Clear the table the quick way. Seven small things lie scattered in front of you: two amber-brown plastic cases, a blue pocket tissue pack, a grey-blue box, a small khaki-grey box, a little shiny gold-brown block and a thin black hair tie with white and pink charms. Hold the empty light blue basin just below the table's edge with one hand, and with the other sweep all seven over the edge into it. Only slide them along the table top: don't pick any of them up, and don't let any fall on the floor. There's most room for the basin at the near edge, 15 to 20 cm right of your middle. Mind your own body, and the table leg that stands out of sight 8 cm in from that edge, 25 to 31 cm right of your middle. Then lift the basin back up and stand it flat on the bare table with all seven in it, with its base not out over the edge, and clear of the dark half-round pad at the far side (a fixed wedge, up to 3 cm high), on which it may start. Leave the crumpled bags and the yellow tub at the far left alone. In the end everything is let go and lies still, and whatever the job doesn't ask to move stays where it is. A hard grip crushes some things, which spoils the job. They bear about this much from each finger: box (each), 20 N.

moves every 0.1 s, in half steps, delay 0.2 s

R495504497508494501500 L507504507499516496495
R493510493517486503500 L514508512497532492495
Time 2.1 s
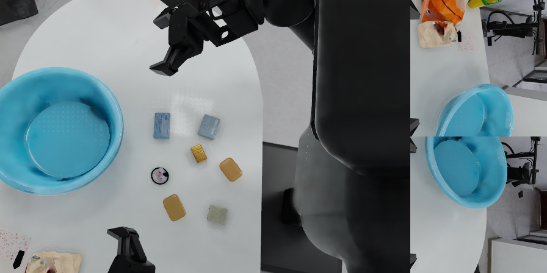C574 R469638338418557499502503600107e585634334 L449642232424558529534498594107e558635193

R489522486527476503493 L515512505493546493489
R489530482533470502493 L518514509490556492492e451440367
R486534478537466501491e502452620 L519520505486556490487e441424366
R484534477539464503494e485448619 L517520503486556492491
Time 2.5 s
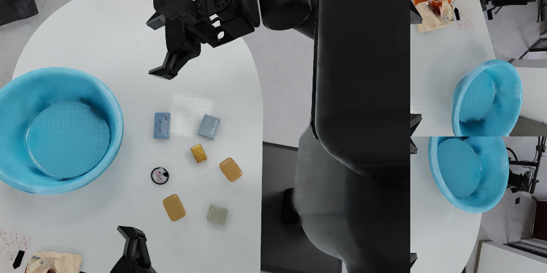C574 R466640336416554498490488599103e588630346 L453643237438562548559497580098e552630179

R482532479542464505492 L519520505486558492487
R482532479540466505494 L521524504484558493491
R482530477539464503492 L517522505485558495487
R482530479539464503495 L518522507485560497491
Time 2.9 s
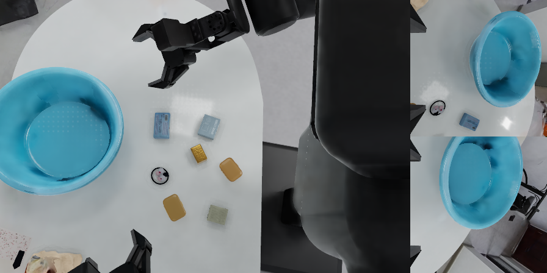C574 R463646332415552492467460586093e585620368 L457646239467570564588498548084e539613156

R478528480540464507492 L515522505484560499487
R480530479542464507494 L515522505484558499491
R480528479542466505492 L513520506486558501487
R480526479540466505495 L512518508486558503491
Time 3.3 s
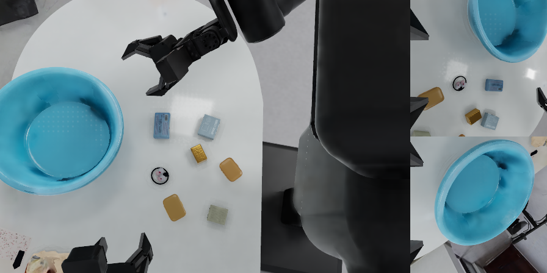C574 R458651328416552485450437559085e574612381 L462650241498577564600499505069e523599148

R478526480540464505492 L510520508487558504487
R479528484540466505494 L508518513489558506491
R479526484538466507492 L508518513489558508487
R478528482540466505494 L508516513489558508491
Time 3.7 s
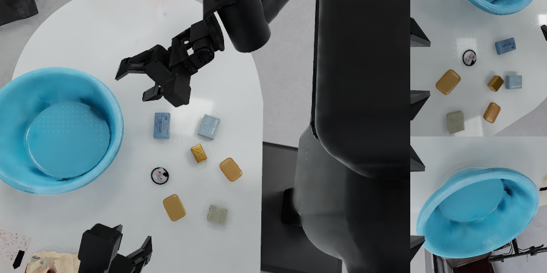C574 R454658323419554479442421519074e563608386 L466655242525584549590499456052e511600154

R479528486538468505492 L508514509493546507490
R479522484534470506495 L503512508495536507494
R484520491527478505495 L501508504496520503500
R486512490519484505500 L499502504
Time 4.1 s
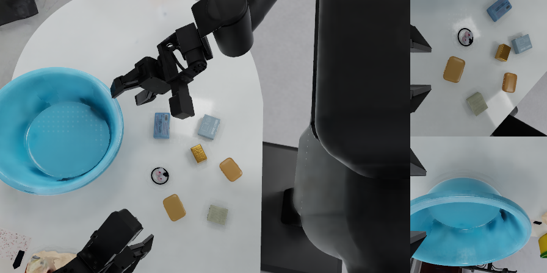C574 R450663319422558475445418483065e556607386 L468658243535588532568500427039e505605160

R493508495510492500500 Le493488495
Le493488495
hold
hold
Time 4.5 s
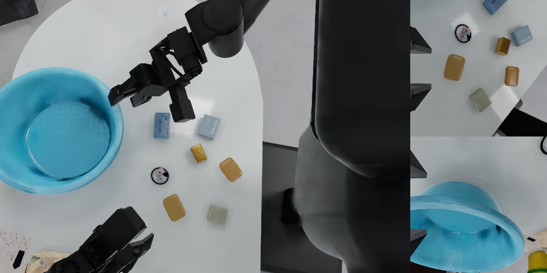C574 R449665318423559474448419472063e553607386 L468658244535588532566500425039e503605161

hold
R489510494500500500495
R478522490502500498495
R467532486501500496490
R461536485502500498493
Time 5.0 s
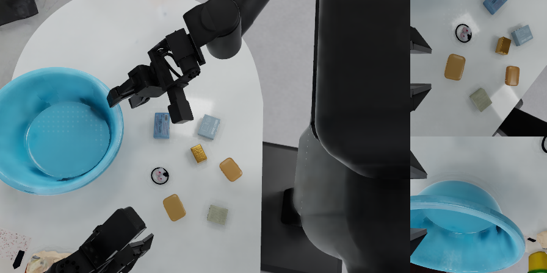C574 R447667317424559474447420471059e550609384 L468658244535588531566500425039e502604161

R467528488502500498492
R478520492
R487510496500500500460
R496504499500500500460
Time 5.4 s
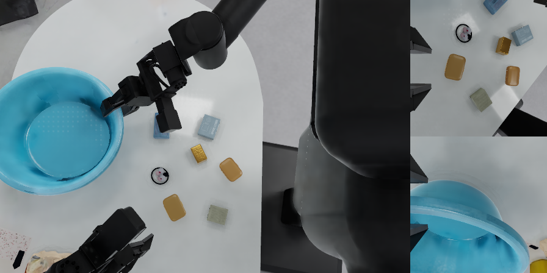C574 R441673314425561475446421471050e546613380 L468658244535588531566500425039e502604161

R500500500500500500464
R502502500500500498480
R502502500500500498480
R502502500500500498480
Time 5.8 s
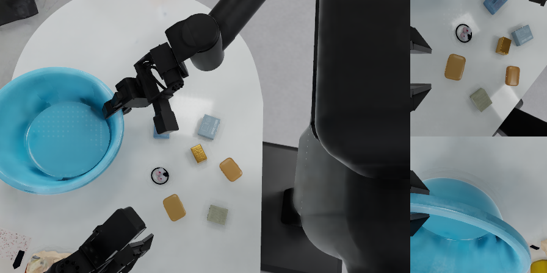C574 R439673314425561475446421470021e545614379 L468658244535588531566500425039e502604161

R502490500499500494490
R502478500498500490490
R500458502498500488490
R498442502497500484490
R496442501496500487490
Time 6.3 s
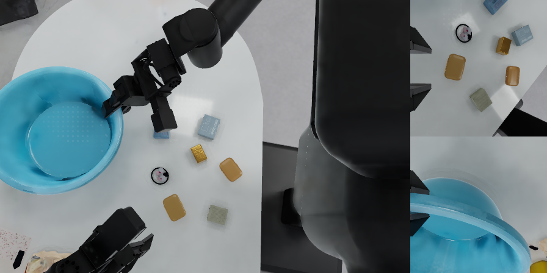C574 R440670314429566474440425471021e544612380 L468658244535588531566500425039e502604161

R492448499497500492490
R492464499
R490476500
R492488501
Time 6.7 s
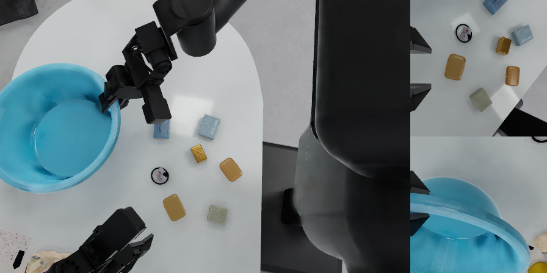C574 R441663314436572473434430473021e542609382 L468658244535588531566500425039e502604161

R492488501
R492488501
R494490501
R496494499
R498496500
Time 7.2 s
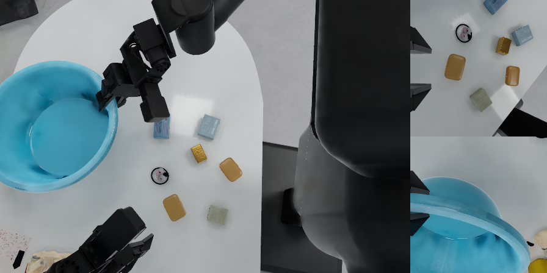C574 R440661314435571473434430473021e542609382 L468658244535588531566500425039e502604161

hold
hold
hold
hold
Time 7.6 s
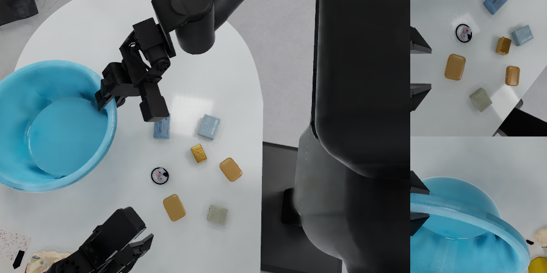C574 R440660314435571473435429473021e543608383 L468658244535588531566500425039e502604161

R517502505
R537502512500496502490
R569506522500492500490
R591506530500490498490
R612508536499488496490
R625508538501486496490 Le493488495
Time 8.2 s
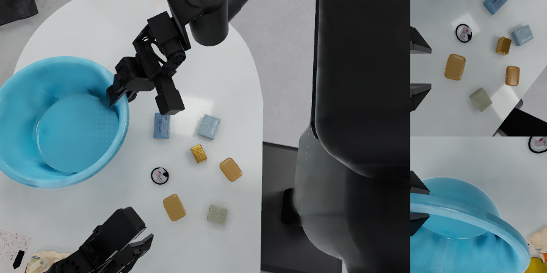C574 R451660318435569470438428470021e552600389 L468658244535588531566500425039e502604161

R630508541501484496490 Le493486495
R632508541499484496490
R632508543501486496490
R634512543503486493490
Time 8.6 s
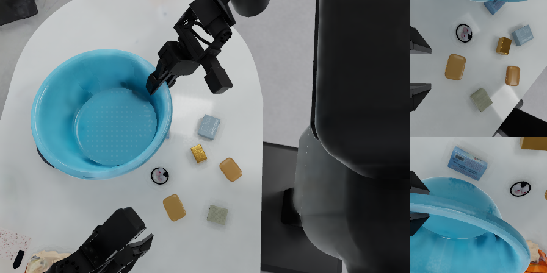C574 R473659325437569463442427464021e564583397 L468658244535588531566500425039e502603160

R636512542501486494490
R634512545501486494490
R636512544503486493490
R636510542501488494490
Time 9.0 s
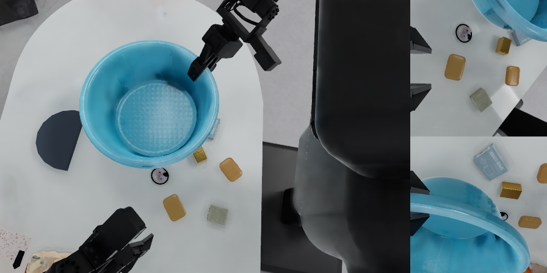C574 R498659334441568456446427458021e571558399 L468658244535588531566500425039e502603160

R638510542501488494490 Le495488495
R637510546503488493490 Le495488495
R637510548503488493490
R637510546503488493490
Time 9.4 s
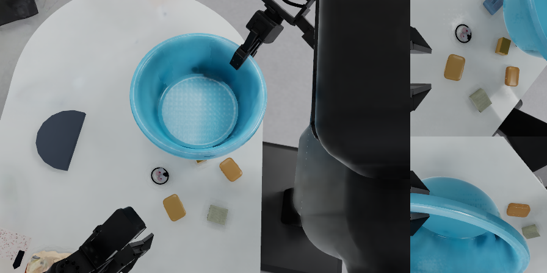C574 R527659343447568450452427451021e571541395 L468658244535588531566500425039e501602160

R637510546503488493490
R637508546501486494490
R637506546501486494490
R637506546503488493490
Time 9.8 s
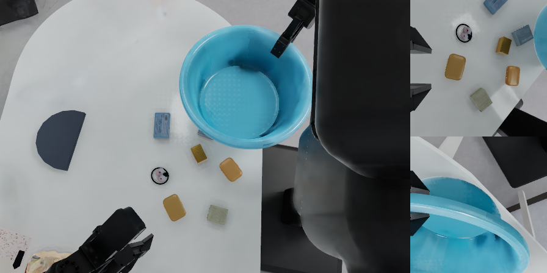C574 R549659350452569445457427446021e569537394 L468658244535588531566500425039e501601160

R637512538503486493490
R636516530501484494490
R623528514501484494490
R612540502501484496490
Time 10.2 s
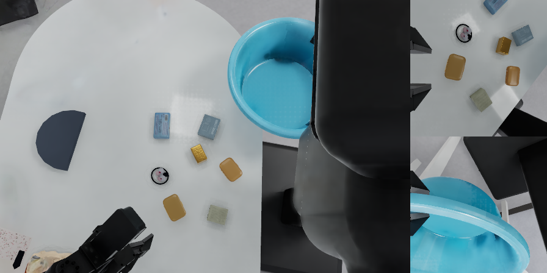C574 R578661358461569439464428441021e571544396 L468658244535588531566500425039e501601160

R588560492499488496490
R571576489499490496490 Le495490497
R550588493502494498490 Le495490497
R542592494
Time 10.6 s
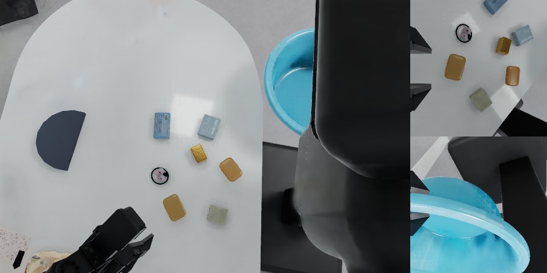C574 R594671358467570436469428438021e575557398 L468658244535588532566500425039e501601160

R530592497
R526592497
R518590499
R510588500500498498490
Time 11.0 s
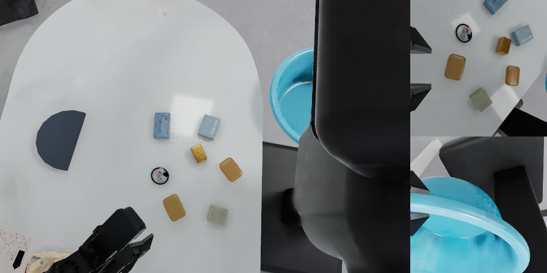C574 R600692356468570436470429437021e582577395 L468658244535588531566500425039e500600159

R505584503 L520508509498494502500
R503582504 L540516519496490503500
R487558498 L568528528496488503500
R473536495 L581536534496482503500
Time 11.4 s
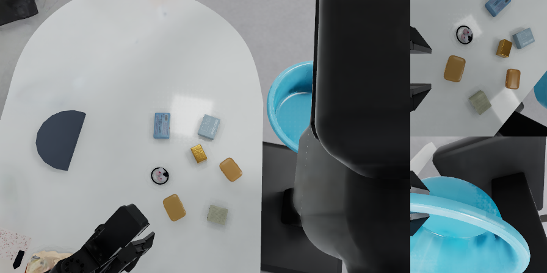C574 R601708356469570435470428437021e585590391 L469659245533589532569500428039e501600159

R452518495 L592542536494482501500
R439506487 L592546538494484501500
R431498480 L593548540496486501500
R433498476 L592550538496484501500
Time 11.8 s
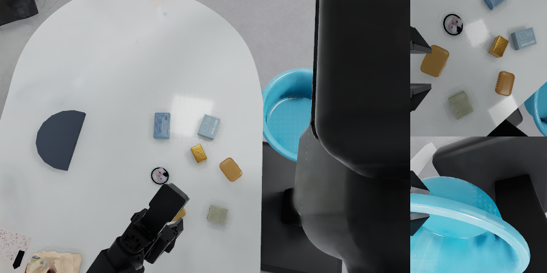C574 R592714354470570436470429437021e583594390 L486668253523592532580501440039e506605159

R443498466 L590552536494484501500
R448500461 L590552536494486499500
R460498459 L574544529498490498500
R466498461 L557534522498492498500
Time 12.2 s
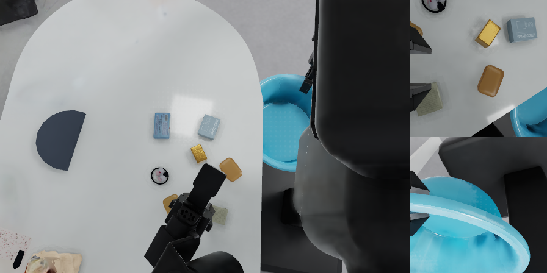C574 R580714349469570436470429436021e580592392 L499677259517594531586501449039e511614164

R486500480 L530520511
R499500494 L515508505
R506500501
R508500501
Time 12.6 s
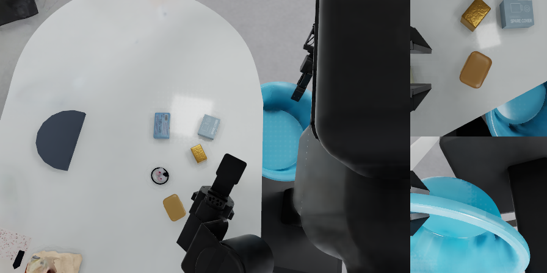C574 R574714343469570436470428437021e579592392 L508683263516594530589500454039e514620169

R508500501
R506502501
R506502501
R506500501
R506500499
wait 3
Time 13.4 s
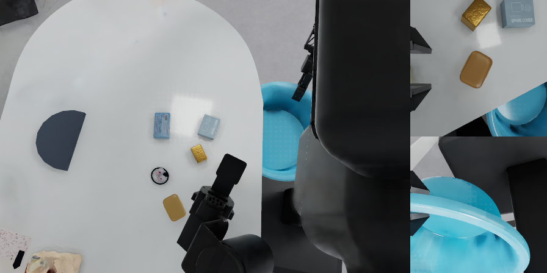C574 R575714343469570436470429437021e579591392 L508683263516594530589500454039e514621169

hold
L503502504
L505506505
L505510507
L503508504
L503506506
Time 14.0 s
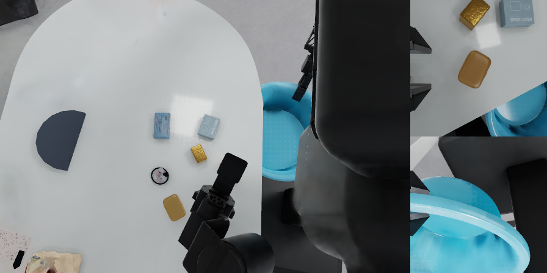C574 R575714343469570436470429437021e579591392 L509684264516594530589500454039e514621170

L503508508
L505508507
L505506503
L503506506
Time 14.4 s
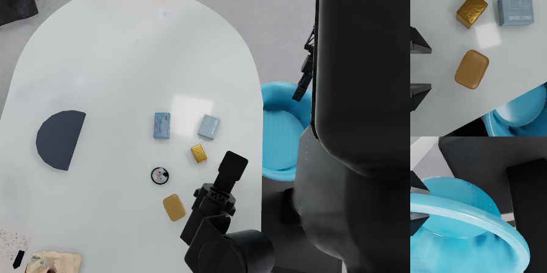C574 R575714343469570436470429437021e579591392 L510685265516594530589500454039e515622171

L503508508
L503508508
L503506504
L503506506
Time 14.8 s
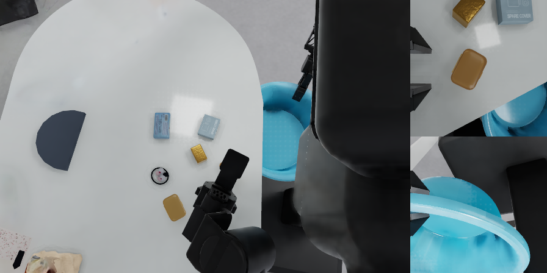C574 R575714343469570436470429437021e579591392 L510687267516594530589500454039e515623172

L505508507
L505510507
L503506504
L503506506500498500500
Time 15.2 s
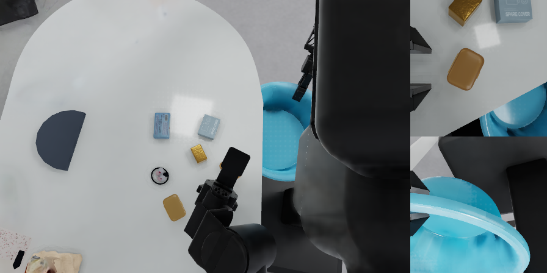C574 R575714343469570436470429437021e579591392 L511689268516594530589500454039e515625174

L505508507
L507510507
L503506504
L500508502
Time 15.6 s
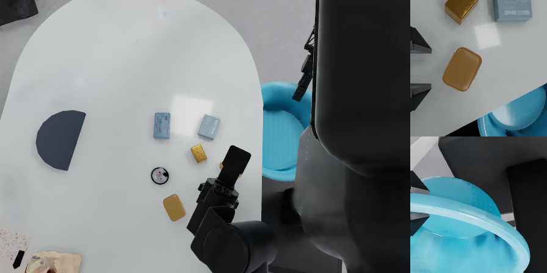C574 R575714343469570436470429437021e579591392 L512690269515594531589500455039e516625175

L500510500
L502510500
L498510500
L498510500
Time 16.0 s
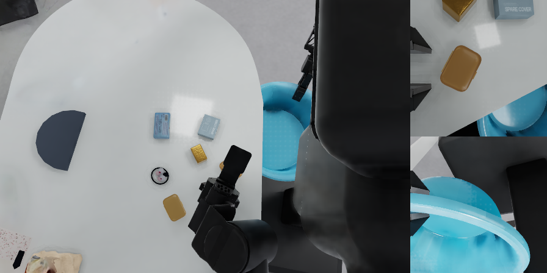C574 R575714343469570436470429437021e579591392 L512692269515594530589500454039e516626175

L498512500
L498512500
L498510500
L498510500
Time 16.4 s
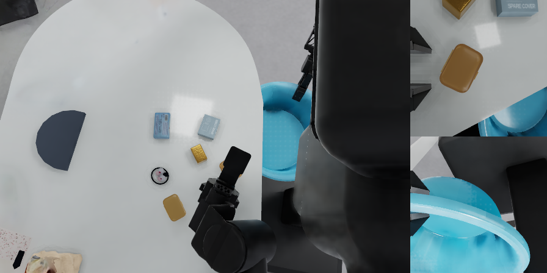C574 R575714343469570436470429437021e579591392 L513694269515594530589500454039e517626175

L500500500
hold
hold
L500498498
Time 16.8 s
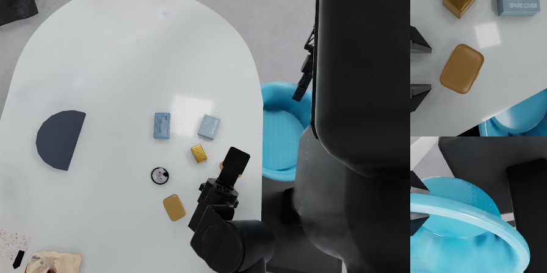C574 R575714343469570436470429437021e579591392 L512695269515594531589500455040e517626175

L500496498
L500496498
hold
hold
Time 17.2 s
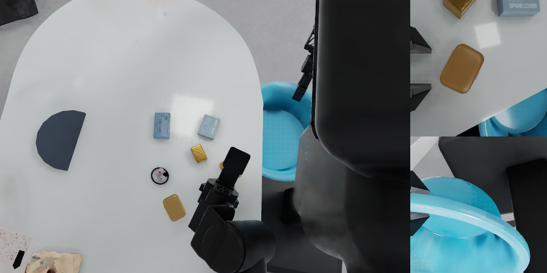C574 R575714343469570436470429437021e579591392 L512694269515594531589500455039e517626176

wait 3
L504496511
L511492524500504500500
L524492553502510500500
L531498572500512500500
L542500586500526500500
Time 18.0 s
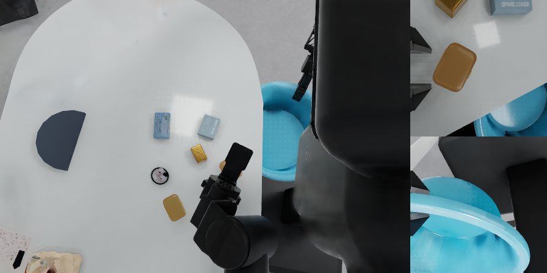C574 R575714343469570436470429437021e579591392 L514693273516594530588500453039e516628179

L546500593500542500500
L539500580500548502500
L532500565500550502500
L527502548500550502500
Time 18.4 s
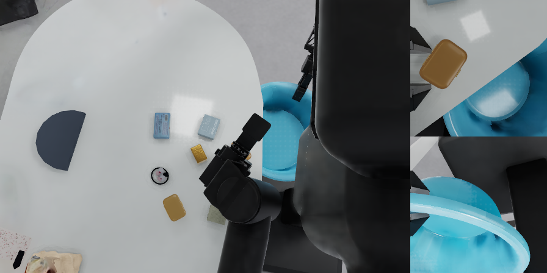C574 R575714343469570436470429437021e579591392 L525693292524594525572500431039e509632198

L522502541500550502500
L522502533500550502500
L520500531500550502500
L525502524500548500500
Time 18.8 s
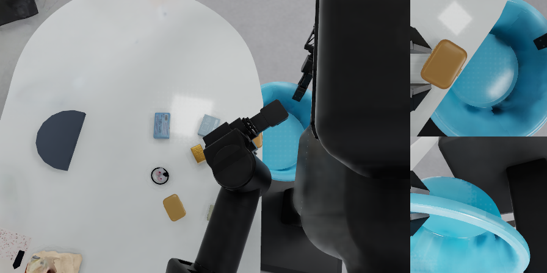C574 R575714343469570436470429437021e579591392 L530693300531594516546500411039e502631210

L529502523500546502500
L525502516498532502500
L521500512500520500500
L497490505500510500500
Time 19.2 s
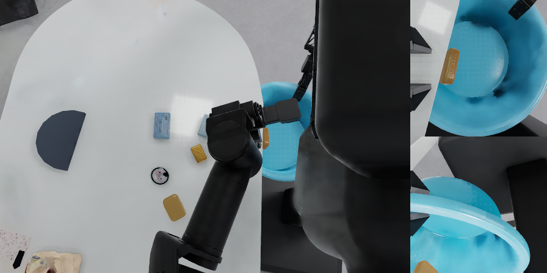C574 R575714343469570436470429437021e579591392 L537693305534594505514500401039e497628220

L474478501
L437460501
L413448500
L386458509e461470485
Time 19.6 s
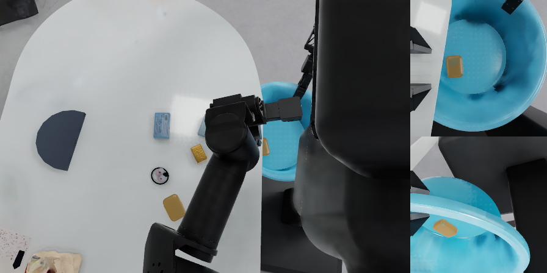C574 R575714343469570436470429437021e579591392 L535690305534594502506499400039e494625222

L375472515
L367488516500494500500
L363496519500494502500
L369498520
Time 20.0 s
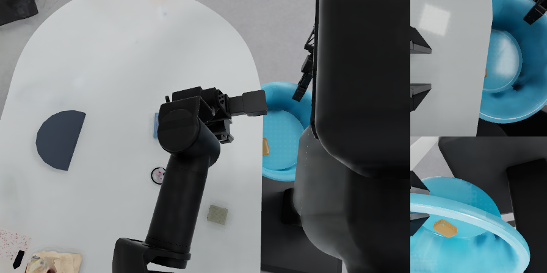C574 R575714343469570436470429437021e579591392 L513683306535594502506500400039e487619221

L377496518500496502500
L405496515
L431496513
L469496508
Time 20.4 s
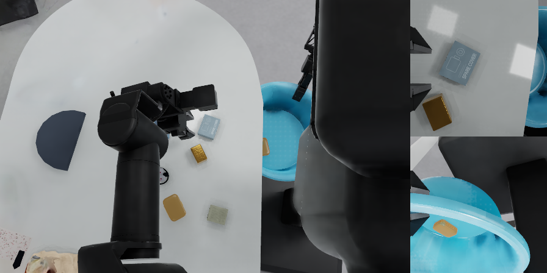C574 R575714343469570436470429437021e579591392 L489684309534594502508499400039e481613225

L489496504
L499498504
L499498504
L501496504
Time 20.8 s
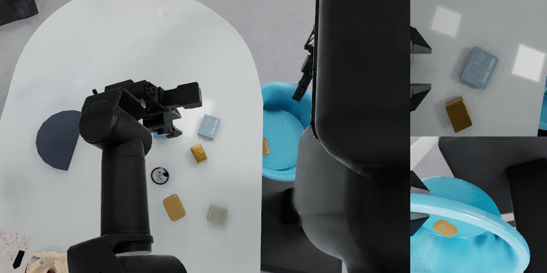C574 R575714343469570436470429437021e579591392 L482683309534594502509499400039e480611228

L501496504
L499498504
L498498502
hold
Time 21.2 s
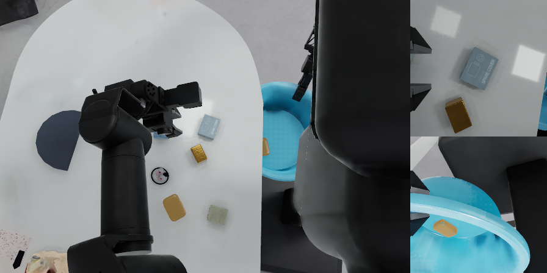C574 R575714343469570436470429437021e579591392 L482683310534594503509500400039e480611228

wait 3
L514530497500496500500
L528560495
L537560491
L536540495
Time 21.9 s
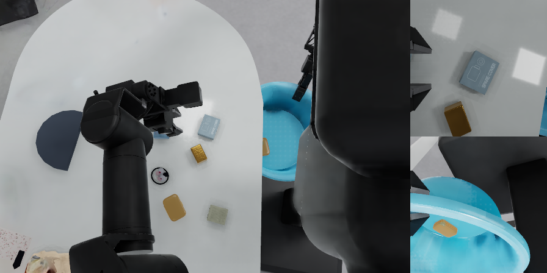C574 R575714343469570436470429437021e579591392 L484688310533594504511501401039e481612228

L543520502
L556510504
L585504507
L605504507
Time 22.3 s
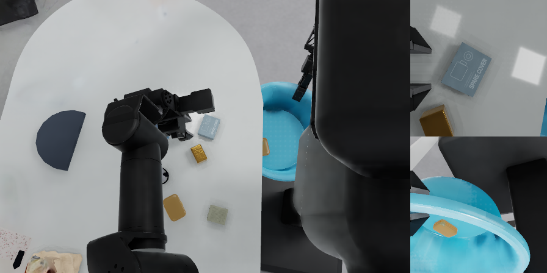C574 R575714343469570436470429437021e579591392 L491693310534594504511500401039e484616228

L624504510
L628502511
L632502510
L630502511
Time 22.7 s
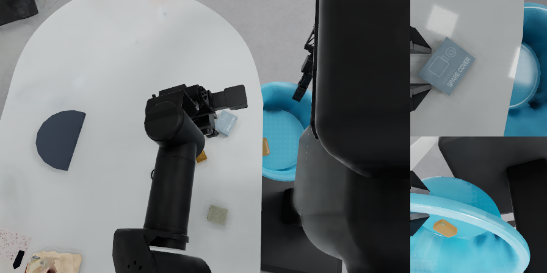C574 R575714343469570436470429437021e579591392 L514693313533594504512500401039e491622228

L624500510501502494500
L616496509501502492500
L582492505501500486500
L558486504502502479500e531520494
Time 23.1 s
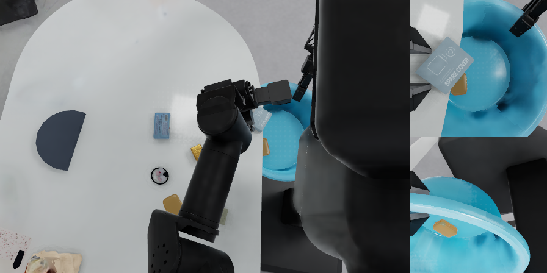C574 R575714343469570436470429437021e579591392 L535693315535594504512500401039e498627230

L506482499502500487500e512510488
L475480496
L435468488500496500500
L405456479500494502500
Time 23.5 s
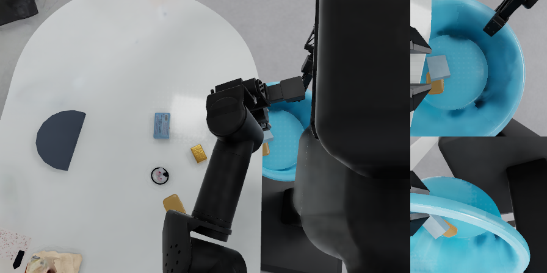C574 R575714343469570436470429437021e579591392 L542690316544590505511500401039e502629229

L385470460501484506500
L386484444499478506500
L388496431497474507500
L387496429499472508500
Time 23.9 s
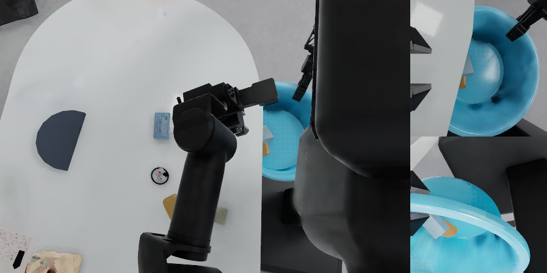C574 R575714343469570436470429437021e579591392 L520683307541591508521500402039e494625217

L389498427499470506500
L389500427497470507500
L392500430497472507495
L396500434497474505495
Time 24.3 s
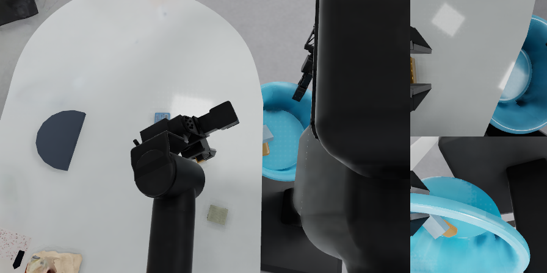C574 R575714343469570436470429437021e579591392 L500683294535592515538500408039e491622202

L420500450499480504500
L443500464499486504500
L474500482498494502500
L491500494
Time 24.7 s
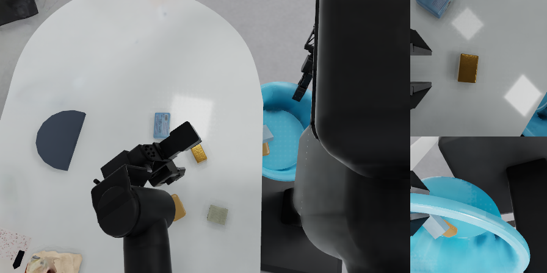C574 R575714343469570436470429437021e579591392 L482683282530594518553500415034e490618191

hold
hold
L511532506
L525562512500498500500
L541558515
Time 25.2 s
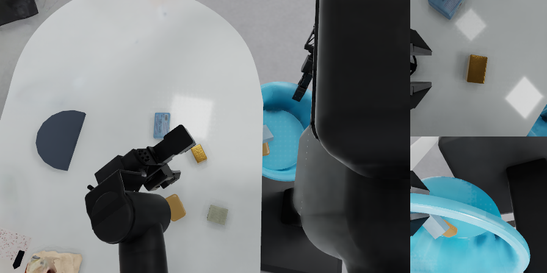C574 R575714343469570436470429437021e579591392 L479683281528594519555501416034e490617191

L542538517
L545518526500506498500
L552510529500510498500
L571504542500518500500
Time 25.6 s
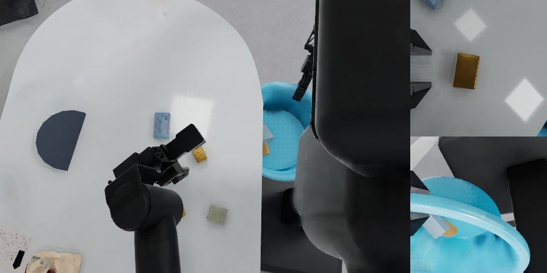C574 R575714343469570436470429437021e579591392 L485692285528594519555500416034e492621194

L587504553500526500500
L602502555500534498500
L600502549500536498500
L601502542500536500500
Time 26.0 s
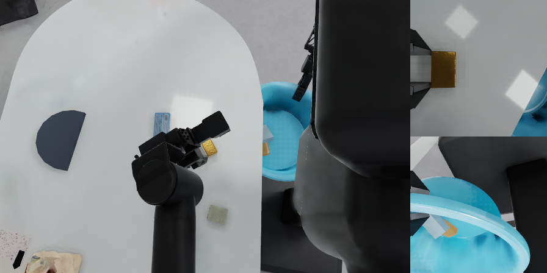C574 R575714343469570436470429437021e579591392 L500693294531594515542501409034e493624203

L602504536500534500500
L607504529498536500500
L608504523498538500500
L602500514501526494500
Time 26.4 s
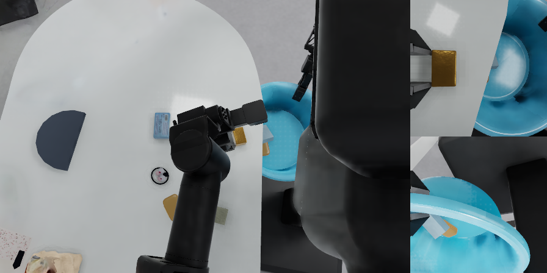C574 R575714343469570436470429437021e579591392 L520693303533594507518501402034e495627215

L592496503500512490500
L569492500499504486500
L549488501501502482500
L502482500500500490500
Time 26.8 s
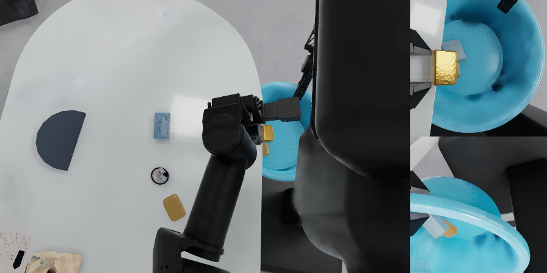C574 R575714343469570436470429437021e579591392 L539692306538592501503500400034e499629222

L467478500
L425466502500500502506
L393458503503500504506
L366472510506500513506
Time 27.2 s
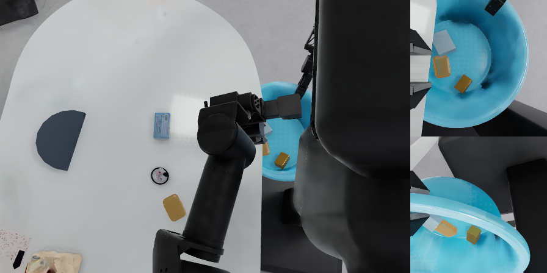C574 R575714343469570436470429437021e579591392 L538688306544590501502500400035e498628222

L358488512506502519500
L356498512506502519500
L354500515508500519500
L354500513506500519500
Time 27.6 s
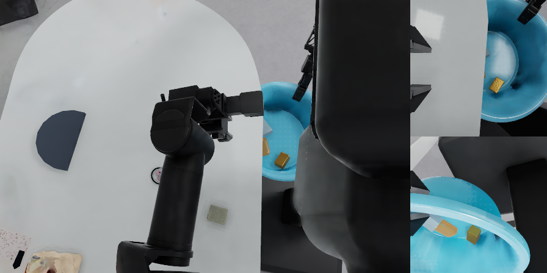C574 R575714343469570436470429437021e579591392 L512683307536593504500504400041e488621221

L354500515506500519500
L357498516508500519505
L356500514508500519505
L358500514508500519505
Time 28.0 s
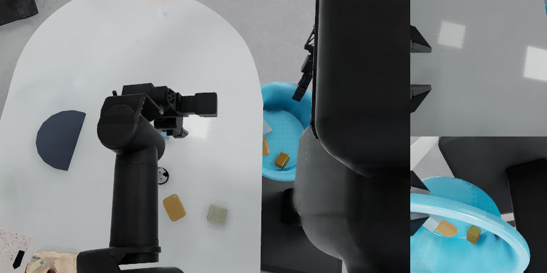C574 R575714343469570436470429437021e579591392 L480683311522597509498510401043e480611225

L364498513506500519500
L394498507503500516500
L425500504502500510500
L464504501
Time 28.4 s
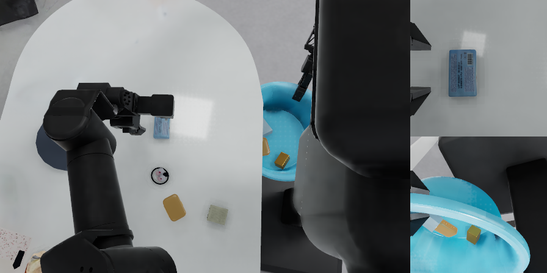C574 R575714343469570436470429437021e579591392 L453683314510598515496515401047e476604232

L487502498
hold
hold
hold
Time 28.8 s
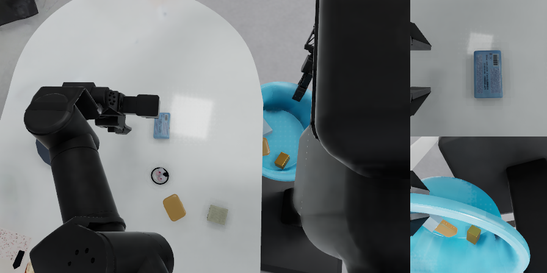C574 R575714343469570436470429437021e579591392 L449683314508599515495516401047e476601236

L514532497
L528562495
L541560492
L544540494
L554518496497498496500
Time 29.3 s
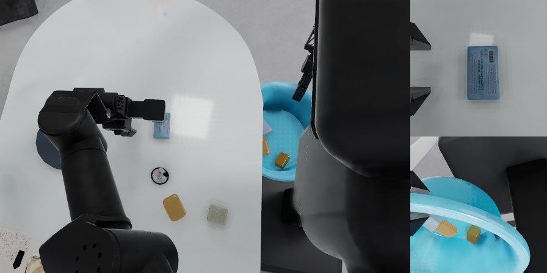C574 R575714343469570436470429437021e579591392 L452690314507599515495516401047e478603236

L564508492495498493500
L589504498495498485500
L605502497492494481500
L618502499489492476500
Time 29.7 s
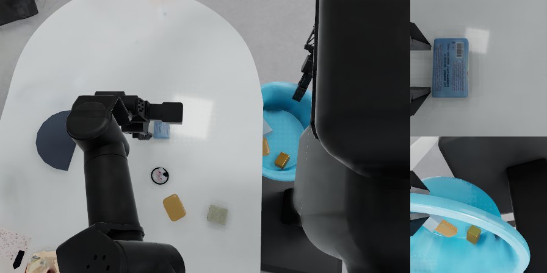C574 R575714343469570436470429437021e579591392 L463693313511599512497512401047e480608232

L620502500488490470500
L618502503489490474500
L619502507492490479500
L622500510496490487500
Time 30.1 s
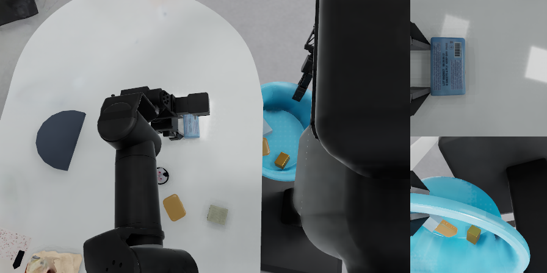C574 R575714343469570436470429437021e579591392 L485693312527596505505503400047e484615230

L621500508499490494500
L621502508501490496500
L621502508499490496500
L622502512500488498500
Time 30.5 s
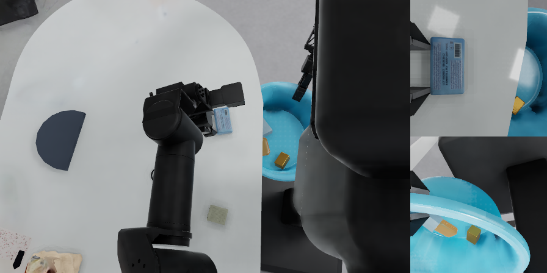C574 R575714343469570436470429437021e579591392 L508693314533594505514500401047e492622228

L625500516502486498500
L615498518503480493500
L605494517502478489500
L576490513503488483500
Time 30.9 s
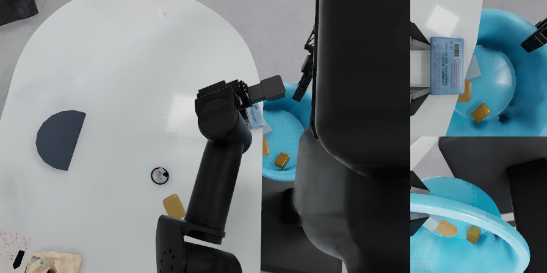C574 R575714343469570436470429437021e579591392 L531693317532594509526501403047e502629229

L553486511507498480500
L502480500504498489496
L474476489
L431464476500498500488
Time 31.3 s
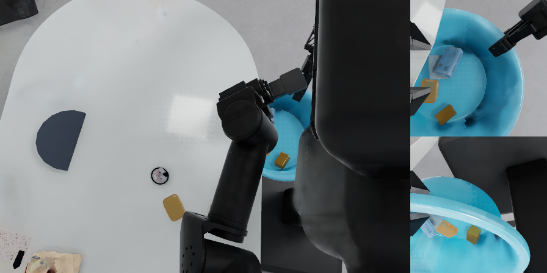C574 R575714343469570436470429437021e579591392 L544691320541590514533500406047e508633228

L404452463500498498490
L383464448504492497490
L379482439505490495494
L377494429503488493494
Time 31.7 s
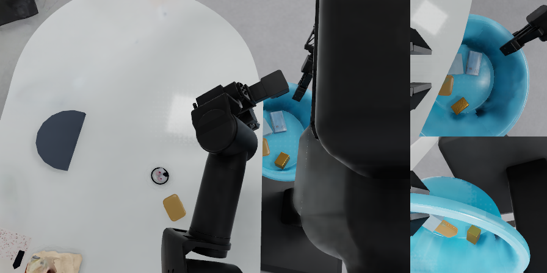C574 R575714343469570436470429437021e579591392 L527683312543589516534500406034e501630218

L375494429503486493500
L377496429503486493500
L377500429503488493500
L377500427503488495495
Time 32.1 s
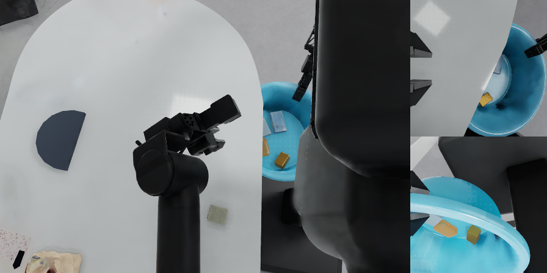C574 R575714343469570436470429437021e579591392 L506682299547586520540500408029e495625204

L375498427503486495495
L377498427503486493494
L376500425503486493500
L379500427503486493500
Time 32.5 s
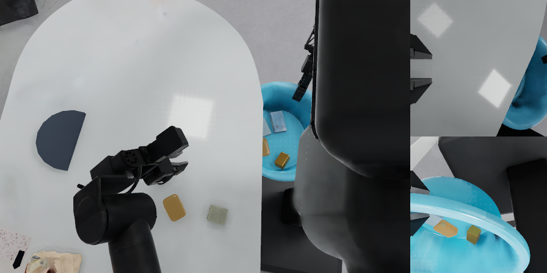C574 R575714343469570436470429437021e579591392 L482682284550583526547500412024e490619194

L383498428503488493500
L409498446503490495500
L434498463502492498500
L468500483
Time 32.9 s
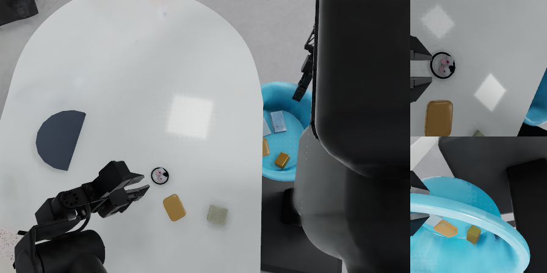C574 R575714343469570436470429437021e579591392 L457682268551579533554500416022e485614193

L489498496
hold
hold
hold
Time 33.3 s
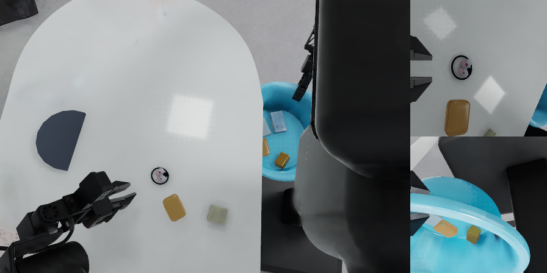C574 R575714343469570436470429437021e579591392 L454682266551579534555500417022e484613195

hold
L510530508
L521560516
L536558518
L538540517
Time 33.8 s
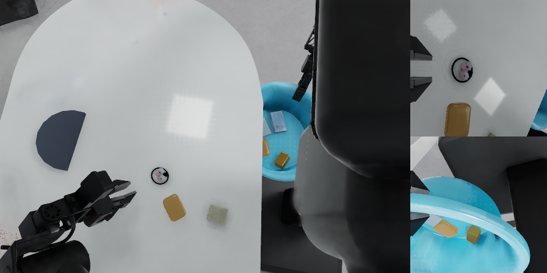C574 R575714343469570436470429437021e579591392 L455687268551579535556501417022e484614196

L545520526500498500500
L557508534
L577502545500498500500
L589504555500496500500
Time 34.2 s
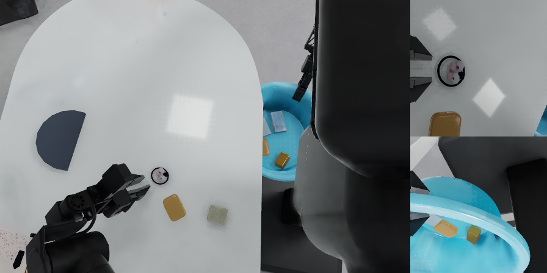C574 R575714343469570436470429437021e579591392 L462691273550579535557500418022e487618197

L603502562
L603502562502500498500
L602500567
L602502569
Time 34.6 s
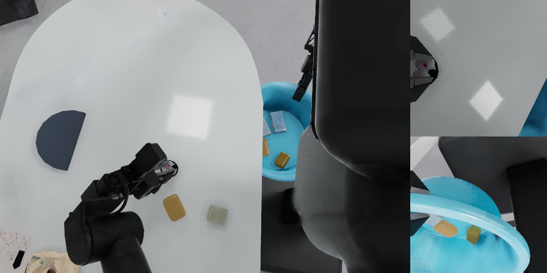C574 R575714343469570436470429437021e579591392 L478692284549579536560500420022e493622195

L602502571
L602502569500506498500
L602500567500510498500
L600500567502510500500
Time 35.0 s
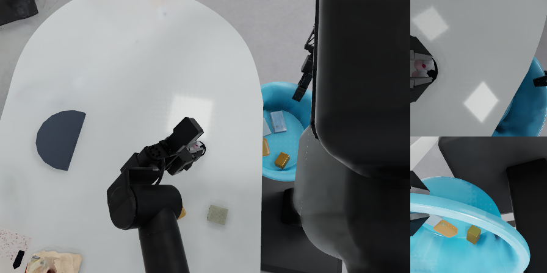C574 R575714343469570436470429437021e579591392 L500692300550579536559500419022e499628201

L601500565502512500500
L603500562500514498500
L603502560500514498500
L602504557500514500500
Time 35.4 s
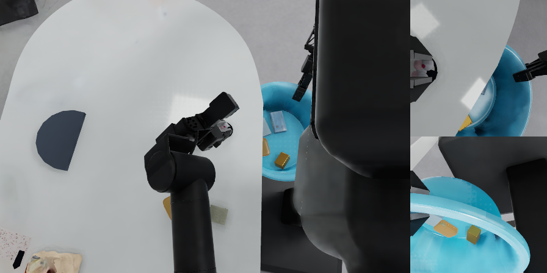C574 R575714343469570436470429437021e579591392 L520691314552579533552500415022e504632212

L598502549500504500500
L593502544500496500500
L574502529500494498500
L557500520500494498500
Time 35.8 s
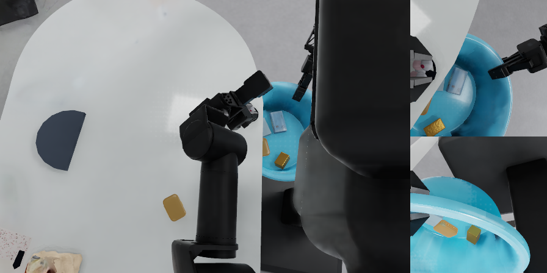C574 R575714343469570436470429437021e579591392 L536692324553579531550501413021e509634222

L512488500
L485474484
L445460457500496502500
L426446438499492504500
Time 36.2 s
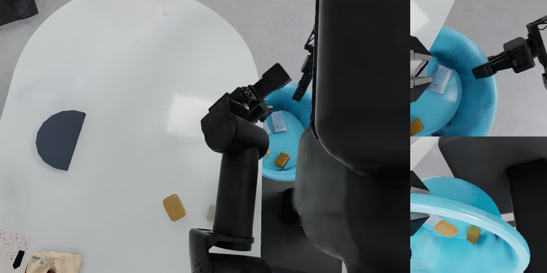C574 R575714343469570436470429437021e579591392 L544690326553579532552500415021e514636223

L430460409497482507506e467486400
L443480386496472509506e489484376
L454496370492470510505
L462498373494468509500
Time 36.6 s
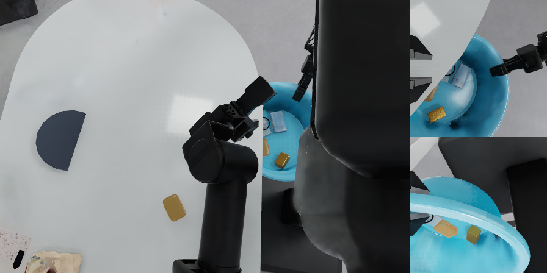C574 R575714343469570436470429437021e579591392 L530682310547581536561500421024e509633207

L464498372491468508500
L464500370489468508500
L460500371491466508500
L462500369489466506500
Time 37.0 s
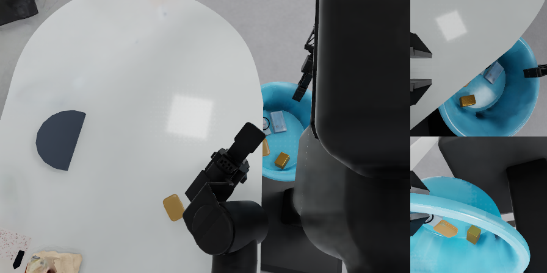C574 R575714343469570436470429437021e579591392 L520682280529587540580500440027e514625178

L459500367487468504500
L460502369489468504500
L458502371489468504505
L460500373487470504505
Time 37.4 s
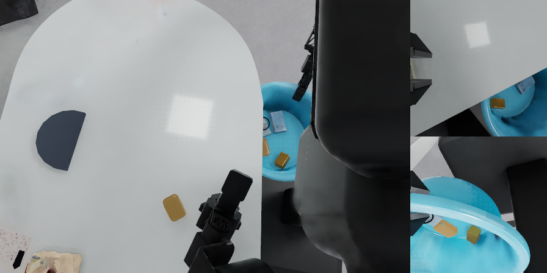C574 R575714343469570436470429437021e579591392 L511683253516591538592500461027e521610157

L468500404491476504500
L479500431492484503500
L490502465496492501500
L498500488
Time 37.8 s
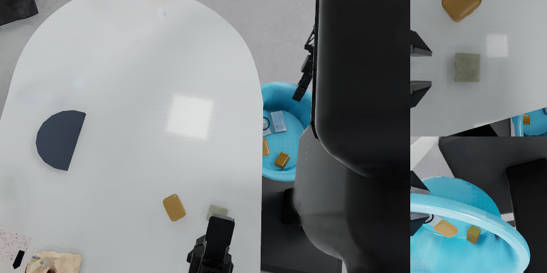C574 R575714343469570436470429437021e579591392 L504683233507594534598500479032e523593146

hold
hold
hold
hold
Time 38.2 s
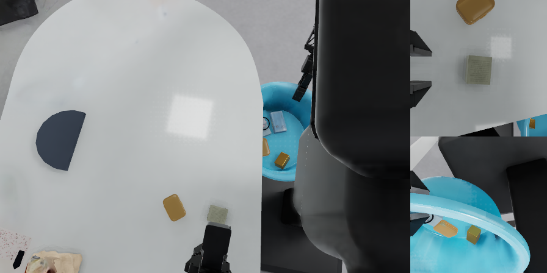C574 R575714343469570436470429437021e579591392 L504683231507594534598500479032e523591145

L504530511
L508560523
L516556534
L513536536
L511516547
L512504557
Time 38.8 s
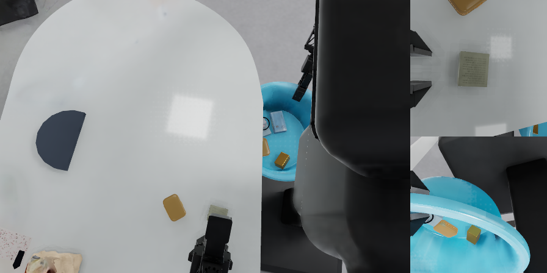C574 R575714343469570436470429437021e579591392 L505692237507594534598500480032e526603150

L517498580500504500500
L522498598502506500500
L524498609504510499500
L524500609500514500500
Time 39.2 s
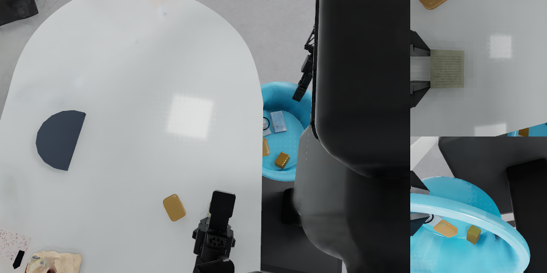C574 R575714343469570436470429437021e579591392 L508693252508594533598500478032e525616161

L526500611500518500500
L528498609502522500500
L529500604500528502500
L531500604500532502500
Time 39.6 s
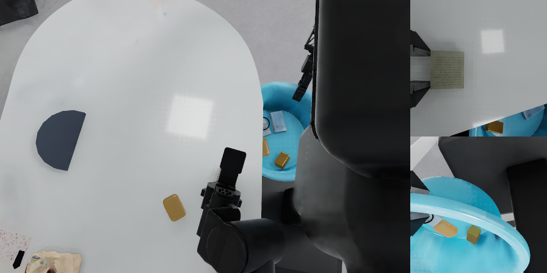C574 R575714343469570436470429437021e579591392 L513693271512594532595499469032e519628178

L535500601500540502500
L536500597501546504500
L538500585501548504500
L540502572498550502500
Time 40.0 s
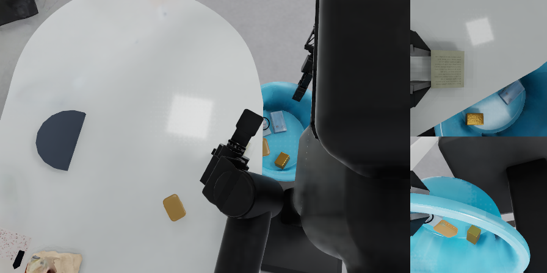C574 R575714343469570436470429437021e579591392 L521693292520594529584499446032e508632199

L537502558498550502500
L534502551500548502500
L532504541500548502500
L531502535498550502500
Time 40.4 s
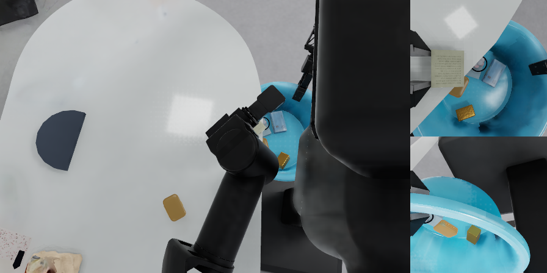C574 R575714343469570436470429437021e579591392 L530693307529594521559500419032e501630217

L540500529500544498500
L548496530503536495500e512498543
L540492517504520489500e519510517
L533488512503504483500
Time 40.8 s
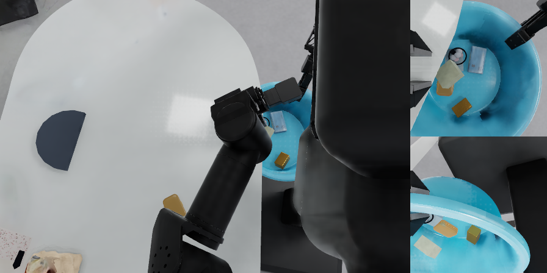C574 R575714343469570436470429437021e579591392 L540692315536593510525500403032e498627228

L496484499500498490500
L468478492
L426464473500494502500
L400454455501490504500
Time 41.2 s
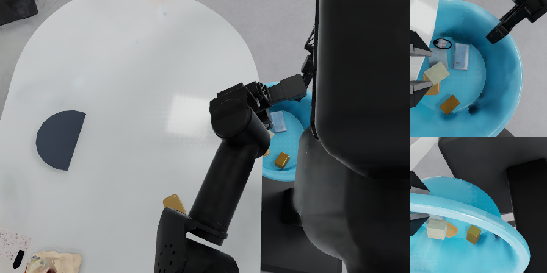C574 R575714343469570436470429437021e579591392 L543689316543590510524499403032e499627227

L395470426501476504505
L403486404501466504505e491490372
L413498390497464505500
L417498391499462504500
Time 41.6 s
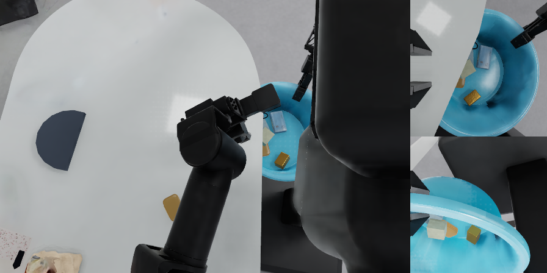C574 R575714343469570436470429437021e579591392 L521683300539591516539500408036e492623208

L417500391499462504500
L416500387496462503500
L416498387496462503500
L414500388496462503500
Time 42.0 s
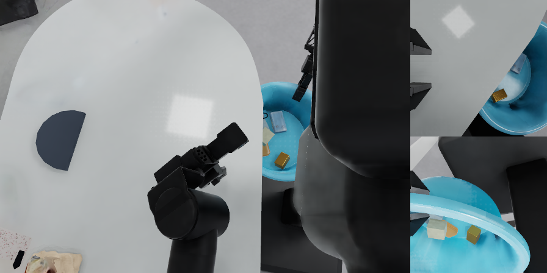C574 R575714343469570436470429437021e579591392 L506683280532592524560500420036e495619185

L414500388496462503500
L412500388497462505500
L415500390495464505500
L417500391494466503500
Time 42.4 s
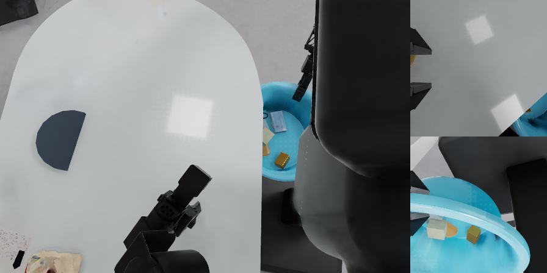C574 R575714343469570436470429437021e579591392 L489683257523593530580500439036e501608165

L434500415496472501500
L450502438496480501500
L477502472498490502500
L492502489
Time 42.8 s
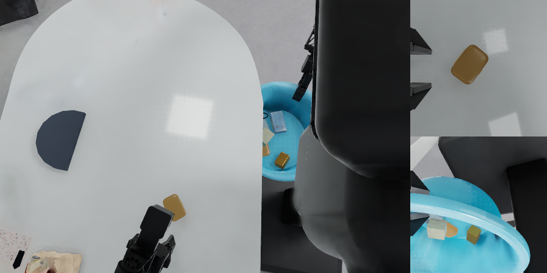C574 R575714343469570436470429437021e579591392 L474683238515594532591500458036e506598155

hold
hold
hold
L506530511
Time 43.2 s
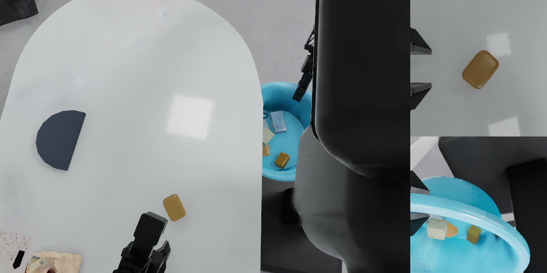C574 R575714343469570436470429437021e579591392 L472683236513594531592500461036e507597154

L512560522
L522556531
L522538533
L520518545500504498500
L526508552500508498500
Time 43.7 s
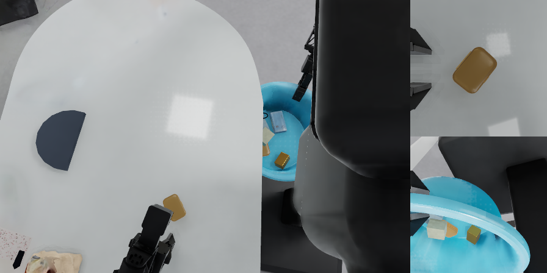C574 R575714343469570436470429437021e579591392 L474692241512594532592501461036e506603158

L530500576500514500500
L537498593500520500500
L547498603502526500500
L551500598502530500500
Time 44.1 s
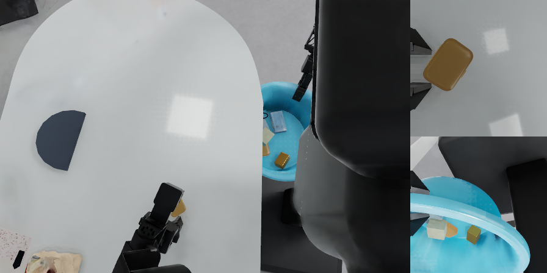C574 R575714343469570436470429437021e579591392 L479693253515594530589500455036e503610166

L556500595500532500500
L558500593500532500500
L565500590500532500500
L568502583500534502500e487528582
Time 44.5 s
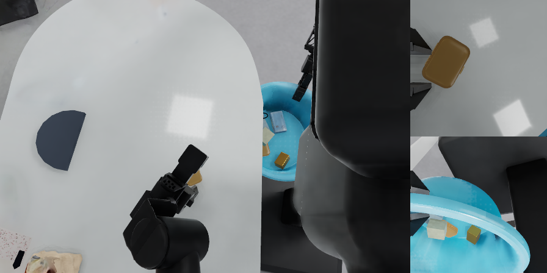C574 R575714343469570436470429437021e579591392 L490693274522594527578500437036e497618181

L576502580500540500500
L579502575500544500500
L577500565500546502500
L578502557498550502500
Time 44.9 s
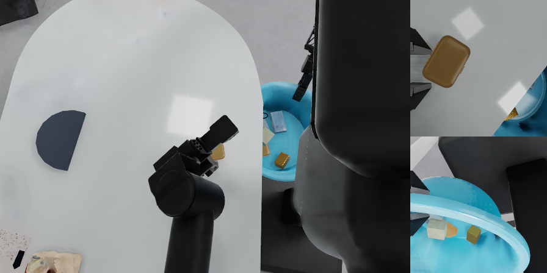C574 R575714343469570436470429437021e579591392 L507693293529594519555500416036e494623200

L573504546498552502500
L568502538498550502500
L564504527498550502500
L563502521500550502500
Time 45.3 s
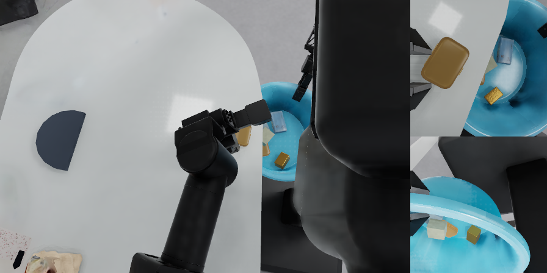C574 R575714343469570436470429437021e579591392 L522693302534594509525500403036e491624215

L569500508499536496500
L576496502499522492500
L560492497498510488500e531522504
L544488496497502484500e529524493
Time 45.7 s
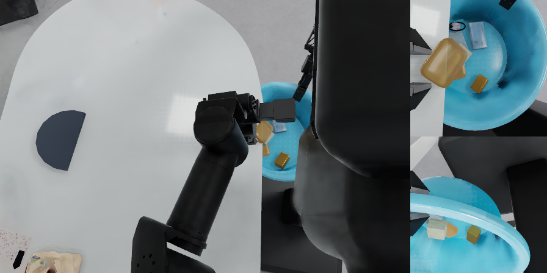C574 R575714343469570436470429437021e579591392 L538692306537593499495501400036e492624226

L504482501500498488500
L478474502
L443450500500498502500
L423430500
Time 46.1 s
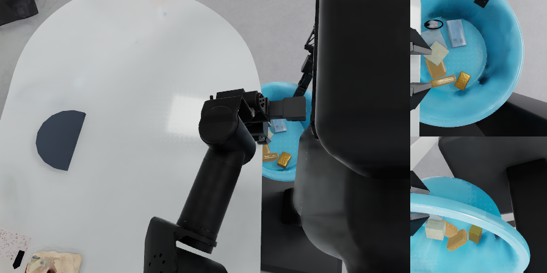C574 R575714343469570436470429437021e579591392 L542688306545589497493500400036e494625225

L404434477500486502500
L400446451500476502500
L399462427500468500500
L404468420502466500500
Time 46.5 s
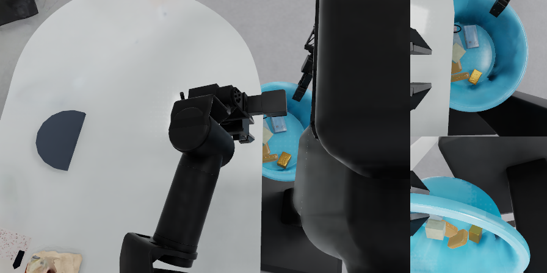C574 R575714343469570436470429437021e579591392 L524676300545589500502499400036e488620215

L405472414500464500500
L409470415500464500500
L409472415502466500500
L407474415502466500500
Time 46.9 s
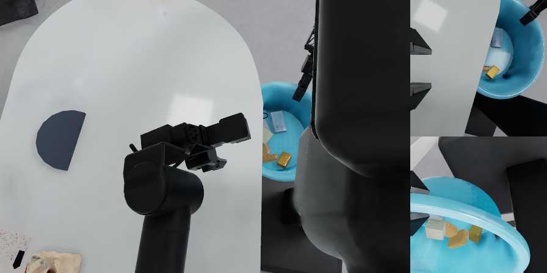C574 R575714343469570436470429437021e579591392 L507671285544589511524500403036e486615194

L407474415500464500500
L407472415500464500500
L412474419500466500500
L412476421500468500500
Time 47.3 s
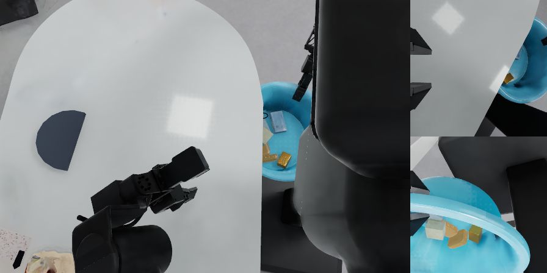C574 R575714343469570436470429437021e579591392 L489665267541588522548500412036e490606174

L432482437500476500500
L449488454500482502500
L478494480500492500500
L493500493
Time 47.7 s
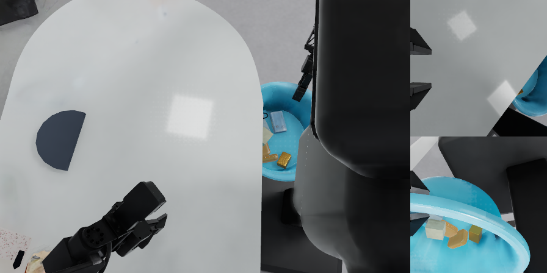C574 R575714343469570436470429437021e579591392 L473660253536588531565500424036e494598163

hold
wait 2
R511500514
R523500528
R542502543
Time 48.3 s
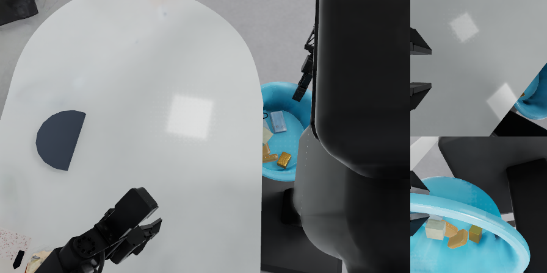C574 R575714343469570435470428437021e579592392 L472660251535588531567500425036e495597161

R553502545
R564502541
R569502532
R578502524
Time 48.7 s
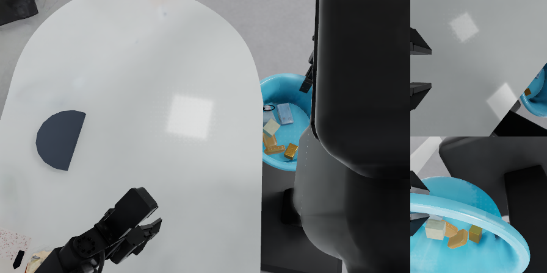C574 R583714351469570435470428437021e581592391 L472660251535588531566500425036e495597161

R581502518
R568490514
R553478511
R530450507
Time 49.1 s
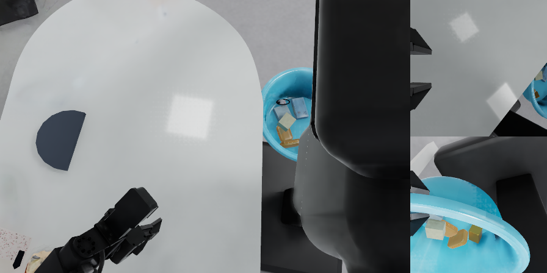C574 R598713355469570435470428437021e585593389 L472660252535588531566500425036e495597161

R515426503
R504412501
R502410502
R496408503
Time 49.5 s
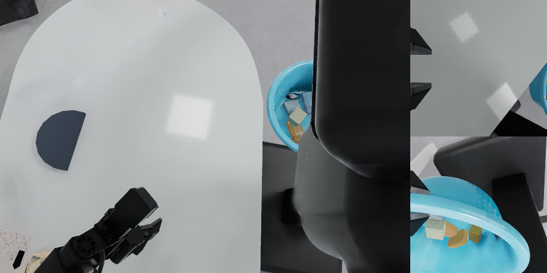C574 R601700356469570436470429437021e584584393 L472660252535588531566500425036e495597161

R491406504
R481404506
R477404506
R461416511
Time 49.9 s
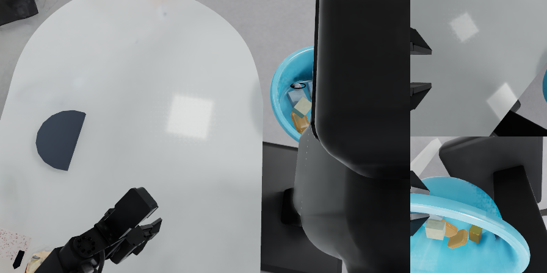C574 R599684357469570436470429437021e579569397 L472660251535588531566500425036e495597161

R448428514
R420450517
R400468518
R381484514503502504490
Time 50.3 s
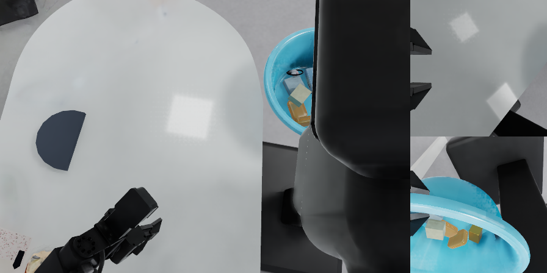C574 R588666360470570435469429437021e570551398 L472660251535588531566500425036e495597161

R376492509
R372496499498504502490
R371500497501504504490
R369500494501504504490
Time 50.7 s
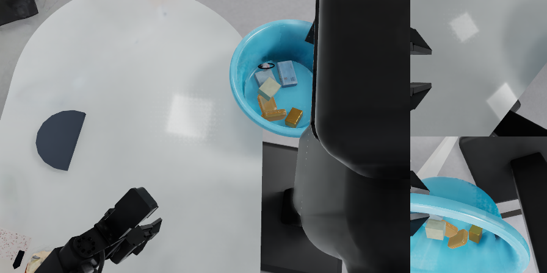C574 R564664362468571437466429438021e563542396 L472660251535588531566500425036e495597161

R371500493500504502490
R375500494501504504490
R383498495
R408516499
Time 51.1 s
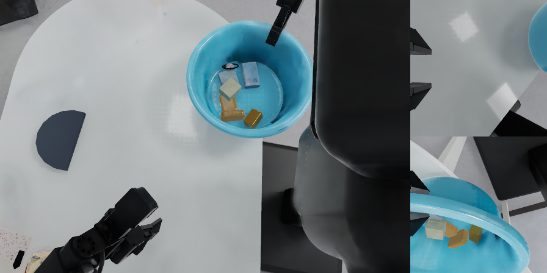C574 R539665360466571438464429439021e560541396 L472660251535588531566500425036e495597161

R427532503501502504490
R458536504
R476532502
R491520504
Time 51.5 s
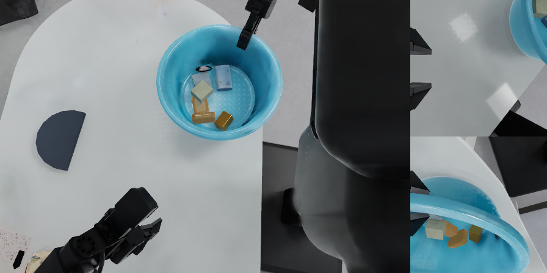C574 R524670360464570439465429439021e561546398 L472660251535588531566500425036e495597161

R494506503
R496500503
hold
hold
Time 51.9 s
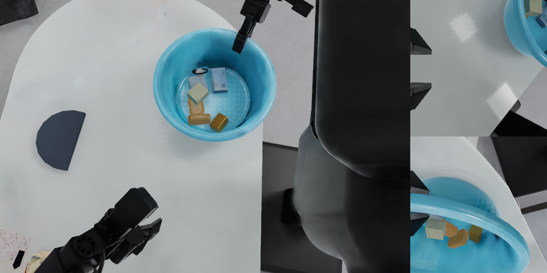C574 R523672360464570439465429439021e562550399 L472660251535588531566500425036e495597161

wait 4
R500500502500500500536
R500500502500500500536
R500500502500500500529
R500500500500500500510
hold
hold
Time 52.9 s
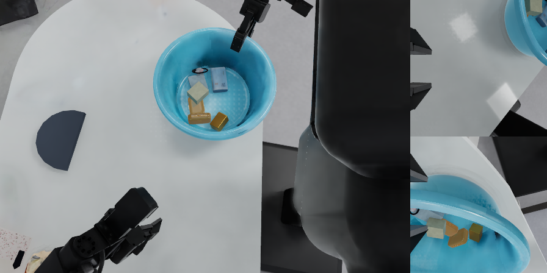C574 R523672360464570439465429439055e562550398 L472660251535588531566500425036e495597161

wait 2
R506490511
R512478520
R521460535502500498505
R526448542500500498505
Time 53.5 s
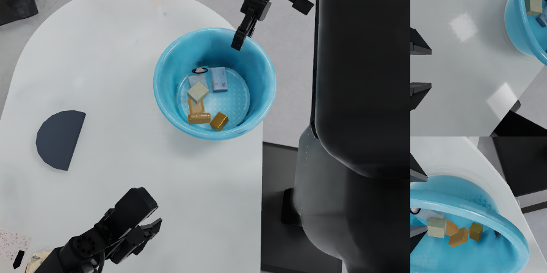C574 R524671362464570438465428440055e561548398 L472660251535588531566500425036e495597161

R526438540
R523434534
R515444526
R512456520
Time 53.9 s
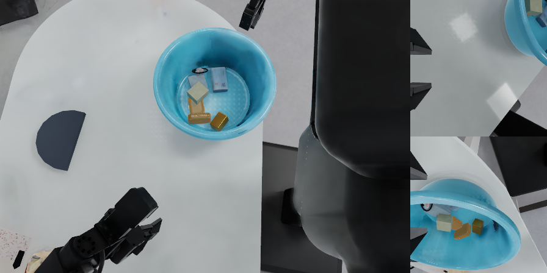C574 R528659370464570438464428440059e558537395 L472660251535588531566500425036e495597161

R508478509
R502494502
hold
hold
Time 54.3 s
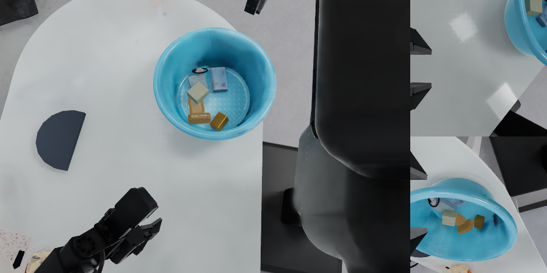C574 R530652373464570439464429439059e556530391 L472660251535588531566500425036e495597161

hold
hold
hold
hold
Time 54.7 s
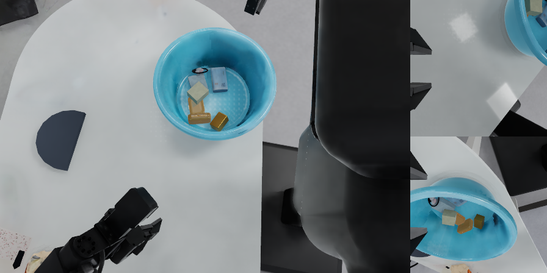C574 R530652373464570439464429439059e556530391 L472660251535588531566500425036e495597161

hold
hold
hold
hold
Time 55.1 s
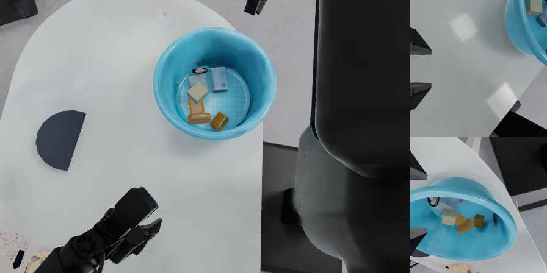C574 R530652373464570438464429440059e556530391 L472660251535588531566500425036e495597161

hold
hold
hold
hold
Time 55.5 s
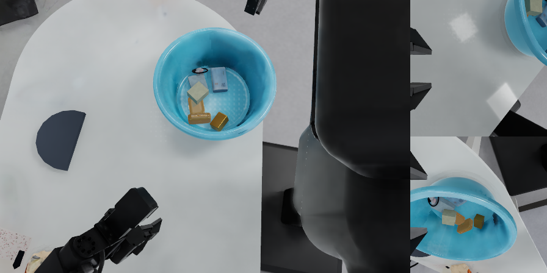C574 R530652373464570438464429440059e556530391 L472660251535588531566500425036e495597161

done
